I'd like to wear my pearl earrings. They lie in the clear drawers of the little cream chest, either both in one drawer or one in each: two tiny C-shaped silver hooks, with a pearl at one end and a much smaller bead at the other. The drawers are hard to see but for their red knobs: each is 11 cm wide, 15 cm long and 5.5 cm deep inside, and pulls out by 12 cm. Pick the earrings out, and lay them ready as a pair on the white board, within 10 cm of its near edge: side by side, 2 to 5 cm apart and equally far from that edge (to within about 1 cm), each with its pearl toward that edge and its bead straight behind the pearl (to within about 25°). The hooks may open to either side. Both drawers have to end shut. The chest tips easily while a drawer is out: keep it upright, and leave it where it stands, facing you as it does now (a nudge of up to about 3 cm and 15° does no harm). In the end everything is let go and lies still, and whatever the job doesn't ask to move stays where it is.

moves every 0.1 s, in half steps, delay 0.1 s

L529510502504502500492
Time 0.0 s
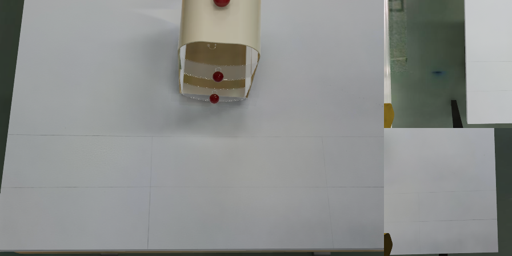C570 R582646314501590543600499500094 L409637312504590544600497498094

L556518504511504500492
L580522505516504498495
L554504505518498498500
L549498512522494498492
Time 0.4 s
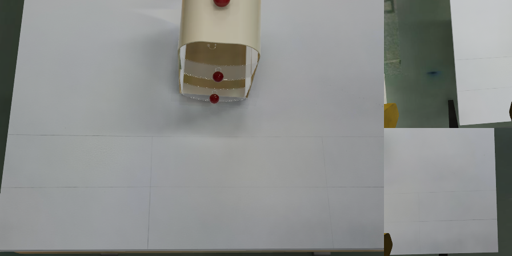C570 R582646314501590543600499500094 L420642311508589545599496490087

L553504518522494498492
L573514515522496498495
L550504515518494498500
L546500520520490497492
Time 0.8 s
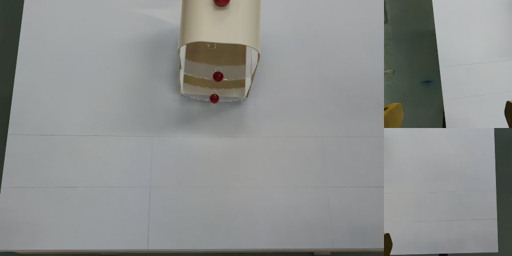C570 R582646314501590543600499500094 L431646311510586550599496487079

L552502522523490496492
L571512516525494497495
L548502514520494497500
L546496520523490496491
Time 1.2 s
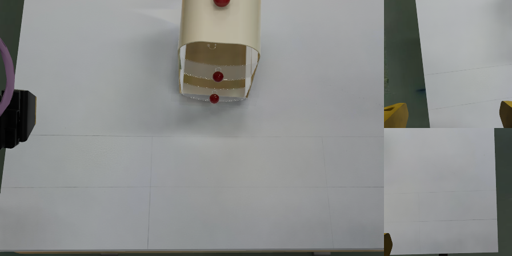C570 R582646314501590543600499500094 L441650311511583555599497484071

L552496522526490495492
L573508517527494495495
L549502517521492495500
L547496522523490496491
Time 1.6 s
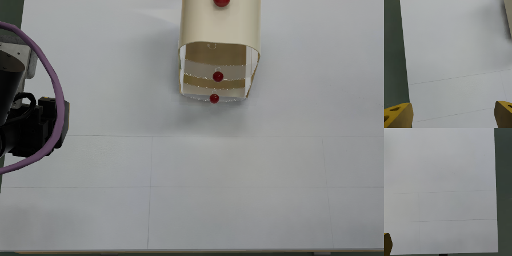C570 R582646314501590543600499500094 L452654310513578561598498482063

L555498525526490495492
L574512520525494497500
L580520520523494496491
L579514524526492495491
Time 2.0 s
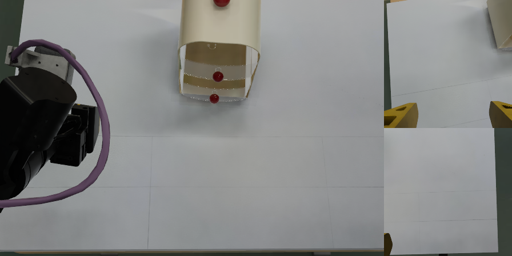C570 R582646314501590543600499500094 L462657311514573567598499480052

L572506523526492493495
L573506521528492494495
L576506520528492494495
L580508520528492494500
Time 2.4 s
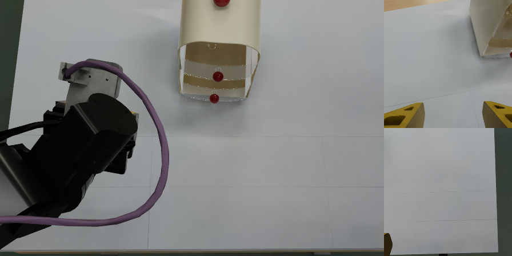C570 R582646314501590543600499500094 L475662312516566573598501478043

L553502518522492493500
L553500518522492493495
L560500516524492494495
L575508511524494494500
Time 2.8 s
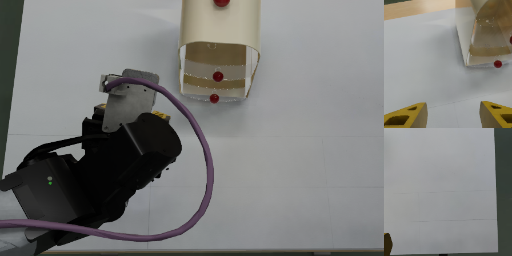C570 R582646314501590543600499500094 L485666312516560579597502478039

L573510511521496495494
L561496515523494491494
L550484515521494489500
L544478515519494490500
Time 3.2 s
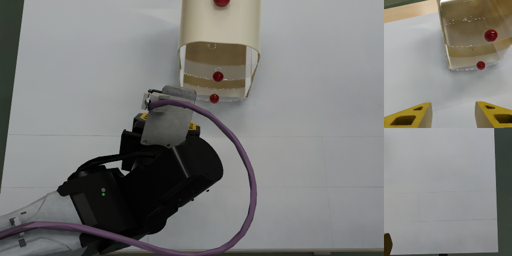C570 R582646314501590543600499500094 L495672312517555582597505476033

L538478512516494491500
L534478513516494491500
L530480511514494492500
L522480510511494494500
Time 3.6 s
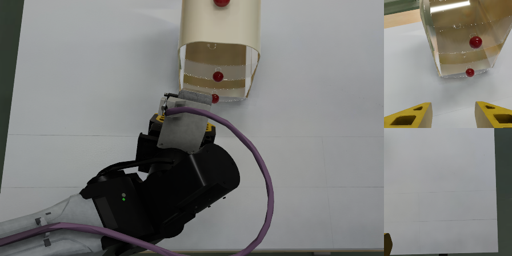C570 R582646314501590543600499500094 L499673312518551584597505477033

L521480508510494495500
L522482509508496495500
L525484507508496495500
L521486506508496495500
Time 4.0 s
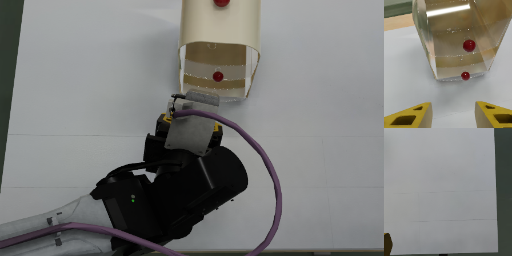C570 R582646314501590543600499500094 L502673313518550585597505477033

L515484506508496497500
L511482504506496496500
L511480506506496496500
L509482505506496496500
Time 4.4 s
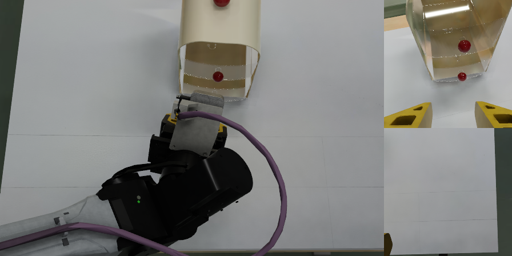C570 R582646314501590543600499500094 L503673313518549585597504477033

L508484507506496496500
L506486507506496496500
L507486505505496498500
L507486505505496498500
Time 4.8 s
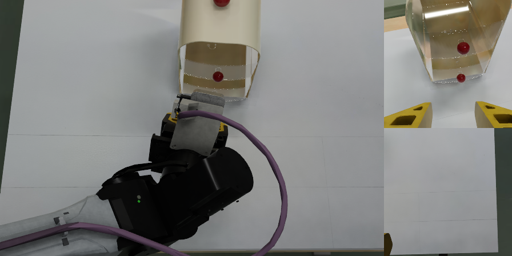C570 R582646314501590543600499500094 L503673313519549585597504477033

L507486505505496498500
L507486505505496498500
L506486507505496498500
L507486505505496498500
L507486505505496498500
L507486505505496498500
L507486505505496498500
L507486505505496498500
L505488504505496498500
L503492503
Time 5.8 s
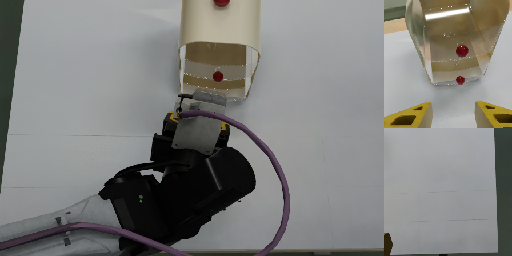C570 R582646314501590543600499500094 L504671313518547586597504477033

L499496502
hold
hold
hold
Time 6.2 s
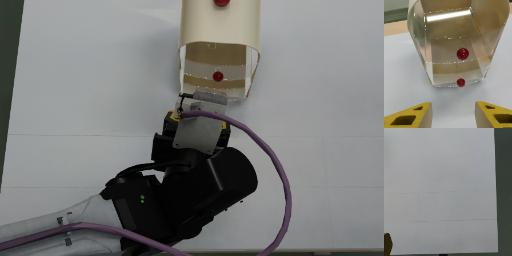C570 R582646314501590543600499500094 L504671313517547587598504478033

L513508527496492499500
L528520551494484500500
L527524553493484502500
L511532556492482503500
L499530549492484505500
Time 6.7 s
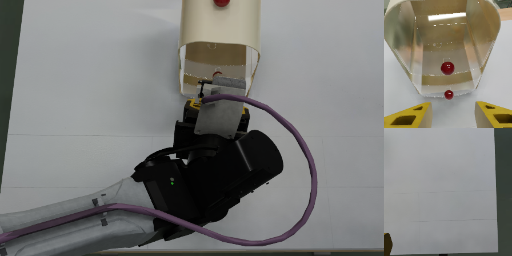C570 R582646314501590543600499500094 L511674320513548587599502484033

L500524549492484505500
L495520535493488506500
L489520528493492506500
L484522524495496507500
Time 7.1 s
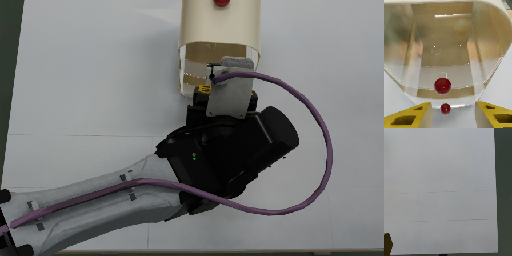C570 R582646314501590543600499500094 L513675326509549586599501489033

L487520527496496505500
L489518524496498505500
L496512522
L498510523
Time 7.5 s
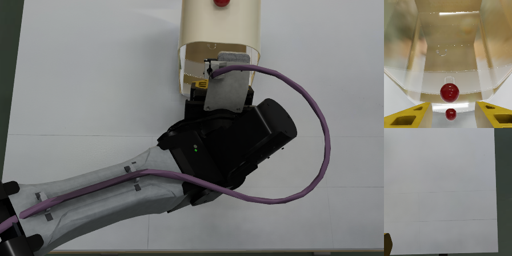C570 R582646314501590543600499500094 L512677329506550586600502492033

L498510523
L498512523
L498512521
L501510515
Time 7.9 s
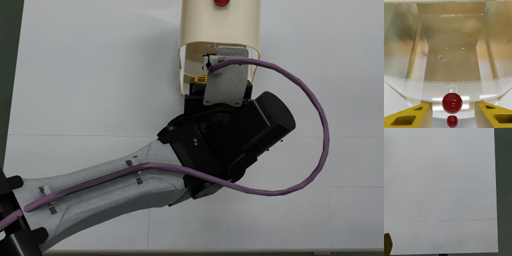C570 R582646314501590543600499500094 L512678332505550587600502493033

L500508511
L500508506
L500508506
L500508506
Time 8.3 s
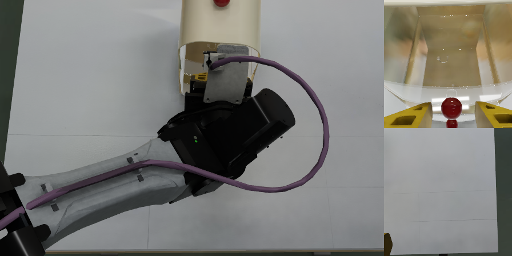C570 R582646314501590543600499500094 L512678332505550587600502493033

L500508506
L500508506
L500508506
L500508506497504503500
L500508506
L500508506
L498510506497504503500
L498510506497504503500
L498510506497504503500
L498510506494504504500
L496512505494502504500
L496512505494502504500
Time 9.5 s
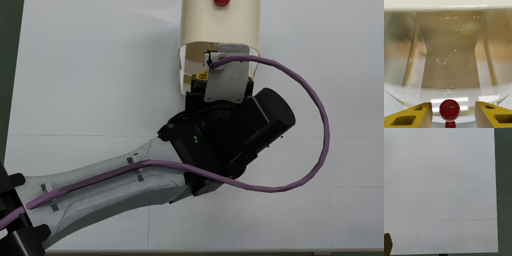C570 R582646314501590543600499500094 L513677333506549587600501493033

L494512504494502504500
L494514504495502507500
L494514504495502507500
L494514504493502506500
L494514504494502504500
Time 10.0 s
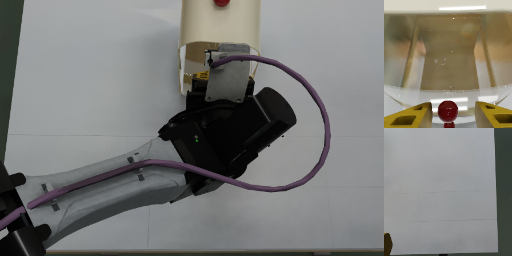C570 R582646314501590543600499500094 L513678333506549587600501493033

L494512504494502504500
L492512503496502505500
L492512503495502507500
L492514503496502505495
L492514503494502504495
L492514503494502504492
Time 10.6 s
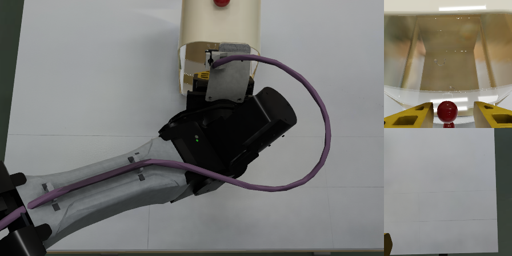C570 R582646314501590543600499500094 L513677333506549587600501493029

L492514503494502504492
L492514503496502505492
L493514502494504504492
L496512500494504504492
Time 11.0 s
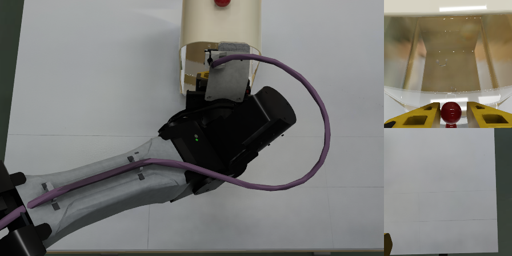C570 R582646314501590543600499500094 L513678333505549587600501493017

L496512500494504504493
L496512500494504504493
L496512499496504505495
L496512499496504505506
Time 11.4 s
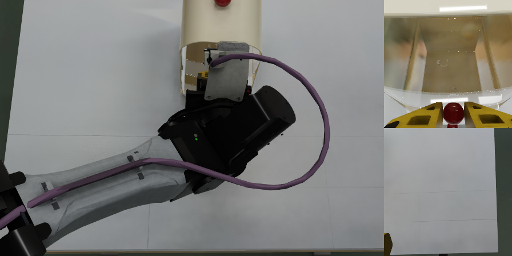C570 R582646314501590543600499500094 L513678333505549587600501493016

L496512499496504505500
L496512499494504504500
L496512500494504504500
L496512500496504505500
L496512500496504505500
L496512499496504505500
L496512499496504505500
L496512500494504504500
L496512500494504504500
L496512499496504505500
L496512499496504505500
L496512500494504504500
L496512500494504504500
L496512494496504505500
L496512488496504505500
L494512466494504504500
L493512446494504504500
L489514427496502505500
L488512414493502506500
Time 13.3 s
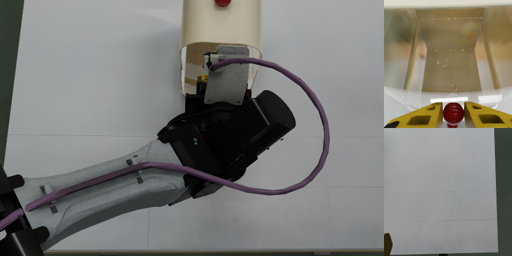C570 R582646314501590543600499500094 L512678329506549587600501493016

L487512410493502506500
L487510410493502506500
L486512413494502504500
L487510422494502504500
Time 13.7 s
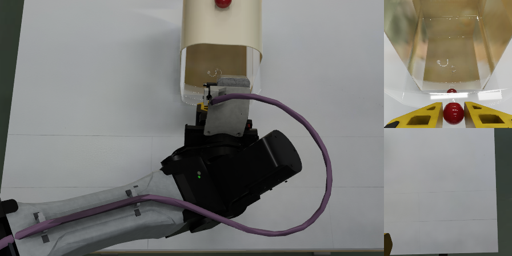C570 R582646314501590543600499500094 L512678318505548587600502493016

L487510433492502503500
L486508452492504503500
L486508458492504505500
L488508459493504506500
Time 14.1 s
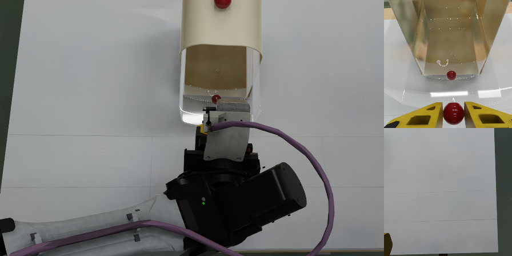C570 R582646314501590543600499500094 L512678312505548587600501494016

L488508459493504506500
L487508461493504506500
L486508463493504506500
L487508467493504506500
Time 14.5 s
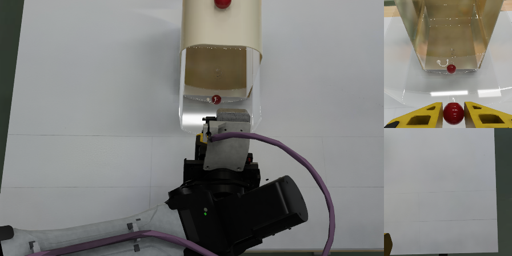C570 R582646314501590543600499500094 L512678308505548587600501494016

L487508467493504506500
L487508467493504506500
L485508471493504506500
L486508475493504506500
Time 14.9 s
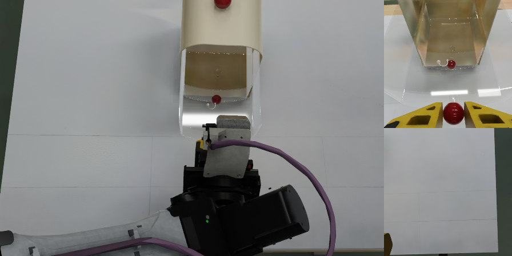C570 R582646314501590543600499500094 L512678306505548588600501494016

L486506480493504506500
L486506482493504506500
L487506482493504506500
L487506482493504506500
L487506482493504506500
L487506482493504506500
L487506482493504506500
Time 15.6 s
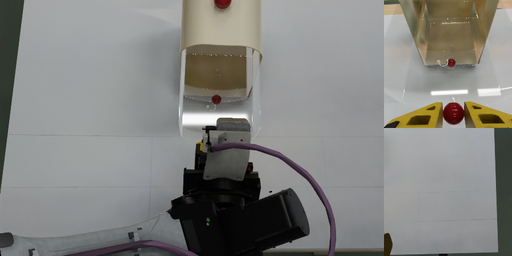C570 R582646314501590543600499500094 L512678306505548587600501494016

L487506484493504506500
L489508489494504504500
L493508495
L494508498
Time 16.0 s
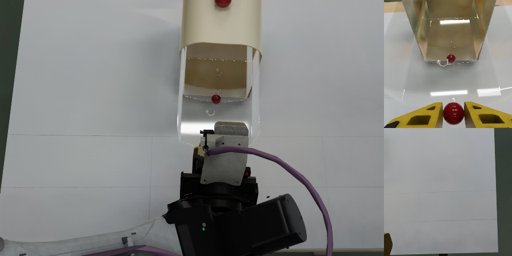C570 R582646314501590543600499500094 L511677304506550587600501492016

L496508500
L496508500
L496508500
L496508500
L496508500
L496508500
L496508500
L496508500
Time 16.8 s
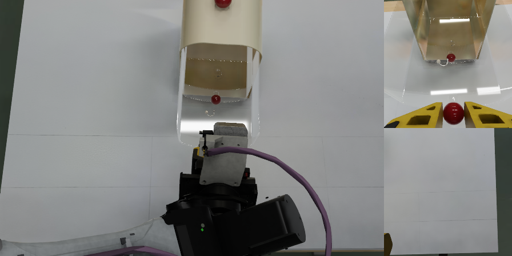C570 R582646314501590543600499500094 L511678304506550586600501492016

L498506499
L498506499
L497506501
L497506501
L497506501
L497506501
L497506501
L497506501
L497506501
L498504499
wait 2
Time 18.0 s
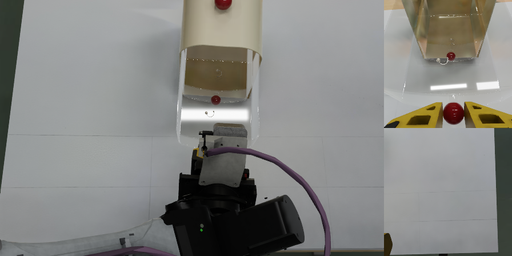C570 R582646314501590543600499500094 L511678303507551586600501491016

hold
L497502501501498503515
L497502501501498503515
L499498502504498501510
L506492507506498496500
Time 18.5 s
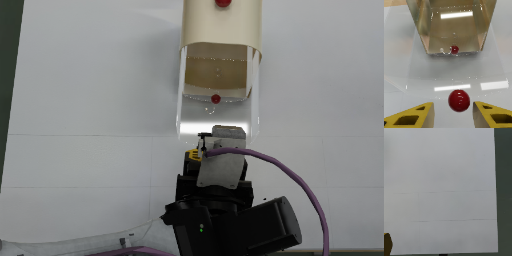C570 R582646314501590543600499500094 L509680303505554584599505490030

L507488509507496494500
L507488509507496494500
L509468493508496495500
L509450476509496493500
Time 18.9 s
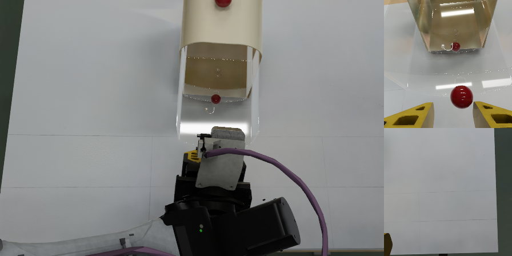C570 R582646314501590543600499500094 L509681302505555584599507490030

L509436476501504503500
L513422483494510511500
L511418511477526528500
L509424523464542544500
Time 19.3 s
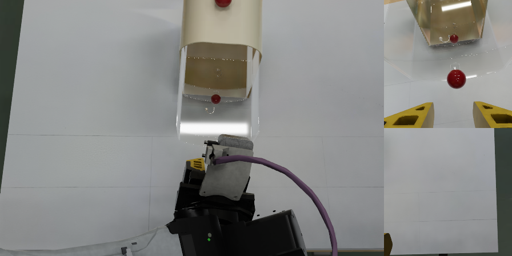C570 R582646314501590543600499500094 L510675298505561579597515482030

L504436536453558555500
L499452536449570562500
L502476529449580562500
L502494522448586557500
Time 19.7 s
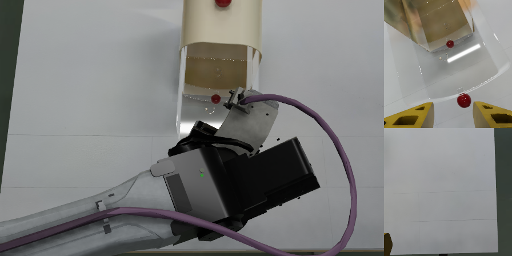C570 R582646314501590543600499500094 L510663306507580560583528452030

L496500526448596551500
L495494535448606542500
L487502551453614529495
L481516557457620518495
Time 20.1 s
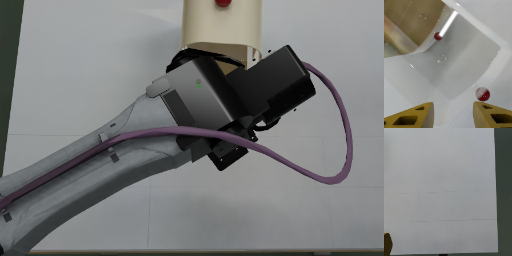C570 R582646314501590543600499500094 L509661315509595531546523414029

L481542540465598512492
L495554524474576507492
L508562507480548507495
L523564502485530507500
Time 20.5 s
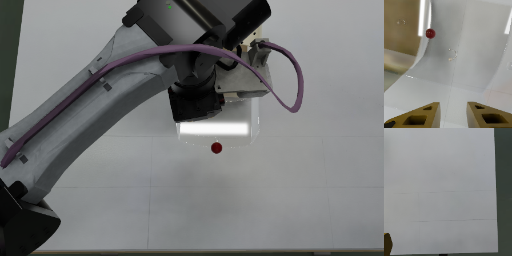C570 R582646314501590543600499500094 L502668321509599507508506401019

L521552508492516505500
L518538513494508504500
L516520515
L516512515
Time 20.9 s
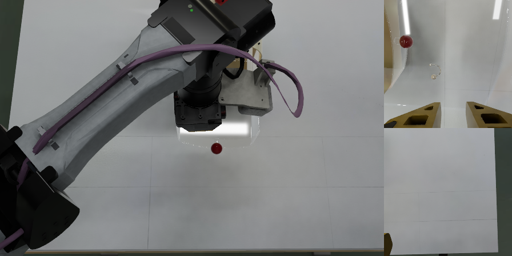C570 R582646314501590543600499500094 L504676321505600499501499400019

L512508513506500496500
L512506513506500496500
L513502516508498495500
L514492518509498493500
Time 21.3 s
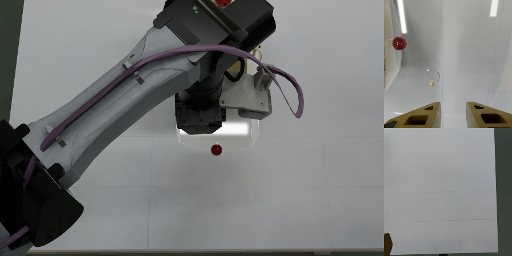C570 R582646314501590543600499500094 L503678321503600497501497400019

L514492518509498493500
L514490518509498493500
L514490518509498493500
L514490518509498493500
L517490517509498493500
L517490517509498493500
L515488516509498493500
L514490518509498493500
L514490518509498493500
L514490518509498493500
L515490516509498493500
L515490516509500493500
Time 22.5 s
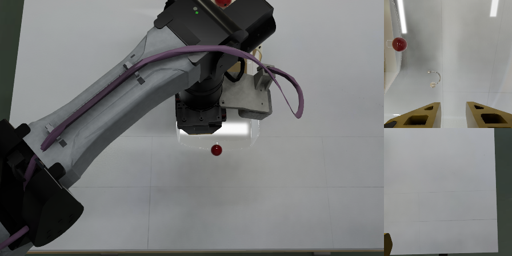C570 R582646314501590543600499500094 L504678321504600498501498400019

L511490515508500495500
L510490514508498497500
L508490512506498496500
L508490512506498496500
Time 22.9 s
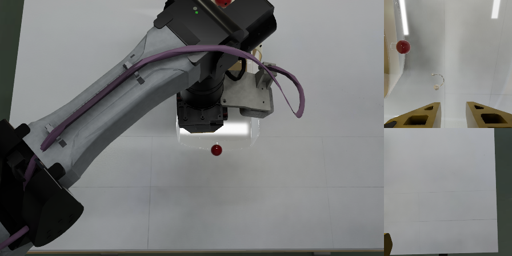C570 R582646314501590543600499500094 L504678322505600499501499400019

L505496510
L505496508
L505496508
L505496508
L508502512
L510510512
L513516516
L513520518
L511522515
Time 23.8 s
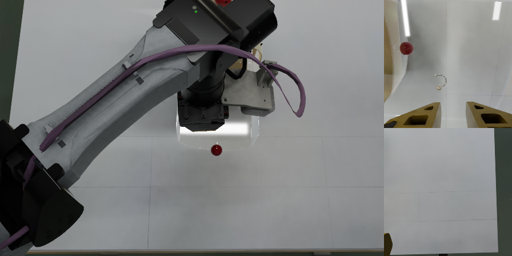C570 R582646314501590543600499500094 L505678322506600500501500400019

L510526514
L510530512
L508532512
L507534509
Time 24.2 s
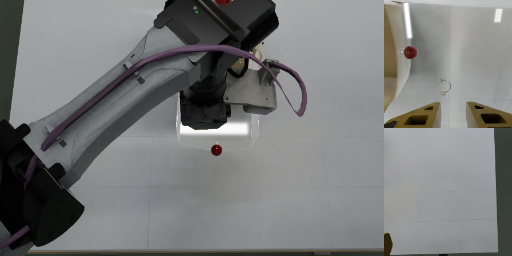C570 R582646314501590543600499500094 L506679323507600501501501400019

L505532508
L507530509
L506522511
L506520511
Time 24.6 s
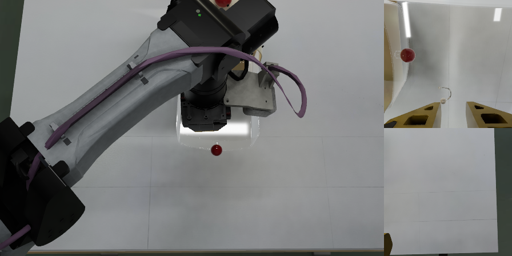C570 R582646314501590543600499500094 L506681323506600500501500400019

L505520508
L504520506
L504520506
L504518506
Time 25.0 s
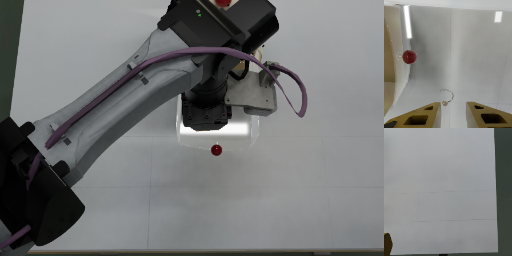C570 R582646314501590543600499500094 L506681323506600500501500400019

L503516508
L503516508
L503516508
L504516506
L504516506
L503516508
L503516508
L503516508
L504516506
L505522508
L506528511503500503500
L508530514
L506528513
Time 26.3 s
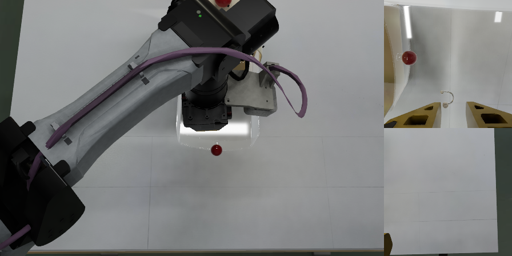C570 R582646314501590543600499500094 L506682324507600501501501400019

L504526512
L501512509
L498504506502498501500
L498504506
L500504506
L502506505
L502506505
L502506505
L502506505
L500504504
L500506506
L500506506
L500506504
L500506504
L500506504
L500504504
L500504504502500501495
L500504504502500501495
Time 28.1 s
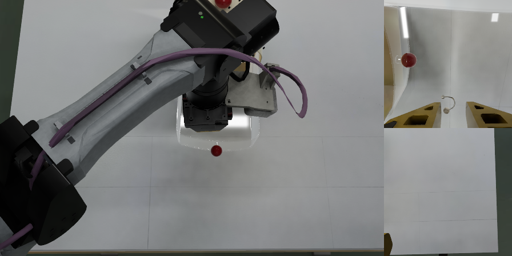C570 R582646314501590543600499500094 L506683324506600500501500400017

L500504504502500501494
L500504504502500501495
L500504504502500501495
L500504504502500501495
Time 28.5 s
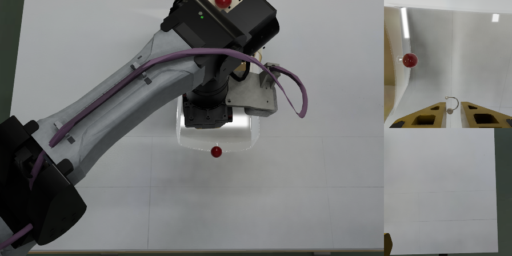C570 R582646314501590543600499500094 L506683324506600501501501400008

L501504503502500501495
L501504503502500501495
L501504503502500501495
L499504504499498502495
L499504504499498502507
L499502504
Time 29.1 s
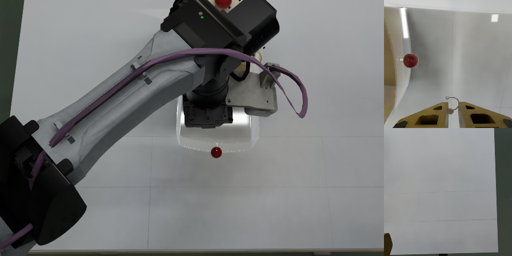C570 R582646314501590543600499500094 L506683324506600501501501400007

L501502503
L501504503
L501504503
L501504503
L501504503
L501504503
L501502503
L501502503
L501504503
L501504503
L501504503
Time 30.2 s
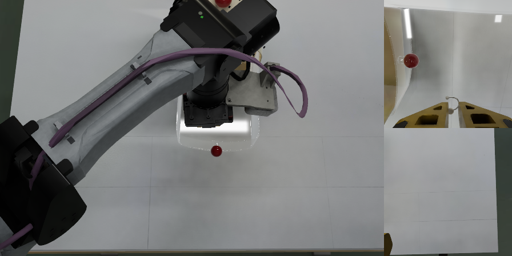C570 R582646314501590543600499500094 L507682324507600501501501400007

L501504503
L504498501
L508490501
L507466498503500497500
L504446495507500494500
L495444490507500494500
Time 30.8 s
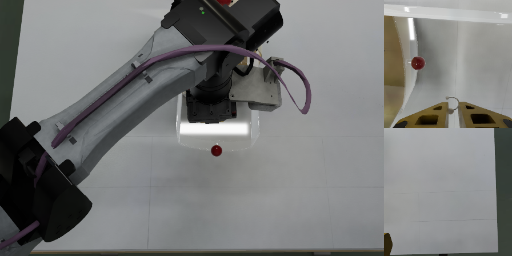C570 R582646314501590543600499500094 L508680325508600502501502400007

L494438487510500491500
L495420490514500486500
L498402493519500479500
L504392500522498476500
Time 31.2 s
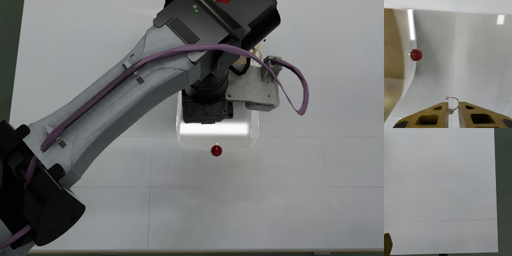C570 R582646314501590543600499500094 L506674324510599505501505400007

L504396500523500474500
L508426501518500481500
L511454504514498486500
L511472504508498490500
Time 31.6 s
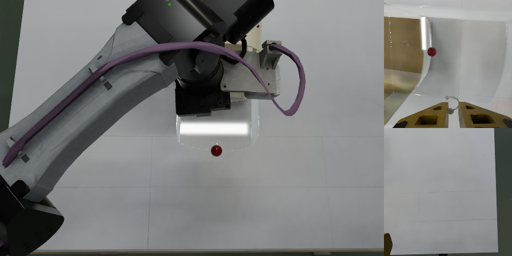C570 R582646314501590543600499500094 L505664323518598512502512401007

L509482504507498494500
L507482503507498494500
L508482501507498494500
L508482501507500494500
L508482501507498494500
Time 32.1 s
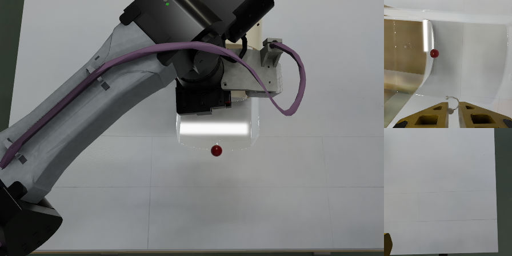C570 R582646314501590543600499500094 L506664323519597512502512401007

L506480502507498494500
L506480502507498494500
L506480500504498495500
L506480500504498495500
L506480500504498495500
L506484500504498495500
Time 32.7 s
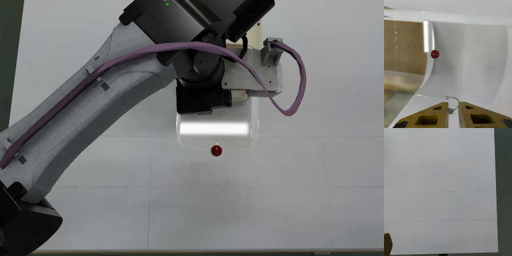C570 R582646314501590543600499500094 L506663323519597513502513401004

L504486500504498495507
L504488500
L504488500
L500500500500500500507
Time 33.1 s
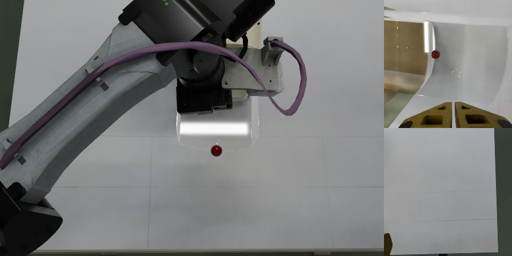C570 R582646314501590543600499500094 L506663323519597513502513401002

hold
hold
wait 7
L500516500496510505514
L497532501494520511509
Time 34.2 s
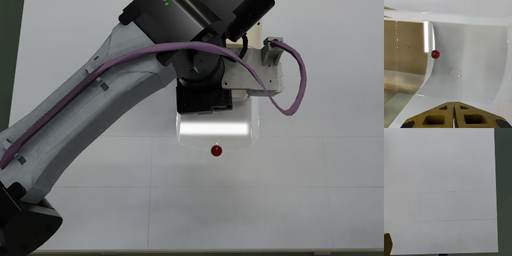C570 R582646314501590543600499500094 L506663323519597513502513401006

L497548501491530514511
L496560500485534516505
L497548497487528512500
L496538499488526508509
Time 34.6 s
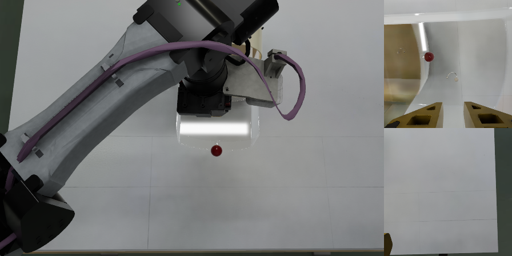C570 R582646314501590543600499500094 L507670324514599506487508401016

L492530499491522507509
L493526502492520505505
L493530502491518507500
L493526502492514505500
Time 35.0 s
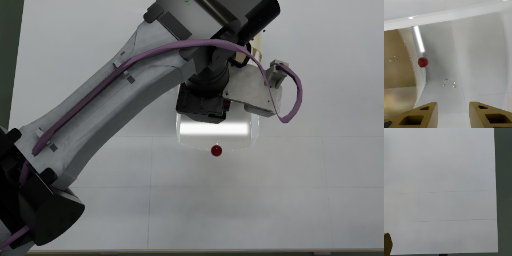C570 R582646314501590543600499500094 L507672324512599503478506403024

L493524502492510503500
L492524499492506503500
L491526501493504502500
L493530502495502502500
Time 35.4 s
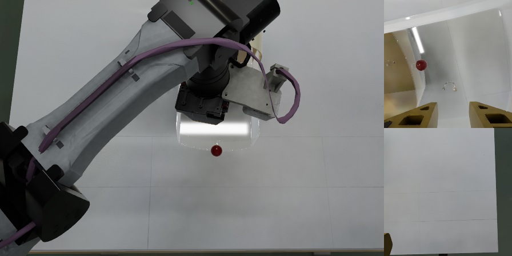C570 R582646314501590543600499500094 L506675324510599500474503403024

L495522502
L500502506
L500492506
L498492506
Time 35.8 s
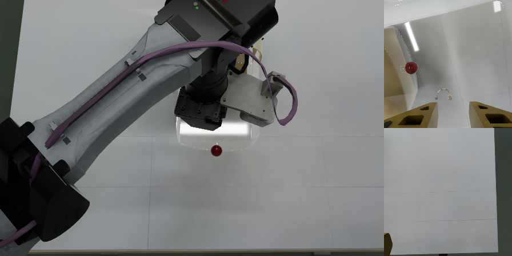C570 R582646314501590543600499500094 L506678324509600499474501403024

L497492503
L495492502
L495492502
L495492502
L495490502
L495490502
L495490502
L495490502
L495490502
L495490502
L495490502
L495490502
L495490502
L495490502
L495490502
L495490502
L495490502
L495490502
L495490502
L496496505
L499502508499502497500
L500510511
L500514511498502499500
L502516511
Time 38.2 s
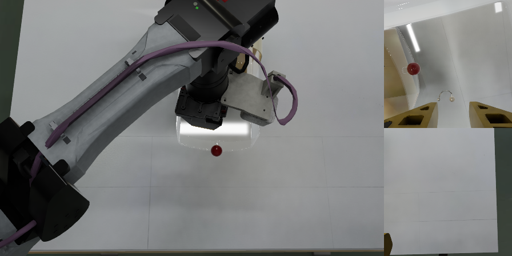C570 R582646314501590543600499500094 L506678324509600499474501404024

L502518511
L502522511
L502522511
L500524511496500500500
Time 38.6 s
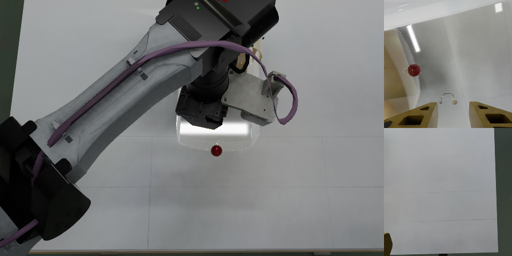C570 R582646314501590543600499500094 L507679325509600499473502404024

L499526508
L499528508
L499522508
L500514506
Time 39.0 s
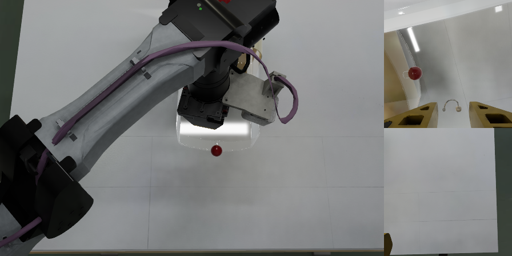C570 R582646314501590543600499500094 L507681325508600498474501404024

L500512506
L498512506
L498512506
L498514506
L498514506
L498512506
L496514505
L496514505
L498512506
L497514503
L497514503
L496518505
L495524507
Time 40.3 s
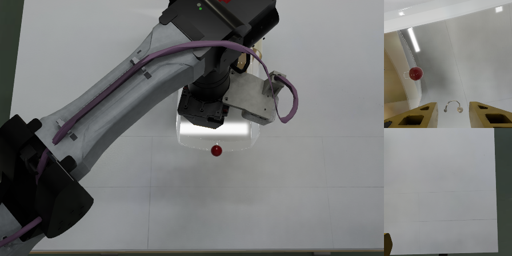C570 R582646314501590543600499500094 L507681326509600499474501404024

L493524506494502500500
L495518507
L493516506
L495510502
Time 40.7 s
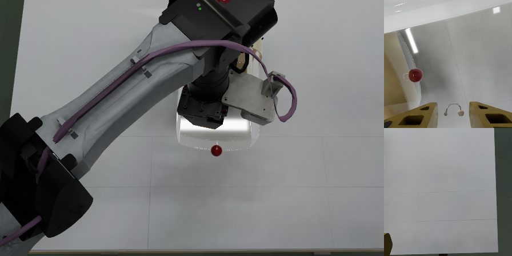C570 R582646314501590543600499500094 L507682326509600498473500404024

L497504501499500502500
L497504501
L499506504
L497506503
L497506503
L497506503
L497506503
L497506503
L497506501
L497506501
L497506501
L497506501
L497506501
L497506501
L495508502
L492510503
L490510503497500501495
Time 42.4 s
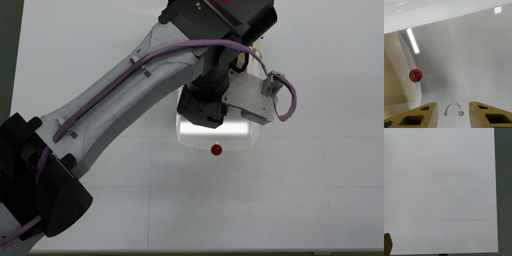C570 R582646314501590543600499500094 L507683326509600498473500404024

L491506501497500501495
L492502503500500500494
L491502501499500502494
L491500501499500502494
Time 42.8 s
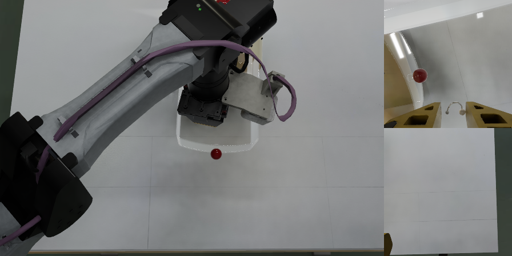C570 R582646314501590543600499500094 L507683326510600498473501404016

L491500501497500501494
L489500500497500501495
L489500500497500501495
L490500498497500501495
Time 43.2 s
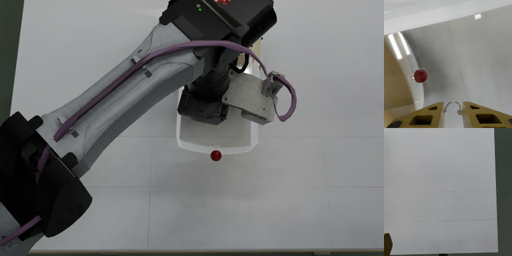C570 R582646314501590543600499500094 L507683326510600498473501404014

L490500498497500501507
L490500498
L489500500
L490500498
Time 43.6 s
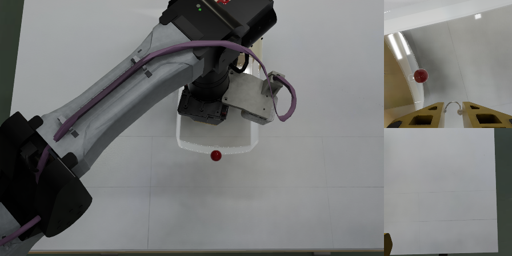C570 R582646314501590543600499500094 L507684326510599498473501404014

L491500501
L489500500
L491500501
L491500501
L491500501
L491500501
L491500501
L491500501
L491500501
L491500501
L492500499
L492500499
L492500499
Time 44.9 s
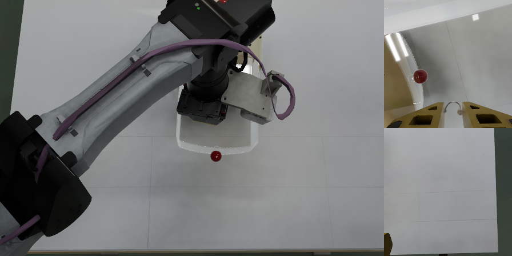C570 R582646314501590543600499500094 L507684326511599497473500404014

L491500501
L491500501
L493498502
L493498502
L495498502
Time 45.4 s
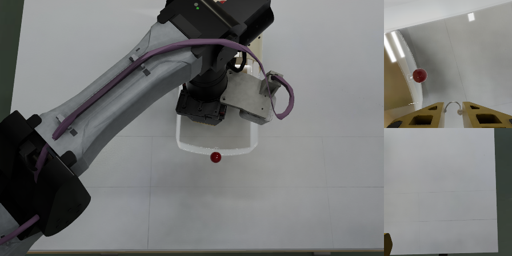C570 R582646314501590543600499500094 L507684326510599497473500404014

L496488500504498501500
L498478499504498500500
L496472499
L498466495
L498464493
L501462492
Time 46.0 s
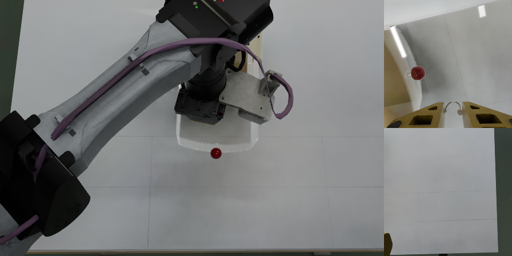C570 R582646314501590543600499500094 L506682326510600498473500404014

L504462489504500495500
L509458488507500494500
L513448488508500490500
L516438485511500489500
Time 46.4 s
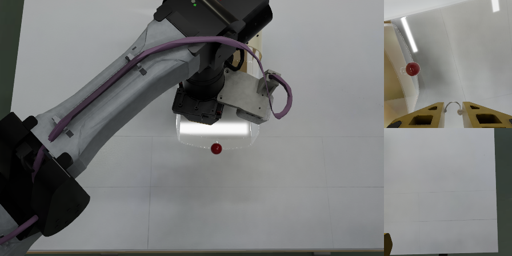C570 R582646314501590543600499500094 L505681326509600497473499404014

L515428484512498485500
L515420484515498484500
L516412487516500480500
L517408489519500479500
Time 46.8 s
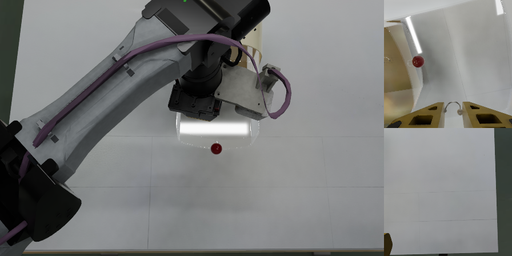C570 R582646314501590543600499500094 L504673325513599502474505404014

L518410492519500477500
L520406493520500476500
L520434493513500482500
L521462495509500488500
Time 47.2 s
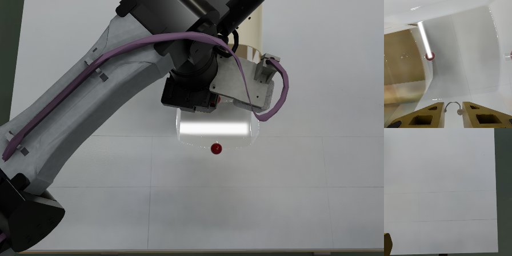C570 R582646314501590543600499500094 L503663323520598508474513404014

L523484496505500491500
L523488496505500493500
L523488496503500493500
L523488496503500493500
L523488496505500493500
L523488496505500493500
L523488496505500493500
L523488496503500493500
L523488496505500493500
L522488498505500493500
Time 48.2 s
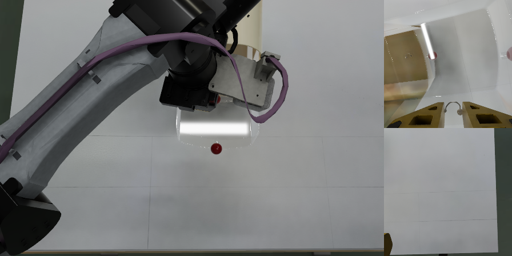C570 R582646314501590543600499500094 L504662323520598508474513404014

L519488501505500493500
L518490503505498493500
L518490503505498493500
L516490502505498493500
L516490502505500493500
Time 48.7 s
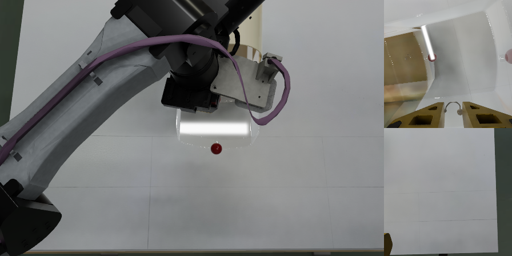C570 R582646314501590543600499500094 L504662323520598508474513404014

L516490502505500493500
L515490499502500494500
L515490499502500494500
L515490499502500494500
L515492499
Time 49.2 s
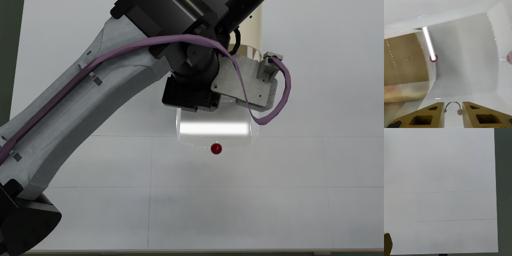C570 R582646314501590543600499500094 L504662323521597509474514404014

L513492499
L513492499
L513494499
L511496498
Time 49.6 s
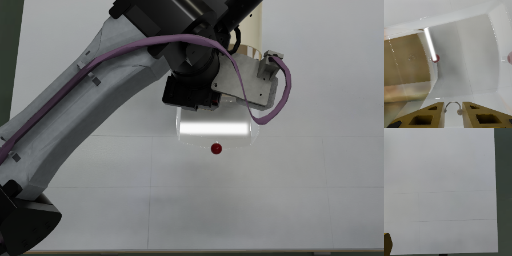C570 R582646314501590543600499500094 L505661323522597509475515404014

L511498498
L510502495
L510502495
L510502495
L510502495
L510502495
L510502497
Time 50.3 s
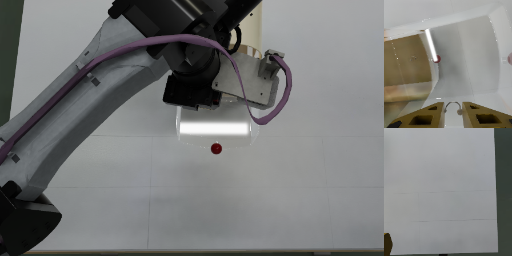C570 R582646314501590543600499500094 L505660323522597510475515404014

L508502501
L506502502
L506502502
L506502502
L506502502
L506502502
L506502502
L506502502
L503502503
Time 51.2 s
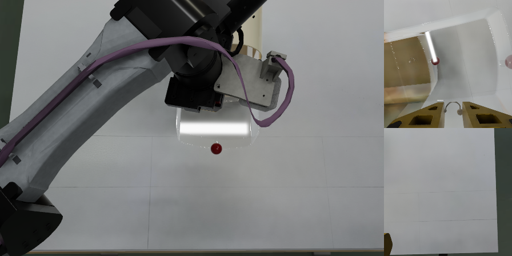C570 R582646314501590543600499500094 L506660323523597509475515404014

L503502503
hold
hold
hold
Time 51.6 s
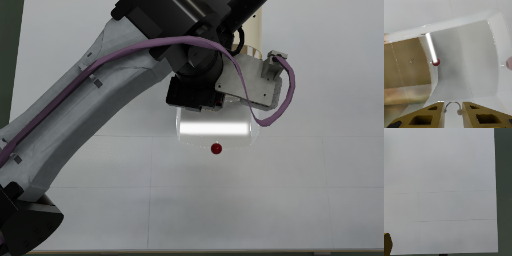C570 R582646314501590543600499500094 L506660323523597509475515404014

hold
L472504489500498500500
L445506477499494502500
L419500465499492502500
L438468478507492492500
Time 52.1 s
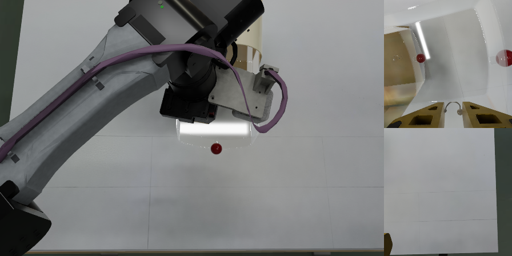C570 R582646314501590543600499500094 L500667318516599503475507404014

L442470484511488489500
L442494478505484491500
L437520469501482498500
L444532468499478497500
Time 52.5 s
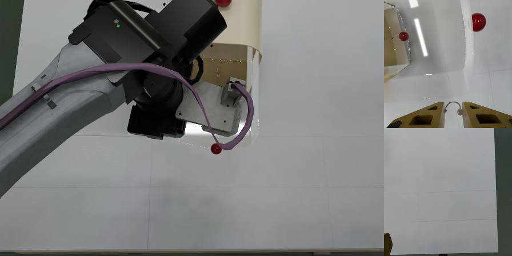C570 R582646314501590543600499500094 L491667313518598505480508402014

L452536469501476498500
L454538470501474498500
L456538468503474499500
L455542468503472499500
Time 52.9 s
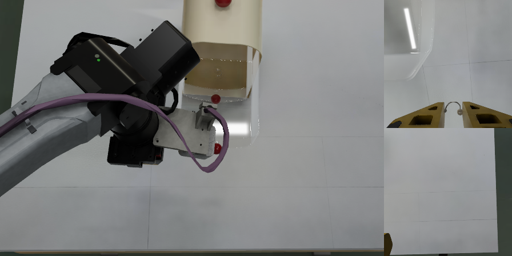C570 R582646314501590543600499500094 L484676306515599502491504400014

L455542468504472500500
L454544470504472500500
L455546468504472501500
L457546467504474501500
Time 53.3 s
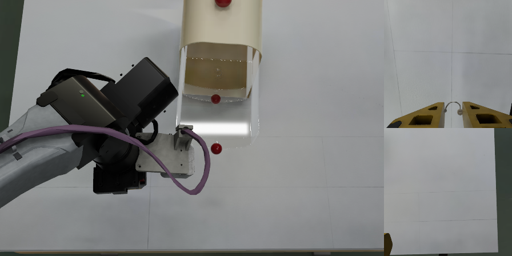C570 R582646314501590543600499500094 L476686299513599501504501400014

L457548467503474503500
L456550464503472503500
L455550466503472503500
L460552470506476502500
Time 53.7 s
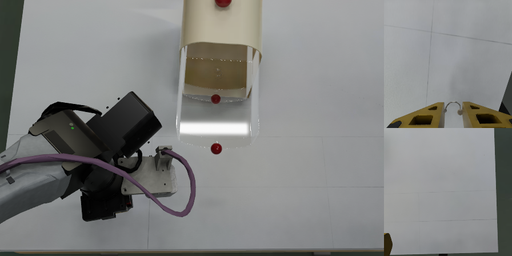C570 R582646314501590543600499500094 L470696292509600499517498401014

L469548480506480502500
L480534490508486501500
L487530499508490501500
L489530500506494502500
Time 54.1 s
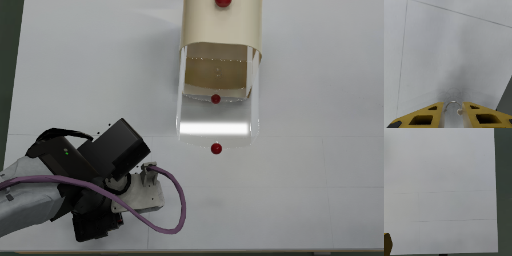C570 R582646314501590543600499500094 L467703289508600500524498403014

L487532499503496503500
L486530497502498505500
L484526496502500505500
L484520496
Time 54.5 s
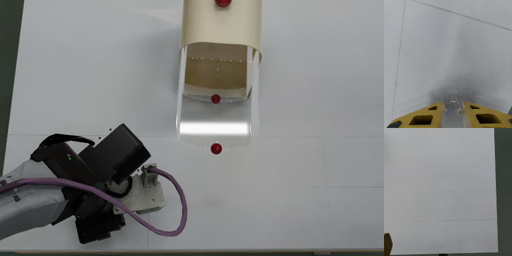C570 R582646314501590543600499500094 L467707289509600500525498403014

L484520496
L484520496502500507500
L487510499502500505500
L492500503506500502500
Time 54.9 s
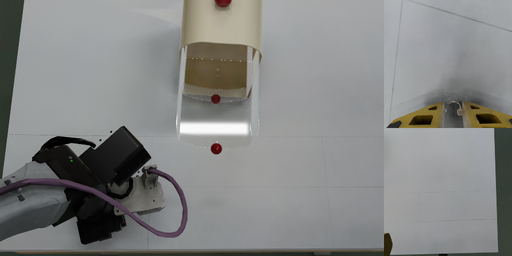C570 R582646314501590543600499500094 L468709289509600501525498403014

L490496503
L489496500
L489498500
L487498499
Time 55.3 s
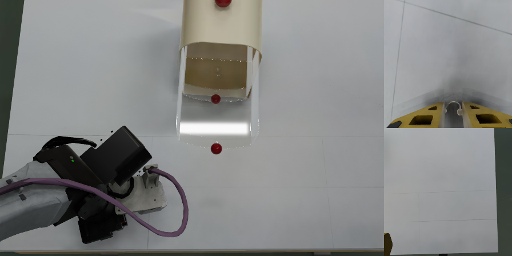C570 R582646314501590543600499500094 L468709290510599501525499403014

L487498499
L488498498
L485498499
L486498497
L485498499
L485498499
L485498499
L485498499
L485498499
L488498498
L490496498
L494496498
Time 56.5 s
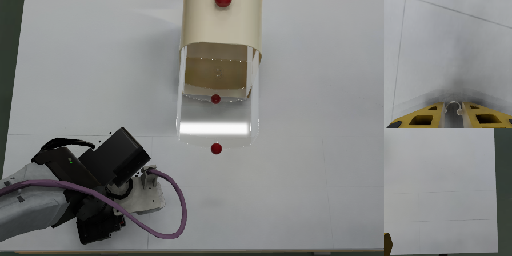C570 R582646314501590543600499500094 L467709290509600503526501403014

L494498498
L495500496
L495500496
L497500497499500502514
L497498497499500502514
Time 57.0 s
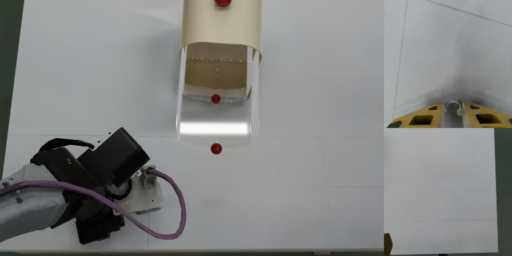C570 R582646314501590543600499500094 L467708290509600503526501403018

L497498497499500502509
hold
hold
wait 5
L500472500
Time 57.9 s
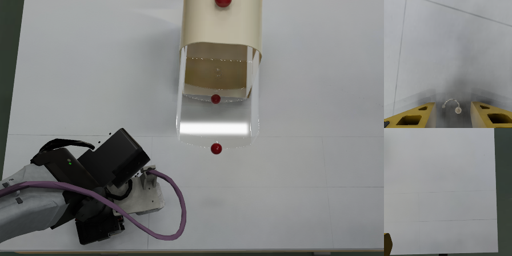C570 R582646314501590543600499500094 L467708289509600503526501403027

L500448500
L509424504505494498500
L515414506510486497500
L532412506525460497500
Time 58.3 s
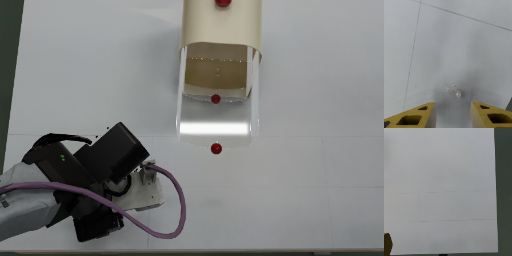C570 R582646314501590543600499500094 L469699290511599507527504404027

L545414506536438495500
L557412513548420486500
L559408525555408478500
L559406535561402468500
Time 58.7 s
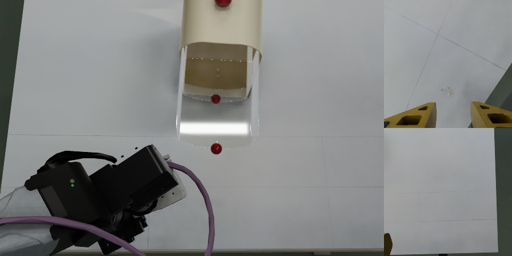C570 R582646314501590543600499500094 L479686287511595528551519416027

L560404540564402460500
L561420542561408457500
L561438542560414454500
L569466543559422452507
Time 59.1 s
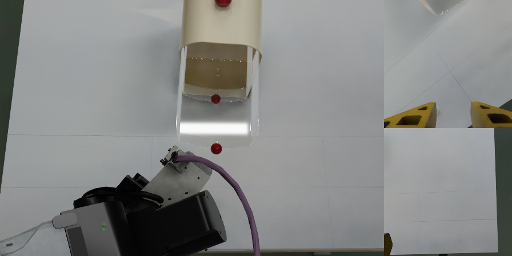C570 R582646314501590543600499500094 L491674288511580558583525450027

L581484541558430449507
L591502543554442448509
L592510544552450447506
L569508550542464458500
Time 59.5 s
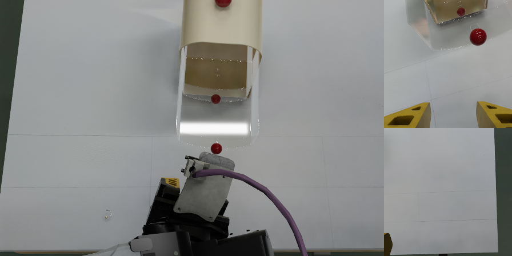C570 R582646314501590543600499500094 L504677290506563577597515480038

L547502552532476467500
L525494552521484478500
L516496549516490487500
L506504545512492496500
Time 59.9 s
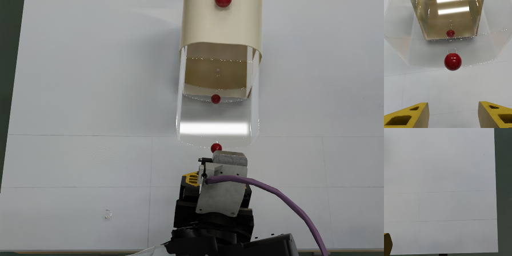C570 R582646314501590543600499500094 L510678295507555583599503489038

L505510536510494502500
L503514527509496505500
L500516522508498507500
L497512518508498507500
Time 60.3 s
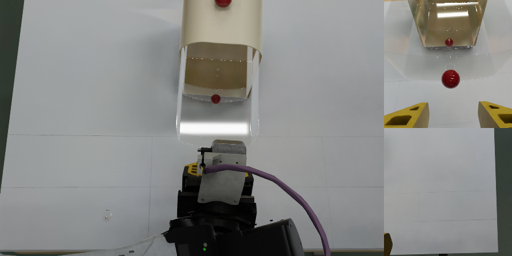C570 R582646314501590543600499500094 L511678297508553584600500491038

L495512518506498507500
L494514517505496508500
L492514516505496508500
L494512517505496508500
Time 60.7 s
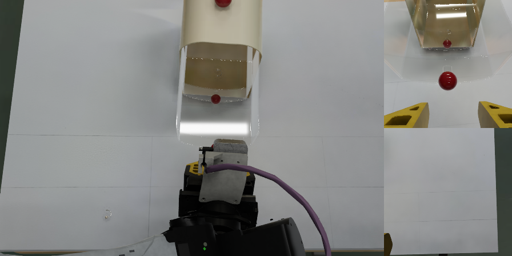C570 R582646314501590543600499500094 L511678297509553584600499490038

L492514514505496508500
L492512516505496508500
L492512516505496508500
L492514514505496508500
L492514514505496508500
L492512516505496508500
L492514514505496508500
L494512515505496508500
L492514516505496508500
L494512515505496508500
L494514515505496508500
L494512534505496508500
L493510551505496508500
L496510571505498508500
L502512578505500508500
L510516581503502508500
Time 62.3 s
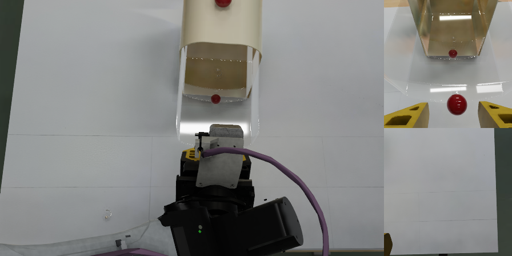C570 R582646314501590543600499500094 L510677305506552585600500493038

L514518580502504507500
L515514583502504505500
L519506586
L519502586
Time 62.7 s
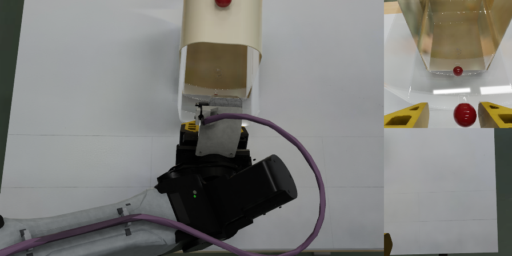C570 R582646314501590543600499500094 L509679316505552585600503493038

L518504582
L518504565
L517504556
L518504549
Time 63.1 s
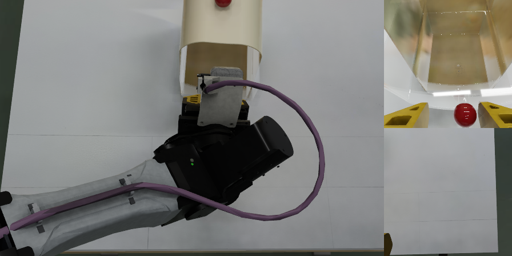C570 R582646314501590543600499500094 L510679325505552585600503492038

L516504549
L513504545
L511504543
L512504537
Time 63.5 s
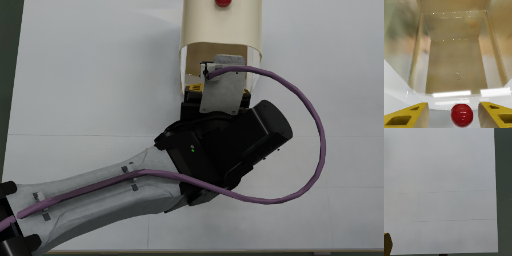C570 R582646314501590543600499500094 L511679329505553585600503492038

L511504534
L511506534
L510506536
L512506537
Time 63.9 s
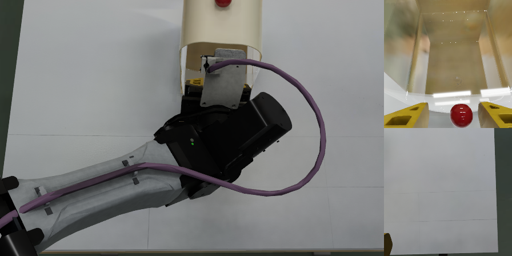C570 R582646314501590543600499500094 L511679331506553585600504491038

L509504531
L509506527
L509506523
L509506523
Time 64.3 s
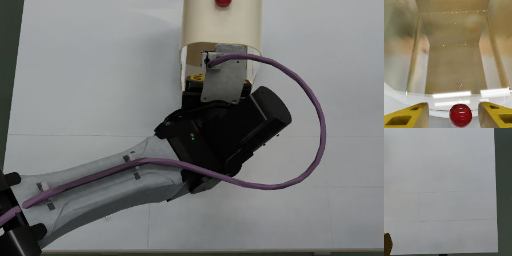C570 R582646314501590543600499500094 L511679332506553585600504491038

L509506523
L509506523
L506504519
L504502512
L503498508
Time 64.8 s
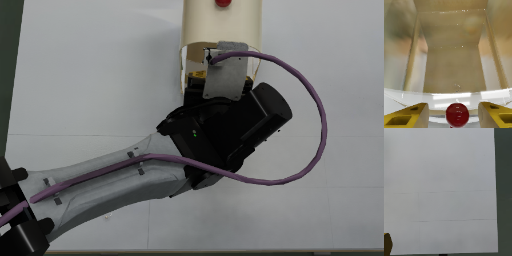C570 R582646314501590543600499500094 L512680334506552585600504491038

L503498508
L503498508
L503498508
L503498508
L502498507
L500498506
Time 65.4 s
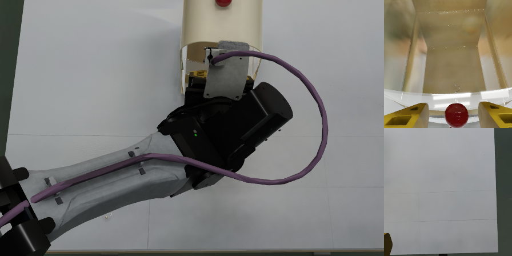C570 R582646314501590543600499500094 L512680334506552585600504491038

L500500504
L499500504
hold
hold
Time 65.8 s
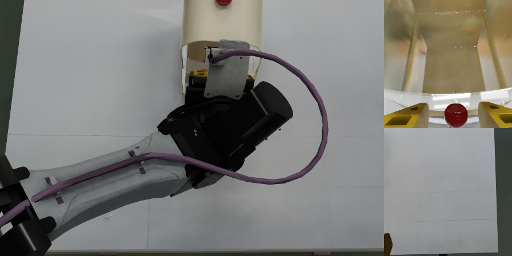C570 R582646314501590543600499500094 L512680335506552585600503491038

hold
hold
hold
hold
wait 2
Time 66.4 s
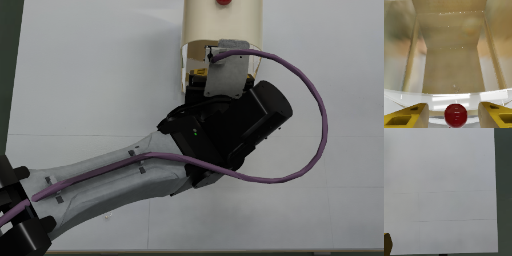C570 R582646314501590543600499500094 L512680335506551586600503491038

hold
L497508473500498500496
L497516445
L494540438500498500495
L494556436
L495556462
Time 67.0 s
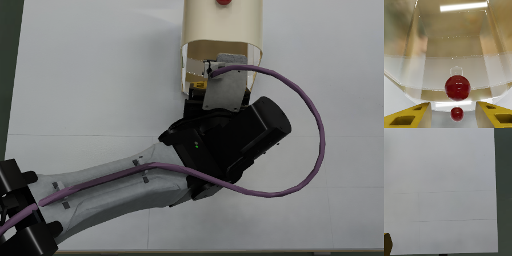C570 R582646314501590543600499500094 L512687329505553585599506490033

L497552486504496495500
L498554499504496495500
L499550497
L497542503
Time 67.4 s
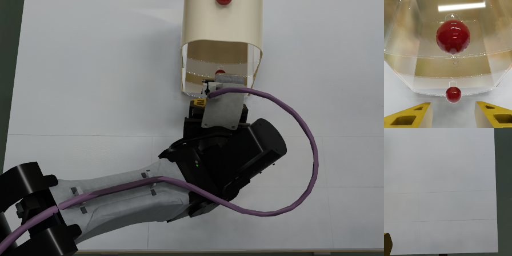C570 R582646314501590543600499500094 L512695328506551586600503491033

L496530509
L495526513
L493522506
L496518505
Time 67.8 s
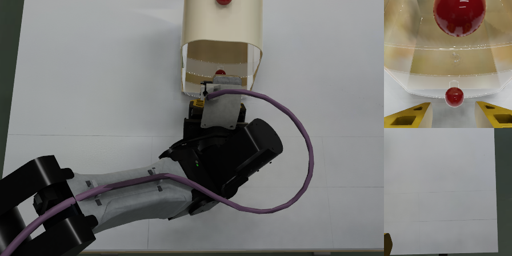C570 R582646314501590543600499500094 L512698331506550586600501493033

L500514504
L500514506496502505500
L502514505496504505500
L504510506497504503500
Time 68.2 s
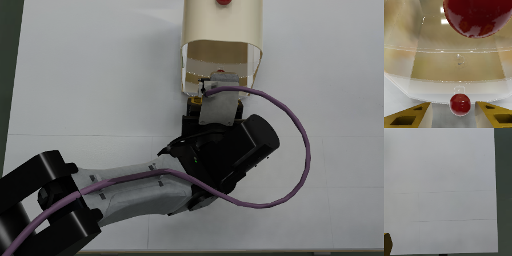C570 R582646314501590543600499500094 L511699333505550586600502493033

L507508505
L508508501
L507506498
L507506494
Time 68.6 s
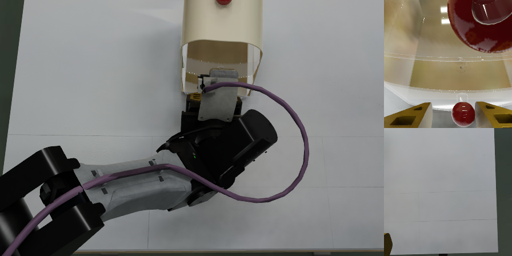C570 R582646314501590543600499500094 L511700334505550586600502493033

L507504494
L507504494
L507504494
L507504494
L505506493
L505506493
L505506493
L505504493
L503504493
L503504493
L503504493
L503504493
L503504493
L503504493
L502506494
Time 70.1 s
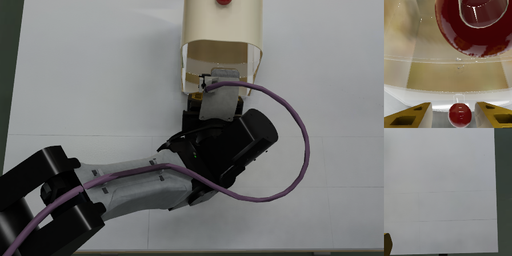C570 R582646314501590543600499500094 L512700335506550586600502492033

L500504496
L499504497
L499504497
L504502500
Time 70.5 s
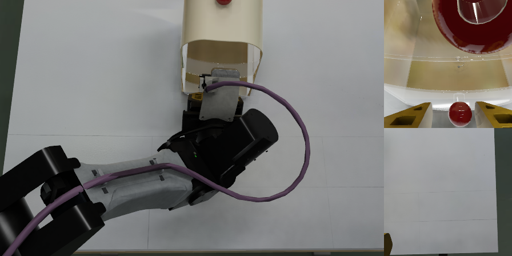C570 R582646314501590543600499500094 L512700334506551586600503492033

L510500502
L508500501
L504502500
hold
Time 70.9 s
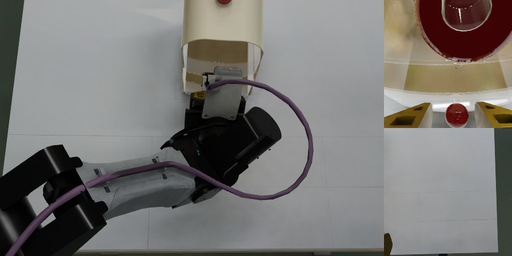C570 R582646314501590543600499500094 L513700335505551586600503492033

hold
L501502498500500500495
L501502498500500500495
L501500498500500500492
L501500498500500500492
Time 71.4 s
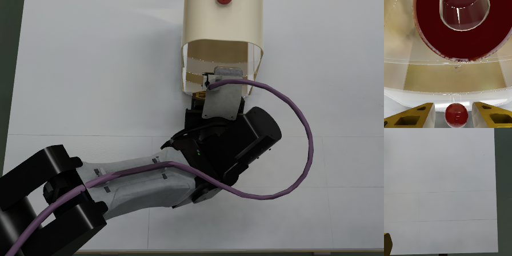C570 R582646314501590543600499500094 L513700335506551586600503492026

L501500498500500500492
L501500498500500500492
L501500498500500500492
L498500499500498500493
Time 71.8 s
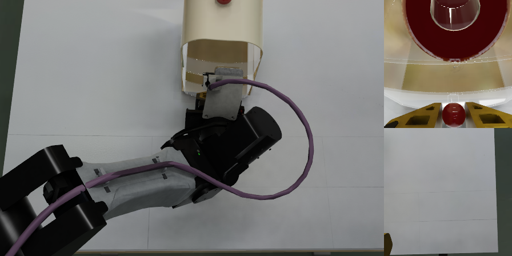C570 R582646314501590543600499500094 L513700335506551586600503491017

L498500499500498500495
L498500499500498500495
L498500499499498502506
hold
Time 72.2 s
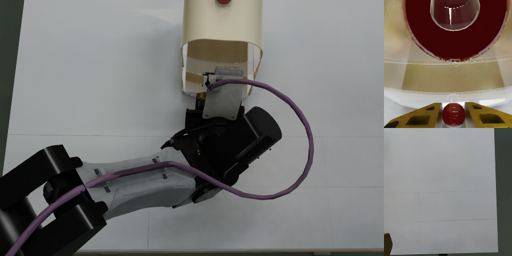C570 R582646314501590543600499500094 L513700335506552585600503492017

hold
hold
hold
L498502493
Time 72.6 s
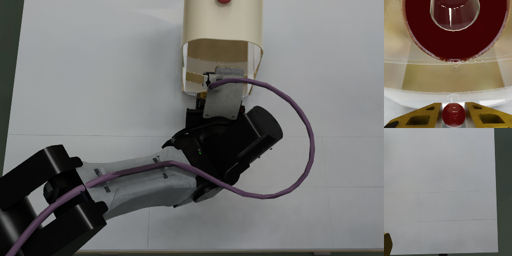C570 R582646314501590543600499500094 L513700335506552585600503492017

L497502486
L496502464
L495502447
L491502428
L491500417
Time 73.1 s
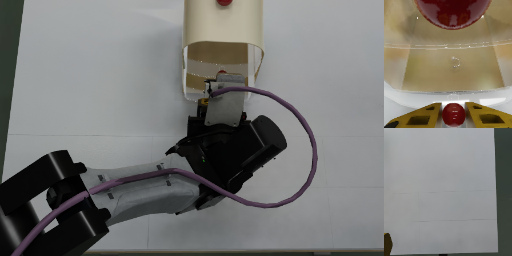C570 R582646314501590543600499500094 L513700330504550586600503494017

L488500414
L488498414
L488498420
L488498429
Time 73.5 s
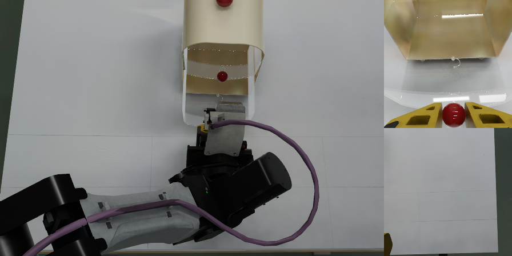C570 R582646314501590543600499500094 L513700318504550587600503494017

L489496440
L489496457
L489496462
L488496465
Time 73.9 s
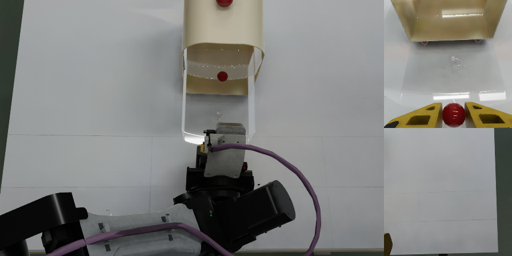C570 R582646314501590543600499500094 L513700312504550587600503494017

L488496465
L488494465
L489494468
L488494474
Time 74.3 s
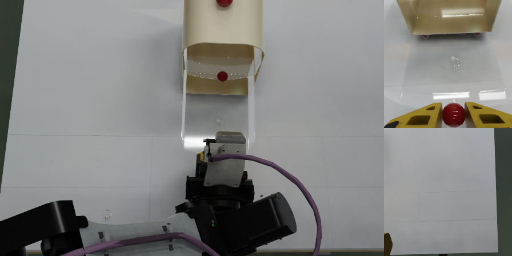C570 R582646314501590543600499500094 L513700308504550586600503494017

L488494474
L488494474
L487494478
L487494482
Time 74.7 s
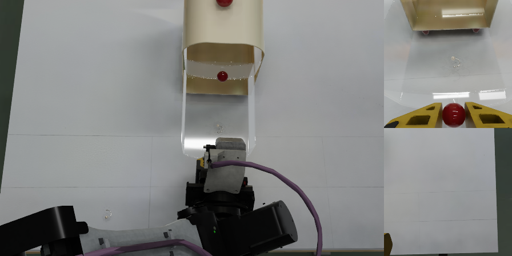C570 R582646314501590543600499500094 L513700306504550586600503494017

L488494487
L488494487
L488494487
L488494491
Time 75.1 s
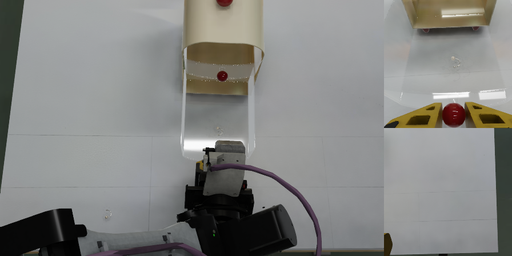C570 R582646314501590543600499500094 L513700305504551586600503493017

L491496495
L491496496
L491496496
L491496496
L491496495
L491496496
L491496496
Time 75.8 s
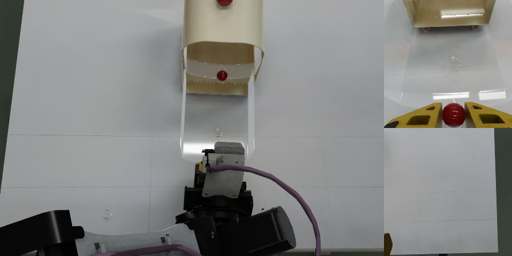C570 R582646314501590543600499500094 L512700305505551586600503493017

L493496497
L493496497
L492496499
L493496497
L493496497
L492498499
L492498499
L493496497
L493496497
L492498499
L492498499
L493496497
L492496499
L492496499
L493496497
L493498497
L492498499
L492498499
L493498497
L493496497500502500514
L492498499499502502514
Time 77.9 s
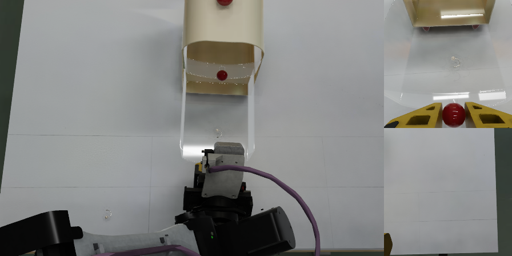C570 R582646314501590543600499500094 L512700305505551586600503493021

L494496498500502500509
L502490501
L502490501
L502490501
L501474485
L501456468
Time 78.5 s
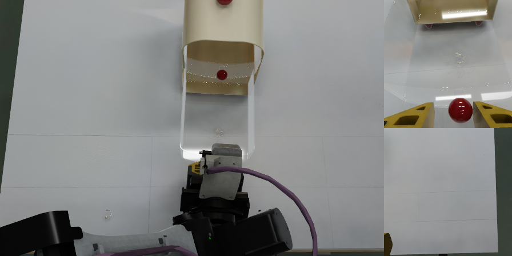C570 R582646314501590543600499500094 L511701304504552586600505492030

L500444466492494488500
L502434473483484478500
L503436499464464465500
L498444512446450456500
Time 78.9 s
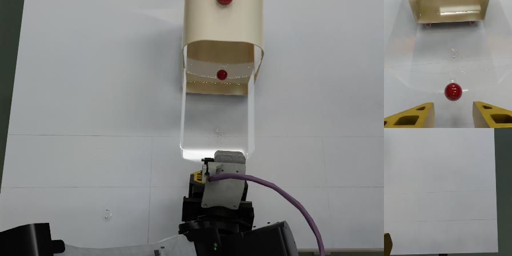C570 R582646314501590543600499500094 L514692299505557582600498495030

L490456522434438454500
L476474523428432458500
L474500522425426467500
L476522523423424473500
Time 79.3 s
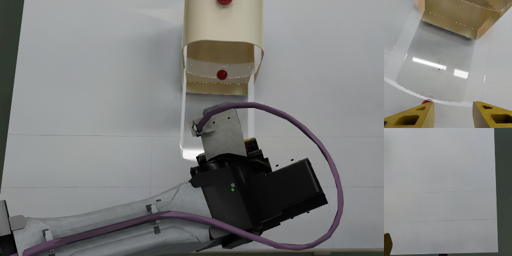C570 R582646314501590543600499500094 L516677308503577564591471530030

L478544547423420477495
L476554570425416478495
L474570552440434488492
L472584522451454500492
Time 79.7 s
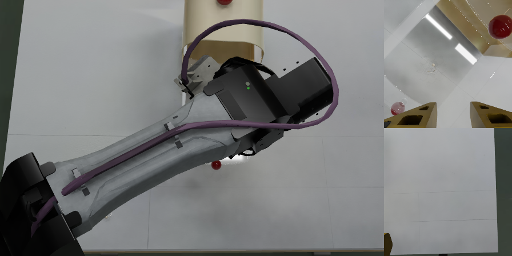C570 R582646314501590543600499500094 L517680327498592538566472570023

L471590480461476513493
L492582471472490513500
L493568478481494510500
L494554487486496508500
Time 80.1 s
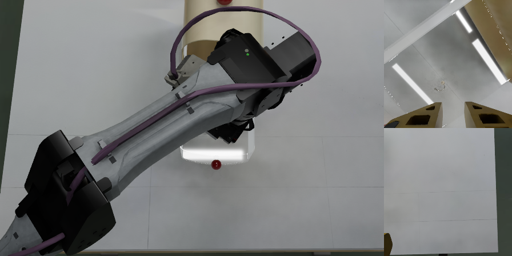C570 R582646314501590543600499500094 L514691327491597524561486578017

L495548490489496506500
L495546492492496505500
L495542492492496505500
L496536494492496503500
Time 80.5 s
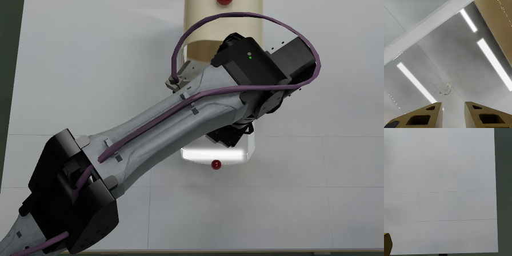C570 R582646314501590543600499500094 L513694326489597522561489579017

L501524498495496502500
L501524498495496502500
L499524497495496502500
L499522497
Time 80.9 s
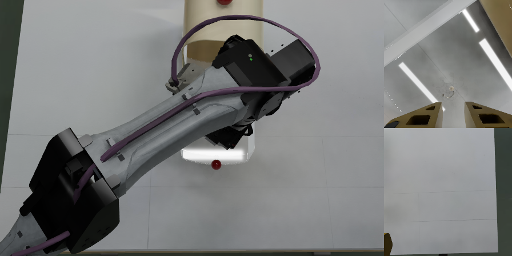C570 R582646314501590543600499500094 L514695326489597521560490579017

L499520497
L499520497
L499520497
L499520497
L499516497
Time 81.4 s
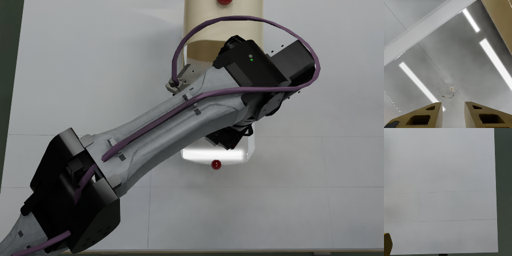C570 R582646314501590543600499500094 L514696326488597520560490579017

L498510499
hold
L496498499
L496498500
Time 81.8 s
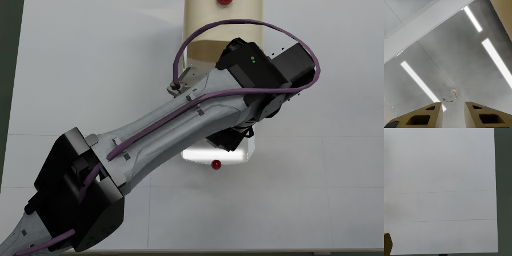C570 R582646314501590543600499500094 L514698326488597519559492580017

L496498500
L496498500
L496498500
L496498500
L496498500
L496498499
L496498499
L496506500
L494512504
L493520506
L495524507
L498518506
L499516508
L496518509
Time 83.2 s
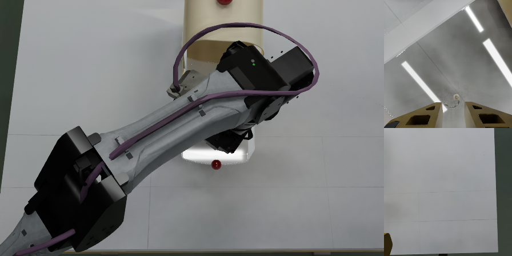C570 R582646314501590543600499500094 L514700326488597519559492580017

L495520507
L495520507
L495516509
L495518509
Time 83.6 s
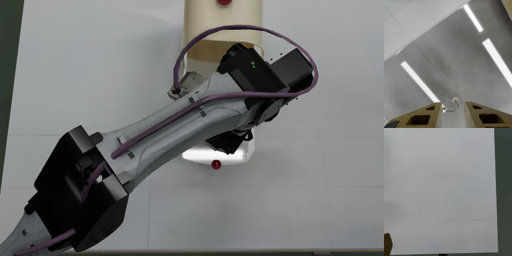C570 R582646314501590543600499500094 L514702326488597519559492580017

L493514506
L493512506
L495508507
L495506507
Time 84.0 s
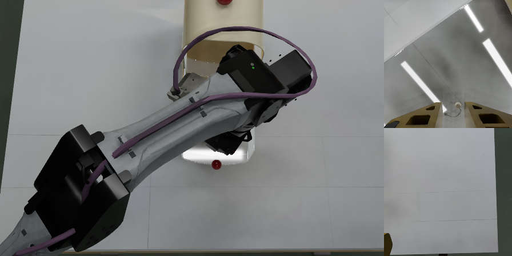C570 R582646314501590543600499500094 L514703326488597519559492580017

L495506507
L495506507
L495506507
L495506507
L496506505
L496504505
L497502503
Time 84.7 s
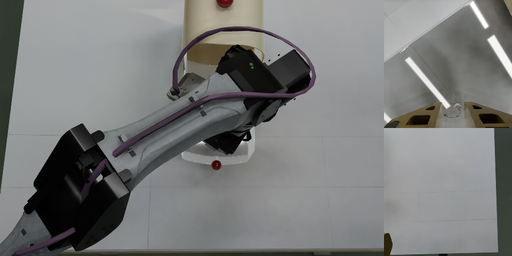C570 R582646314501590543600499500094 L514704326488597519559492580017

L495500502
L495500502
L495500502
L497496503
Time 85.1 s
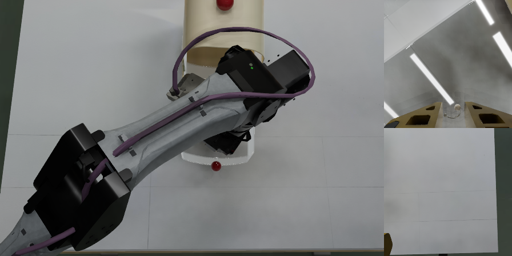C570 R582646314501590543600499500094 L514704326488597519559492580017

L497496503
L497496503
L497496503
L497496503
L499486504
L502476505503502499500
L502470505
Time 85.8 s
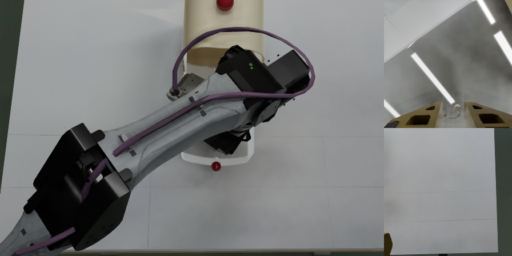C570 R582646314501590543600499500094 L514703327488597519559491580017

L501472503
L496478505
L491482507
L492486505
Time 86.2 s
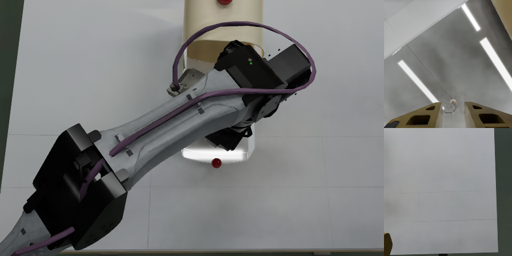C570 R582646314501590543600499500094 L514701328489597520559490580017

L494486504
L498486499
L501486498
L501488498
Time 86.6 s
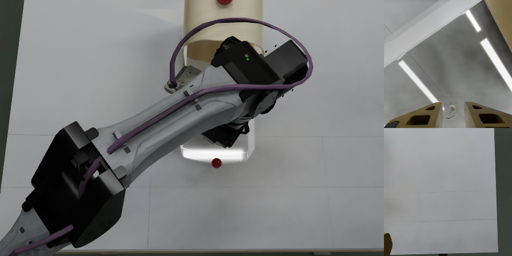C570 R582646314501590543600499500094 L513701328489597520559490580017

L501488498
L501488498
L501490498
L501490498
L501490498
L501490498
L501490498
L501490498
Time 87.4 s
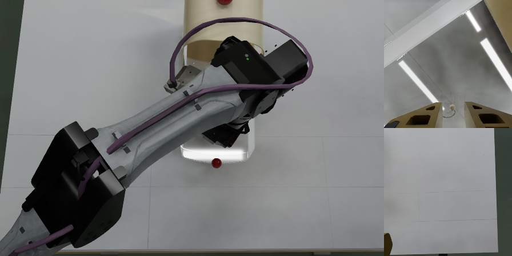C570 R582646314501590543600499500094 L513701328489597520559491580017

L501492498
L501496498
hold
hold
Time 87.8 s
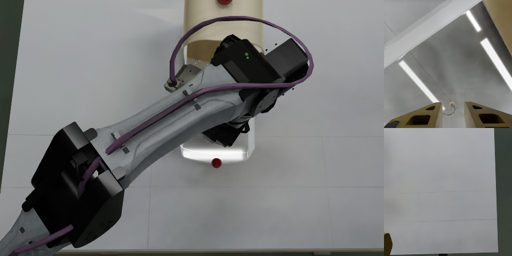C570 R582646314501590543600499500094 L513700328489597519559491580017

L501504498
L503510497
L501510498
L501514498
L501518498
L501518498
L502516501
L504514501
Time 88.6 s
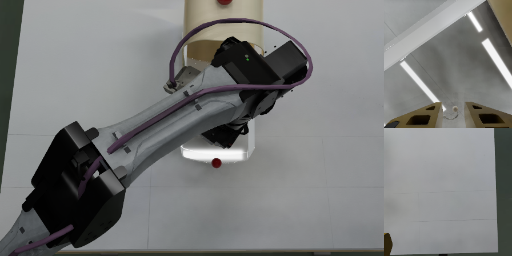C570 R582646314501590543600499500094 L513702328488597519559492580017

L504514501
L502512501
L501512498
L501508498
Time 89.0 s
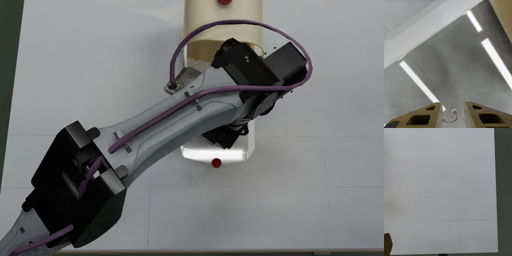C570 R582646314501590543600499500094 L513702328489597519559491580017

L501508498
L503506499
L503504499
L503504499
L503504499
L502504501
L502504501
L503504499
L503504499
L503504499
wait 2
L502502501503500499495
L502504501503500499495
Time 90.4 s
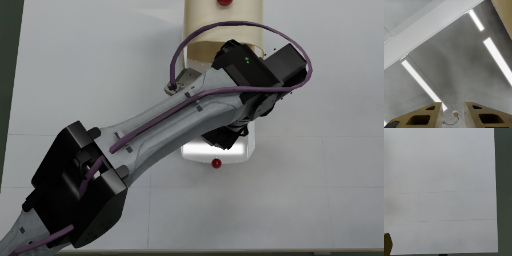C570 R582646314501590543600499500094 L513703328488597519559491580015

L502502501501500498495
L505498504501498496495
L507496505501500496495
L507496505501500496495
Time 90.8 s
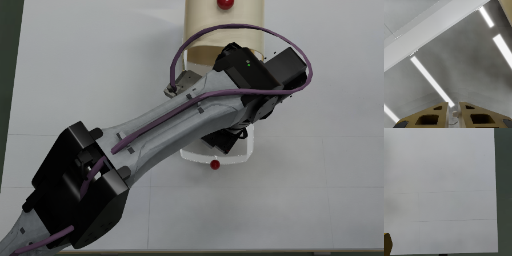C570 R582646314501590543600499500094 L512704328487597519560492580004

L507496505
L507496505
L507496505
L507496505
L507496505501500496507
L507496505
L507496505
L505496504
L504498501
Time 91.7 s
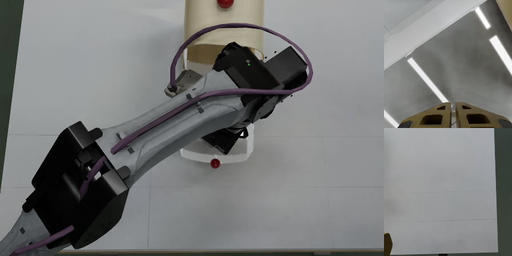C570 R582646314501590543600499500094 L513703328488597520560491580003

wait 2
L505484498501498496500
L510470497503498493500
L511464494503498493500
L511460487502500494500
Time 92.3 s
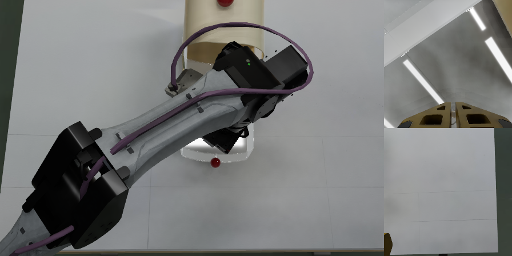C570 R582646314501590543600499500094 L513703328488597521560490580003

L509448482
L507440477
L500428477501498496500
L493420478501496496500
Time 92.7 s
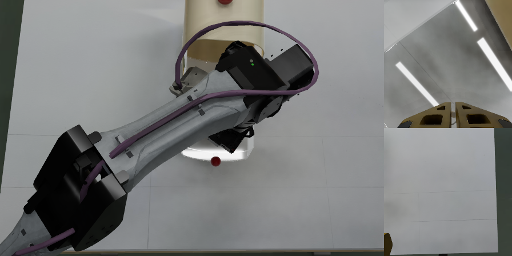C570 R582646314501590543600499500094 L516699327491597522560487579003

L488408481503496493500
L487396482506496489500
L489388485509496486500
L489388485509496486500
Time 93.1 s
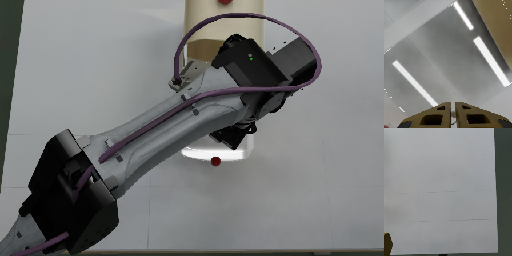C570 R582646314501590543600499500094 L516689327495597525560483578003

L489424485505496493500
L487458484
L486484482497498503500
L486490482496498505500
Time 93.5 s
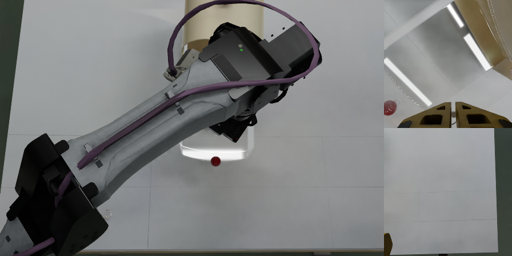C570 R582646314501590543600499500094 L515683327498596527559479578003

L487486484
L489484485
L489484485
L489484485
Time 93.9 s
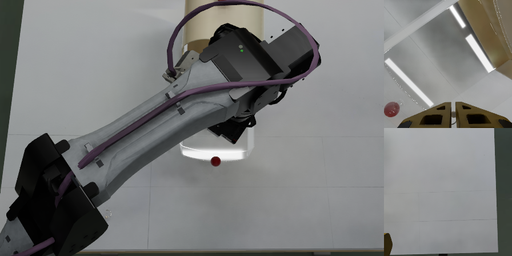C570 R582646314501590543600499500094 L515683326497596527559480578003

L490484486
L490484486
L490484486
L490484486
L490484486
L492484488
L494484493
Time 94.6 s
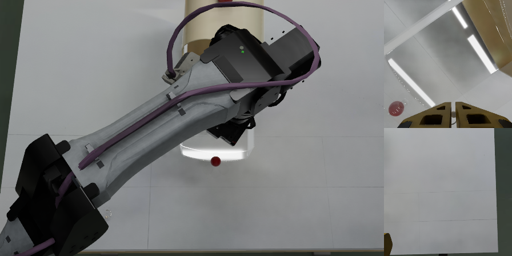C570 R582646314501590543600499500094 L514683325496596526559481579003

L495484496
L495484496
L497484497
L497484497
L497484497
L497484497
L497484497
L497484497
L497484497
L452484490496532505500
L409482485489566511500
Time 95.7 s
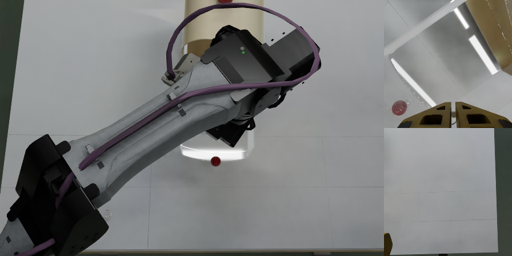C570 R582646314501590543600499500094 L513684324495597525561483578003

L380482482487596512500
L385476505488612504500
L394490509489622502500
L400506503486630503500
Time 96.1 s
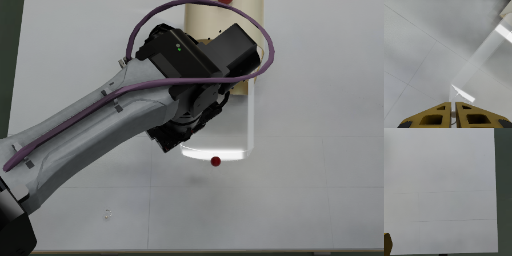C570 R582646314501590543600499500094 L491680320496599516589496545003

L420518486485638505500
L438522477484644502500
L467524468488640498500
L487524467489632496500
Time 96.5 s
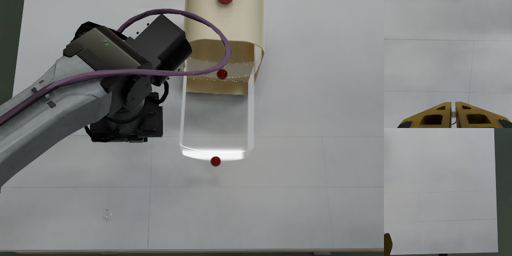C570 R582646314501590543600499500094 L477683315500600506599501483003

L502528462490628492500
L509530460491626490500
L511534455492628488500
L514532452492628486500
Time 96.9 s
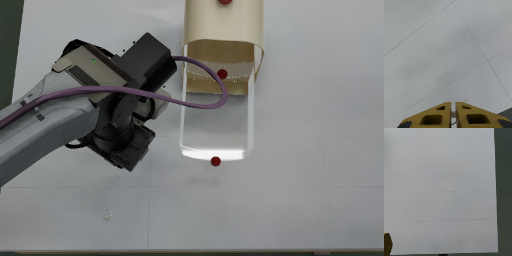C570 R582646314501590543600499500094 L474688308502600497573497431003

L519532450493630480500
L522532448493630478500
L522532448493628474500
L522532448494628472500
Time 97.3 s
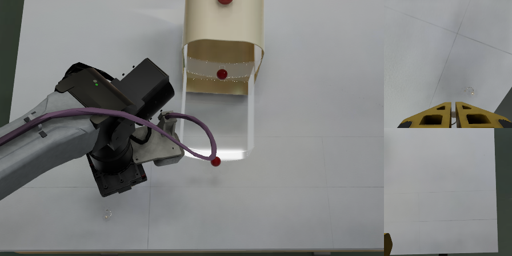C570 R582646314501590543600499500094 L474694299503599488520488403003

L522532448494626470500
L523532447495624468500
L522540455494606470500
L519548460494590472500
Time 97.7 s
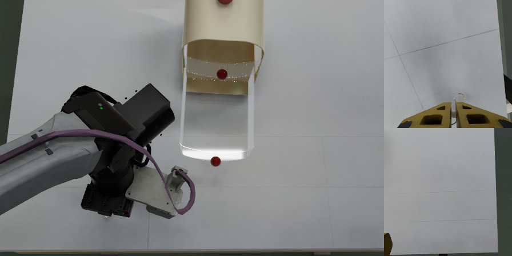C570 R582646314501590543600499500094 L473699292504598481463484409003

L516552474493560478500
L515556484495536485500
L514548490494520489500
L512542492495512492500
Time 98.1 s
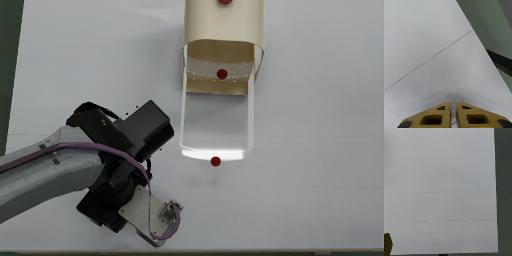C570 R582646314501590543600499500094 L473705290505598479442486420003

L512532492495508492500
L510528491494506493500
L513518494494504493500
L514510497495504492500
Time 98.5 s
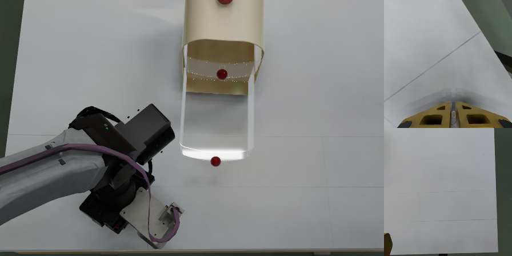C570 R582646314501590543600499500094 L474707290507598481441488420003

L513508494495504492500
L511508494494504493500
L511508494494504493500
L509508493494504493500
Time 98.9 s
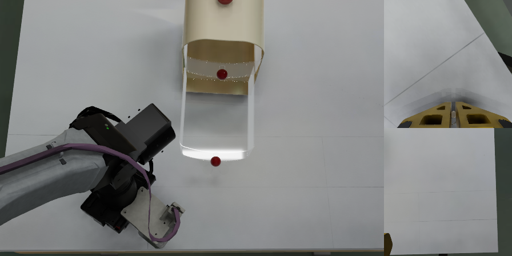C570 R582646314501590543600499500094 L475707290508598481440489421003

L509508493494502493500
L509508493494502493500
L509508493493502495500
L509508493493502495500
L509508493493502495500
L509508493493502495500
L509508493493502495500
L509508493493502495500
L507508494495502496500
L506508496
L503504499
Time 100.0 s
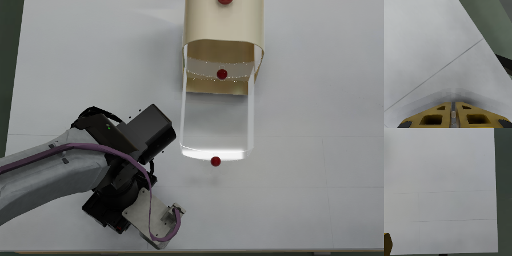C570 R582646314501590543600499500094 L475708290509597479439488421003

L501504498
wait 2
L499504497
L499504497
L499504497
L499504497
L497502497
L497502497
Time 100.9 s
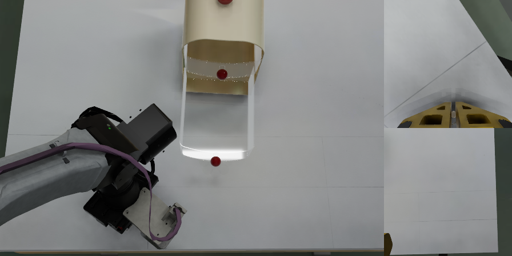C570 R582646314501590543600499500094 L476708290510597479439489422003

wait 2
L497502497500500500525
L497502497500500500525
L499500497500500500515
hold
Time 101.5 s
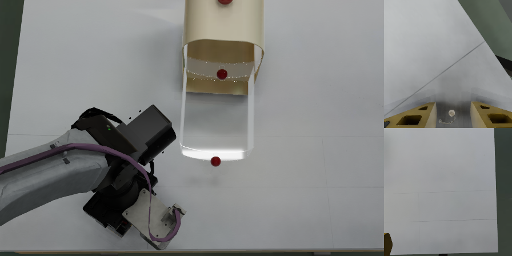C570 R582646314501590543600499500094 L476709290510597478439489422027

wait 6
L500472500
L500446500
L505426504506486502500
L512414509514472503500
L517428511525448507500
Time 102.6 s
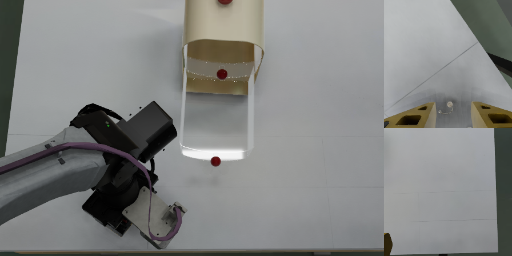C570 R582646314501590543600499500094 L477702290511597480441491420027

L514448514530428511500
L517462523537408510500
L519468533545394506500
L523468541551384496500
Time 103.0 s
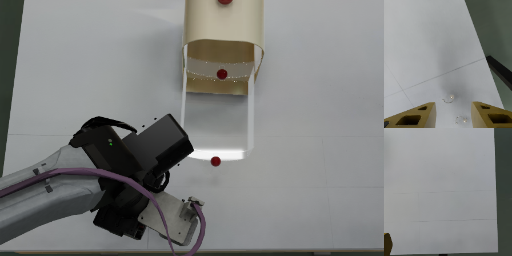C570 R582646314501590543600499500094 L482696287509600498470501405027

L524468543554380488500
L525466548555382478500
L527464553556384470500
L528464551557390462500
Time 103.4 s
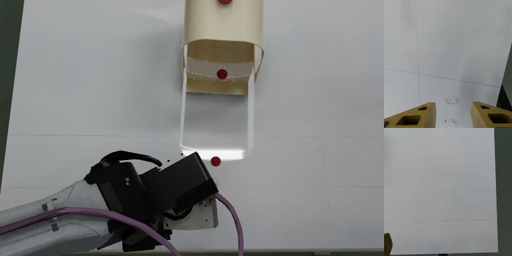C570 R582646314501590543600499500094 L487695287507597523518522404027

L528464551557396457500
L530466550556404453500
L533468549555408450500
L553482552564398434506
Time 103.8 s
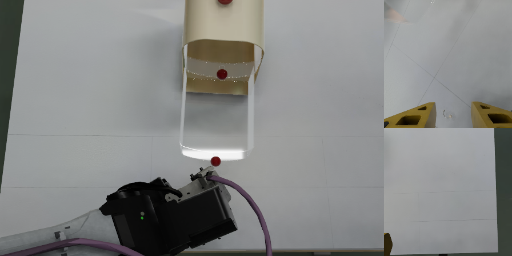C570 R582646314501590543600499500094 L493692289508588548560534427027

L574494552573388416506
L593502555574394408508
L600496557573406404506
L579478567561430418500
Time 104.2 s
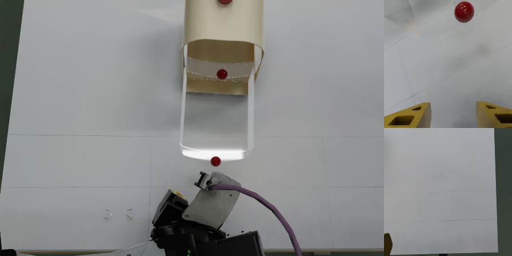C570 R582646314501590543600499500094 L505701290504569572592526470037

L553468569548450437500
L526464566535468458500
L515468561528478472500
L508476557522484483500
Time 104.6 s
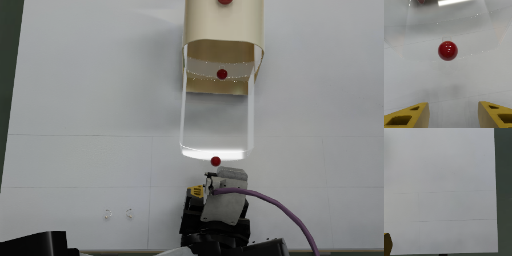C570 R582646314501590543600499500094 L512702296506558581599507487038

L504482546519488490500
L502484535515490495500
L498484527516492498500
L496484526515492499500
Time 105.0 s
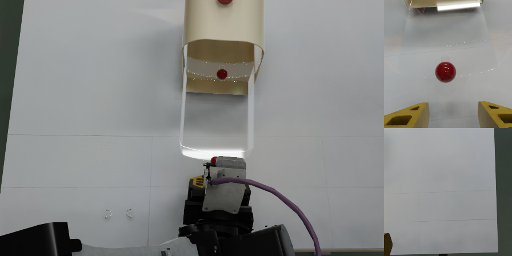C570 R582646314501590543600499500094 L513702299507556582599503489038

L494484526515492499500
L493484525515492501500
L491486524513490501500
L489486524512490502500
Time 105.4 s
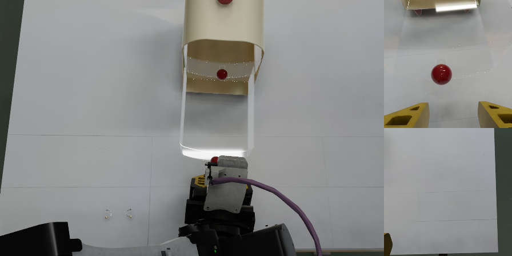C570 R582646314501590543600499500094 L514701299508556583599502489038

L489486524512490502500
L490486522512490502500
L490486522512490502500
L490486522513490501500
L491486522513490501500
L491486522513490501500
L491486522513492501500
L491486522513490501500
L491486522513490501500
L491486522513490501500
L491486522513490501500
L491486522513490501500
L489486541513492501500
L487486557512492502500
L488486577513492501500
L492490583512494502500
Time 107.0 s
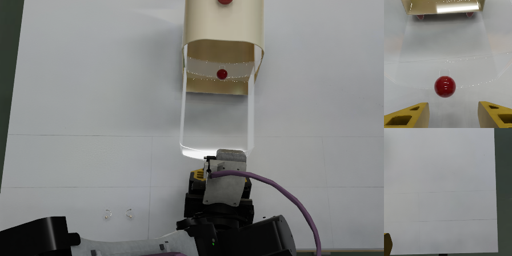C570 R582646314501590543600499500094 L512700304506555584600502491038

L498492583510496502500
L503494582508498501500
L506490586509498499500
L510482592510496497500
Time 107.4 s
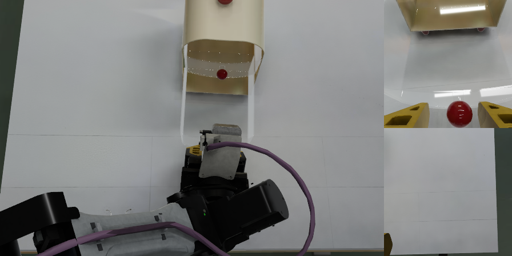C570 R582646314501590543600499500094 L511702314505555583599504491038

L511480590510496497500
L511480583510496497500
L509480567510496495500
L510482559510496495500
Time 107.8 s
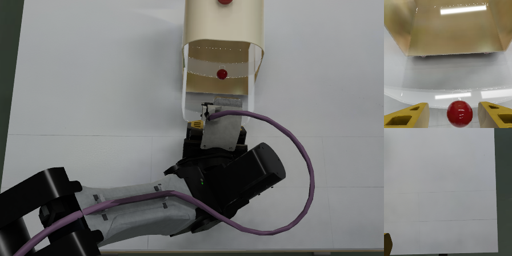C570 R582646314501590543600499500094 L512702324505555583599505491038

L507482554510496495500
L508482552510496495500
L505480549510496495500
L504480546510494495500
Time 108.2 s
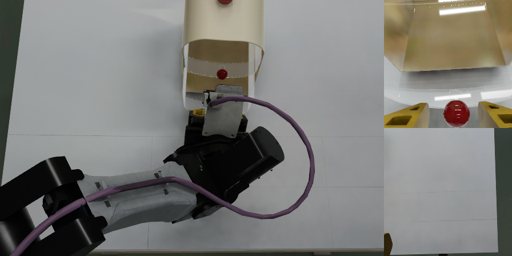C570 R582646314501590543600499500094 L513702329506555583599505490038

L503480542510494495500
L503480542510494495500
L503480542510494495500
L503480542510494495500
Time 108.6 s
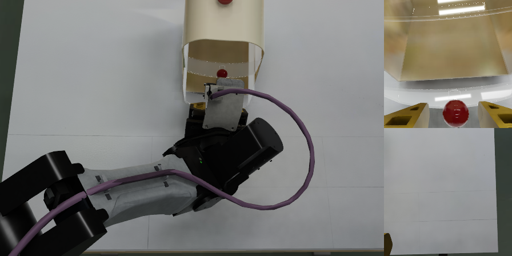C570 R582646314501590543600499500094 L513702331506555583599505489038

L503480537511492494500
L501482530511492494500
L500482528510492495500
L500482528510492495500
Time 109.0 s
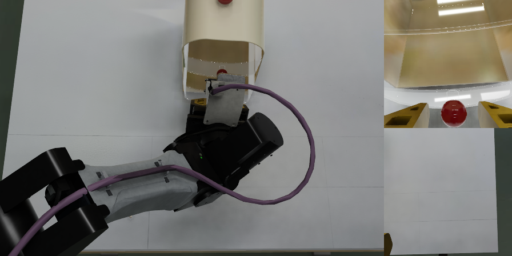C570 R582646314501590543600499500094 L513702332506555583599505489038

L500482528510492495500
L498482527510492495500
L498484527510492495500
L498482527510492495500
L498482527510492495500
L498484527510492495500
L498484527510492495500
L498484527510492495500
L498482527510492495500
L498484527510492495500
L497484525508492497500
L496486522508494497500
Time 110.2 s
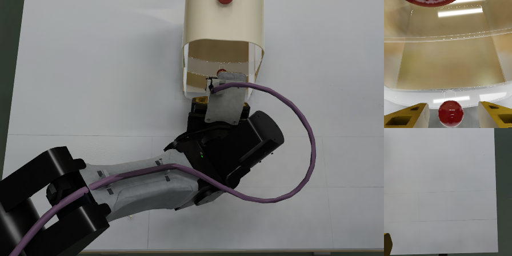C570 R582646314501590543600499500094 L514702333507554584599504489038

L495486519508494497500
L495488518507494498500
L494488517507494498500
L494488515507494498500
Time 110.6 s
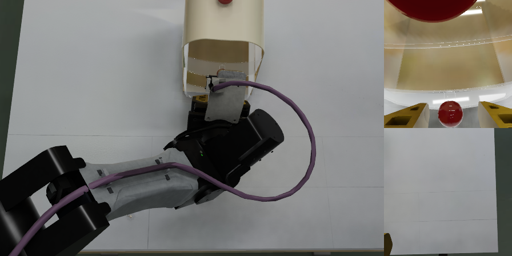C570 R582646314501590543600499500094 L514701334507554584599504489038

L494488515507494498500
L494488515507494498500
L494488515507494498500
L494488515507494498500
L494490515507494498500
L495492513506494500500
L496492509504496500500
L498494506
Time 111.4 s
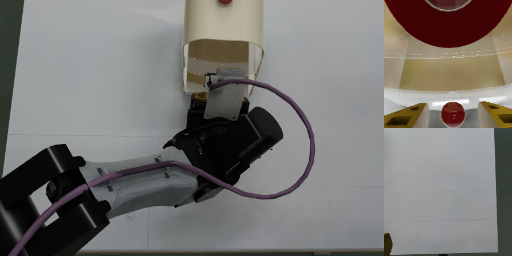C570 R582646314501590543600499500094 L513701335506553585600503491038

L498494506
L497486480
L496478456
L491468433
L487456416500498500500
L478428406494498498511
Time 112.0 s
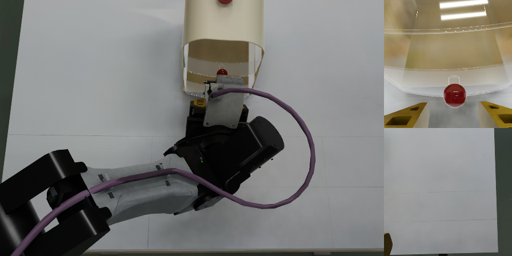C570 R582646314501590543600499500094 L513701328506553585599505490038

L462412404491498496511
L445408402485498499515
L439414397481498504510
L435426394478500507515
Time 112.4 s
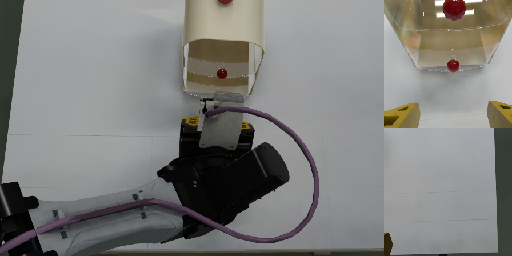C570 R582646314501590543600499500094 L510685316509555583599500489057

L434436392477500510510
L432438391475502510514
L434434392476502508510
L436426392474502505515
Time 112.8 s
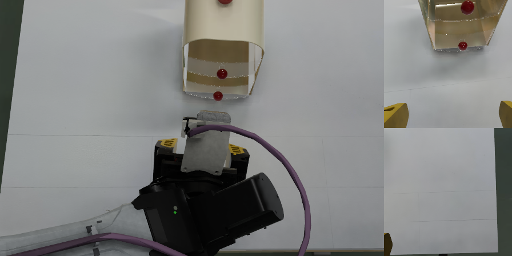C570 R582646314501590543600499500094 L504674301509562578599502486076

L436422392474502505510
L432424393474500505514
L425428392476500508510
L433454423479498509505
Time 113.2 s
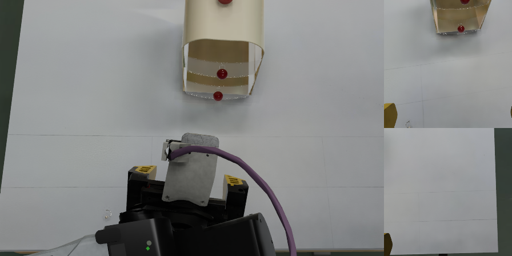C570 R582646314501590543600499500094 L499660286513569571599499483094

L445478453486496510500
L455496478490496509500
L465500485493496508500
L473498487494498504500
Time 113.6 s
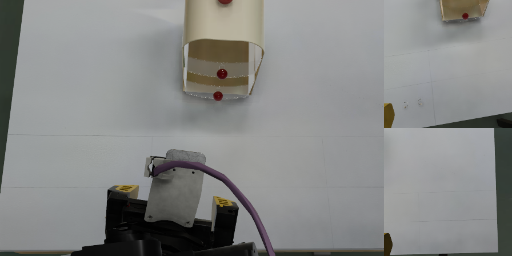C570 R582646314501590543600499500094 L496657282511572568599501483094

L476496489
L478494490
L478494490
L478494490
L478494490
L478494490
L478494490
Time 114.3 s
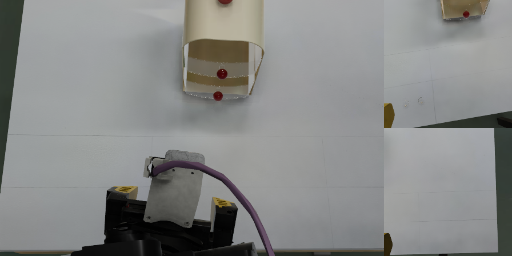C570 R582646314501590543600499500094 L495657282511573568599501483094

L480494490
L485494494
L491498496
L496502499
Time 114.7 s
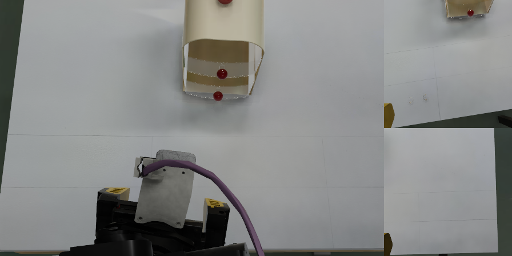C570 R582646314501590543600499500094 L493656281510574567599501484094

hold
hold
hold
hold
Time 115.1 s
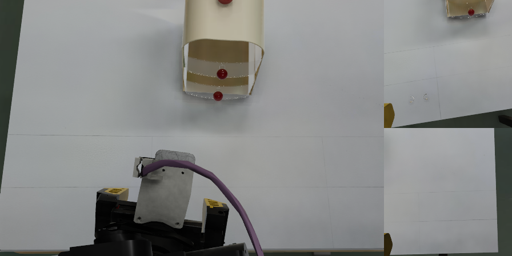C570 R582646314501590543600499500094 L493656281510574567599501484094

hold
hold
hold
hold
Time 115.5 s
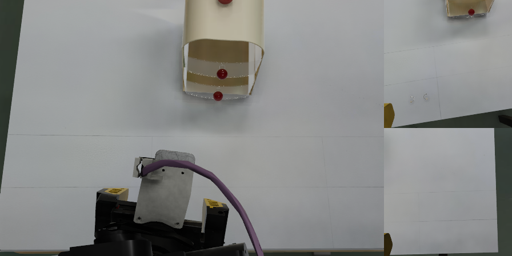C570 R582646314501590543600499500094 L493656281510574567599501484094

hold
hold
hold
hold
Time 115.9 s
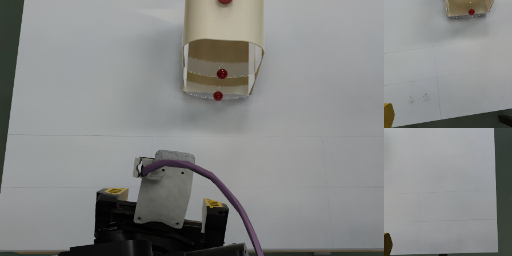C570 R582646314501590543600499500094 L493656281510574567599501484094

done
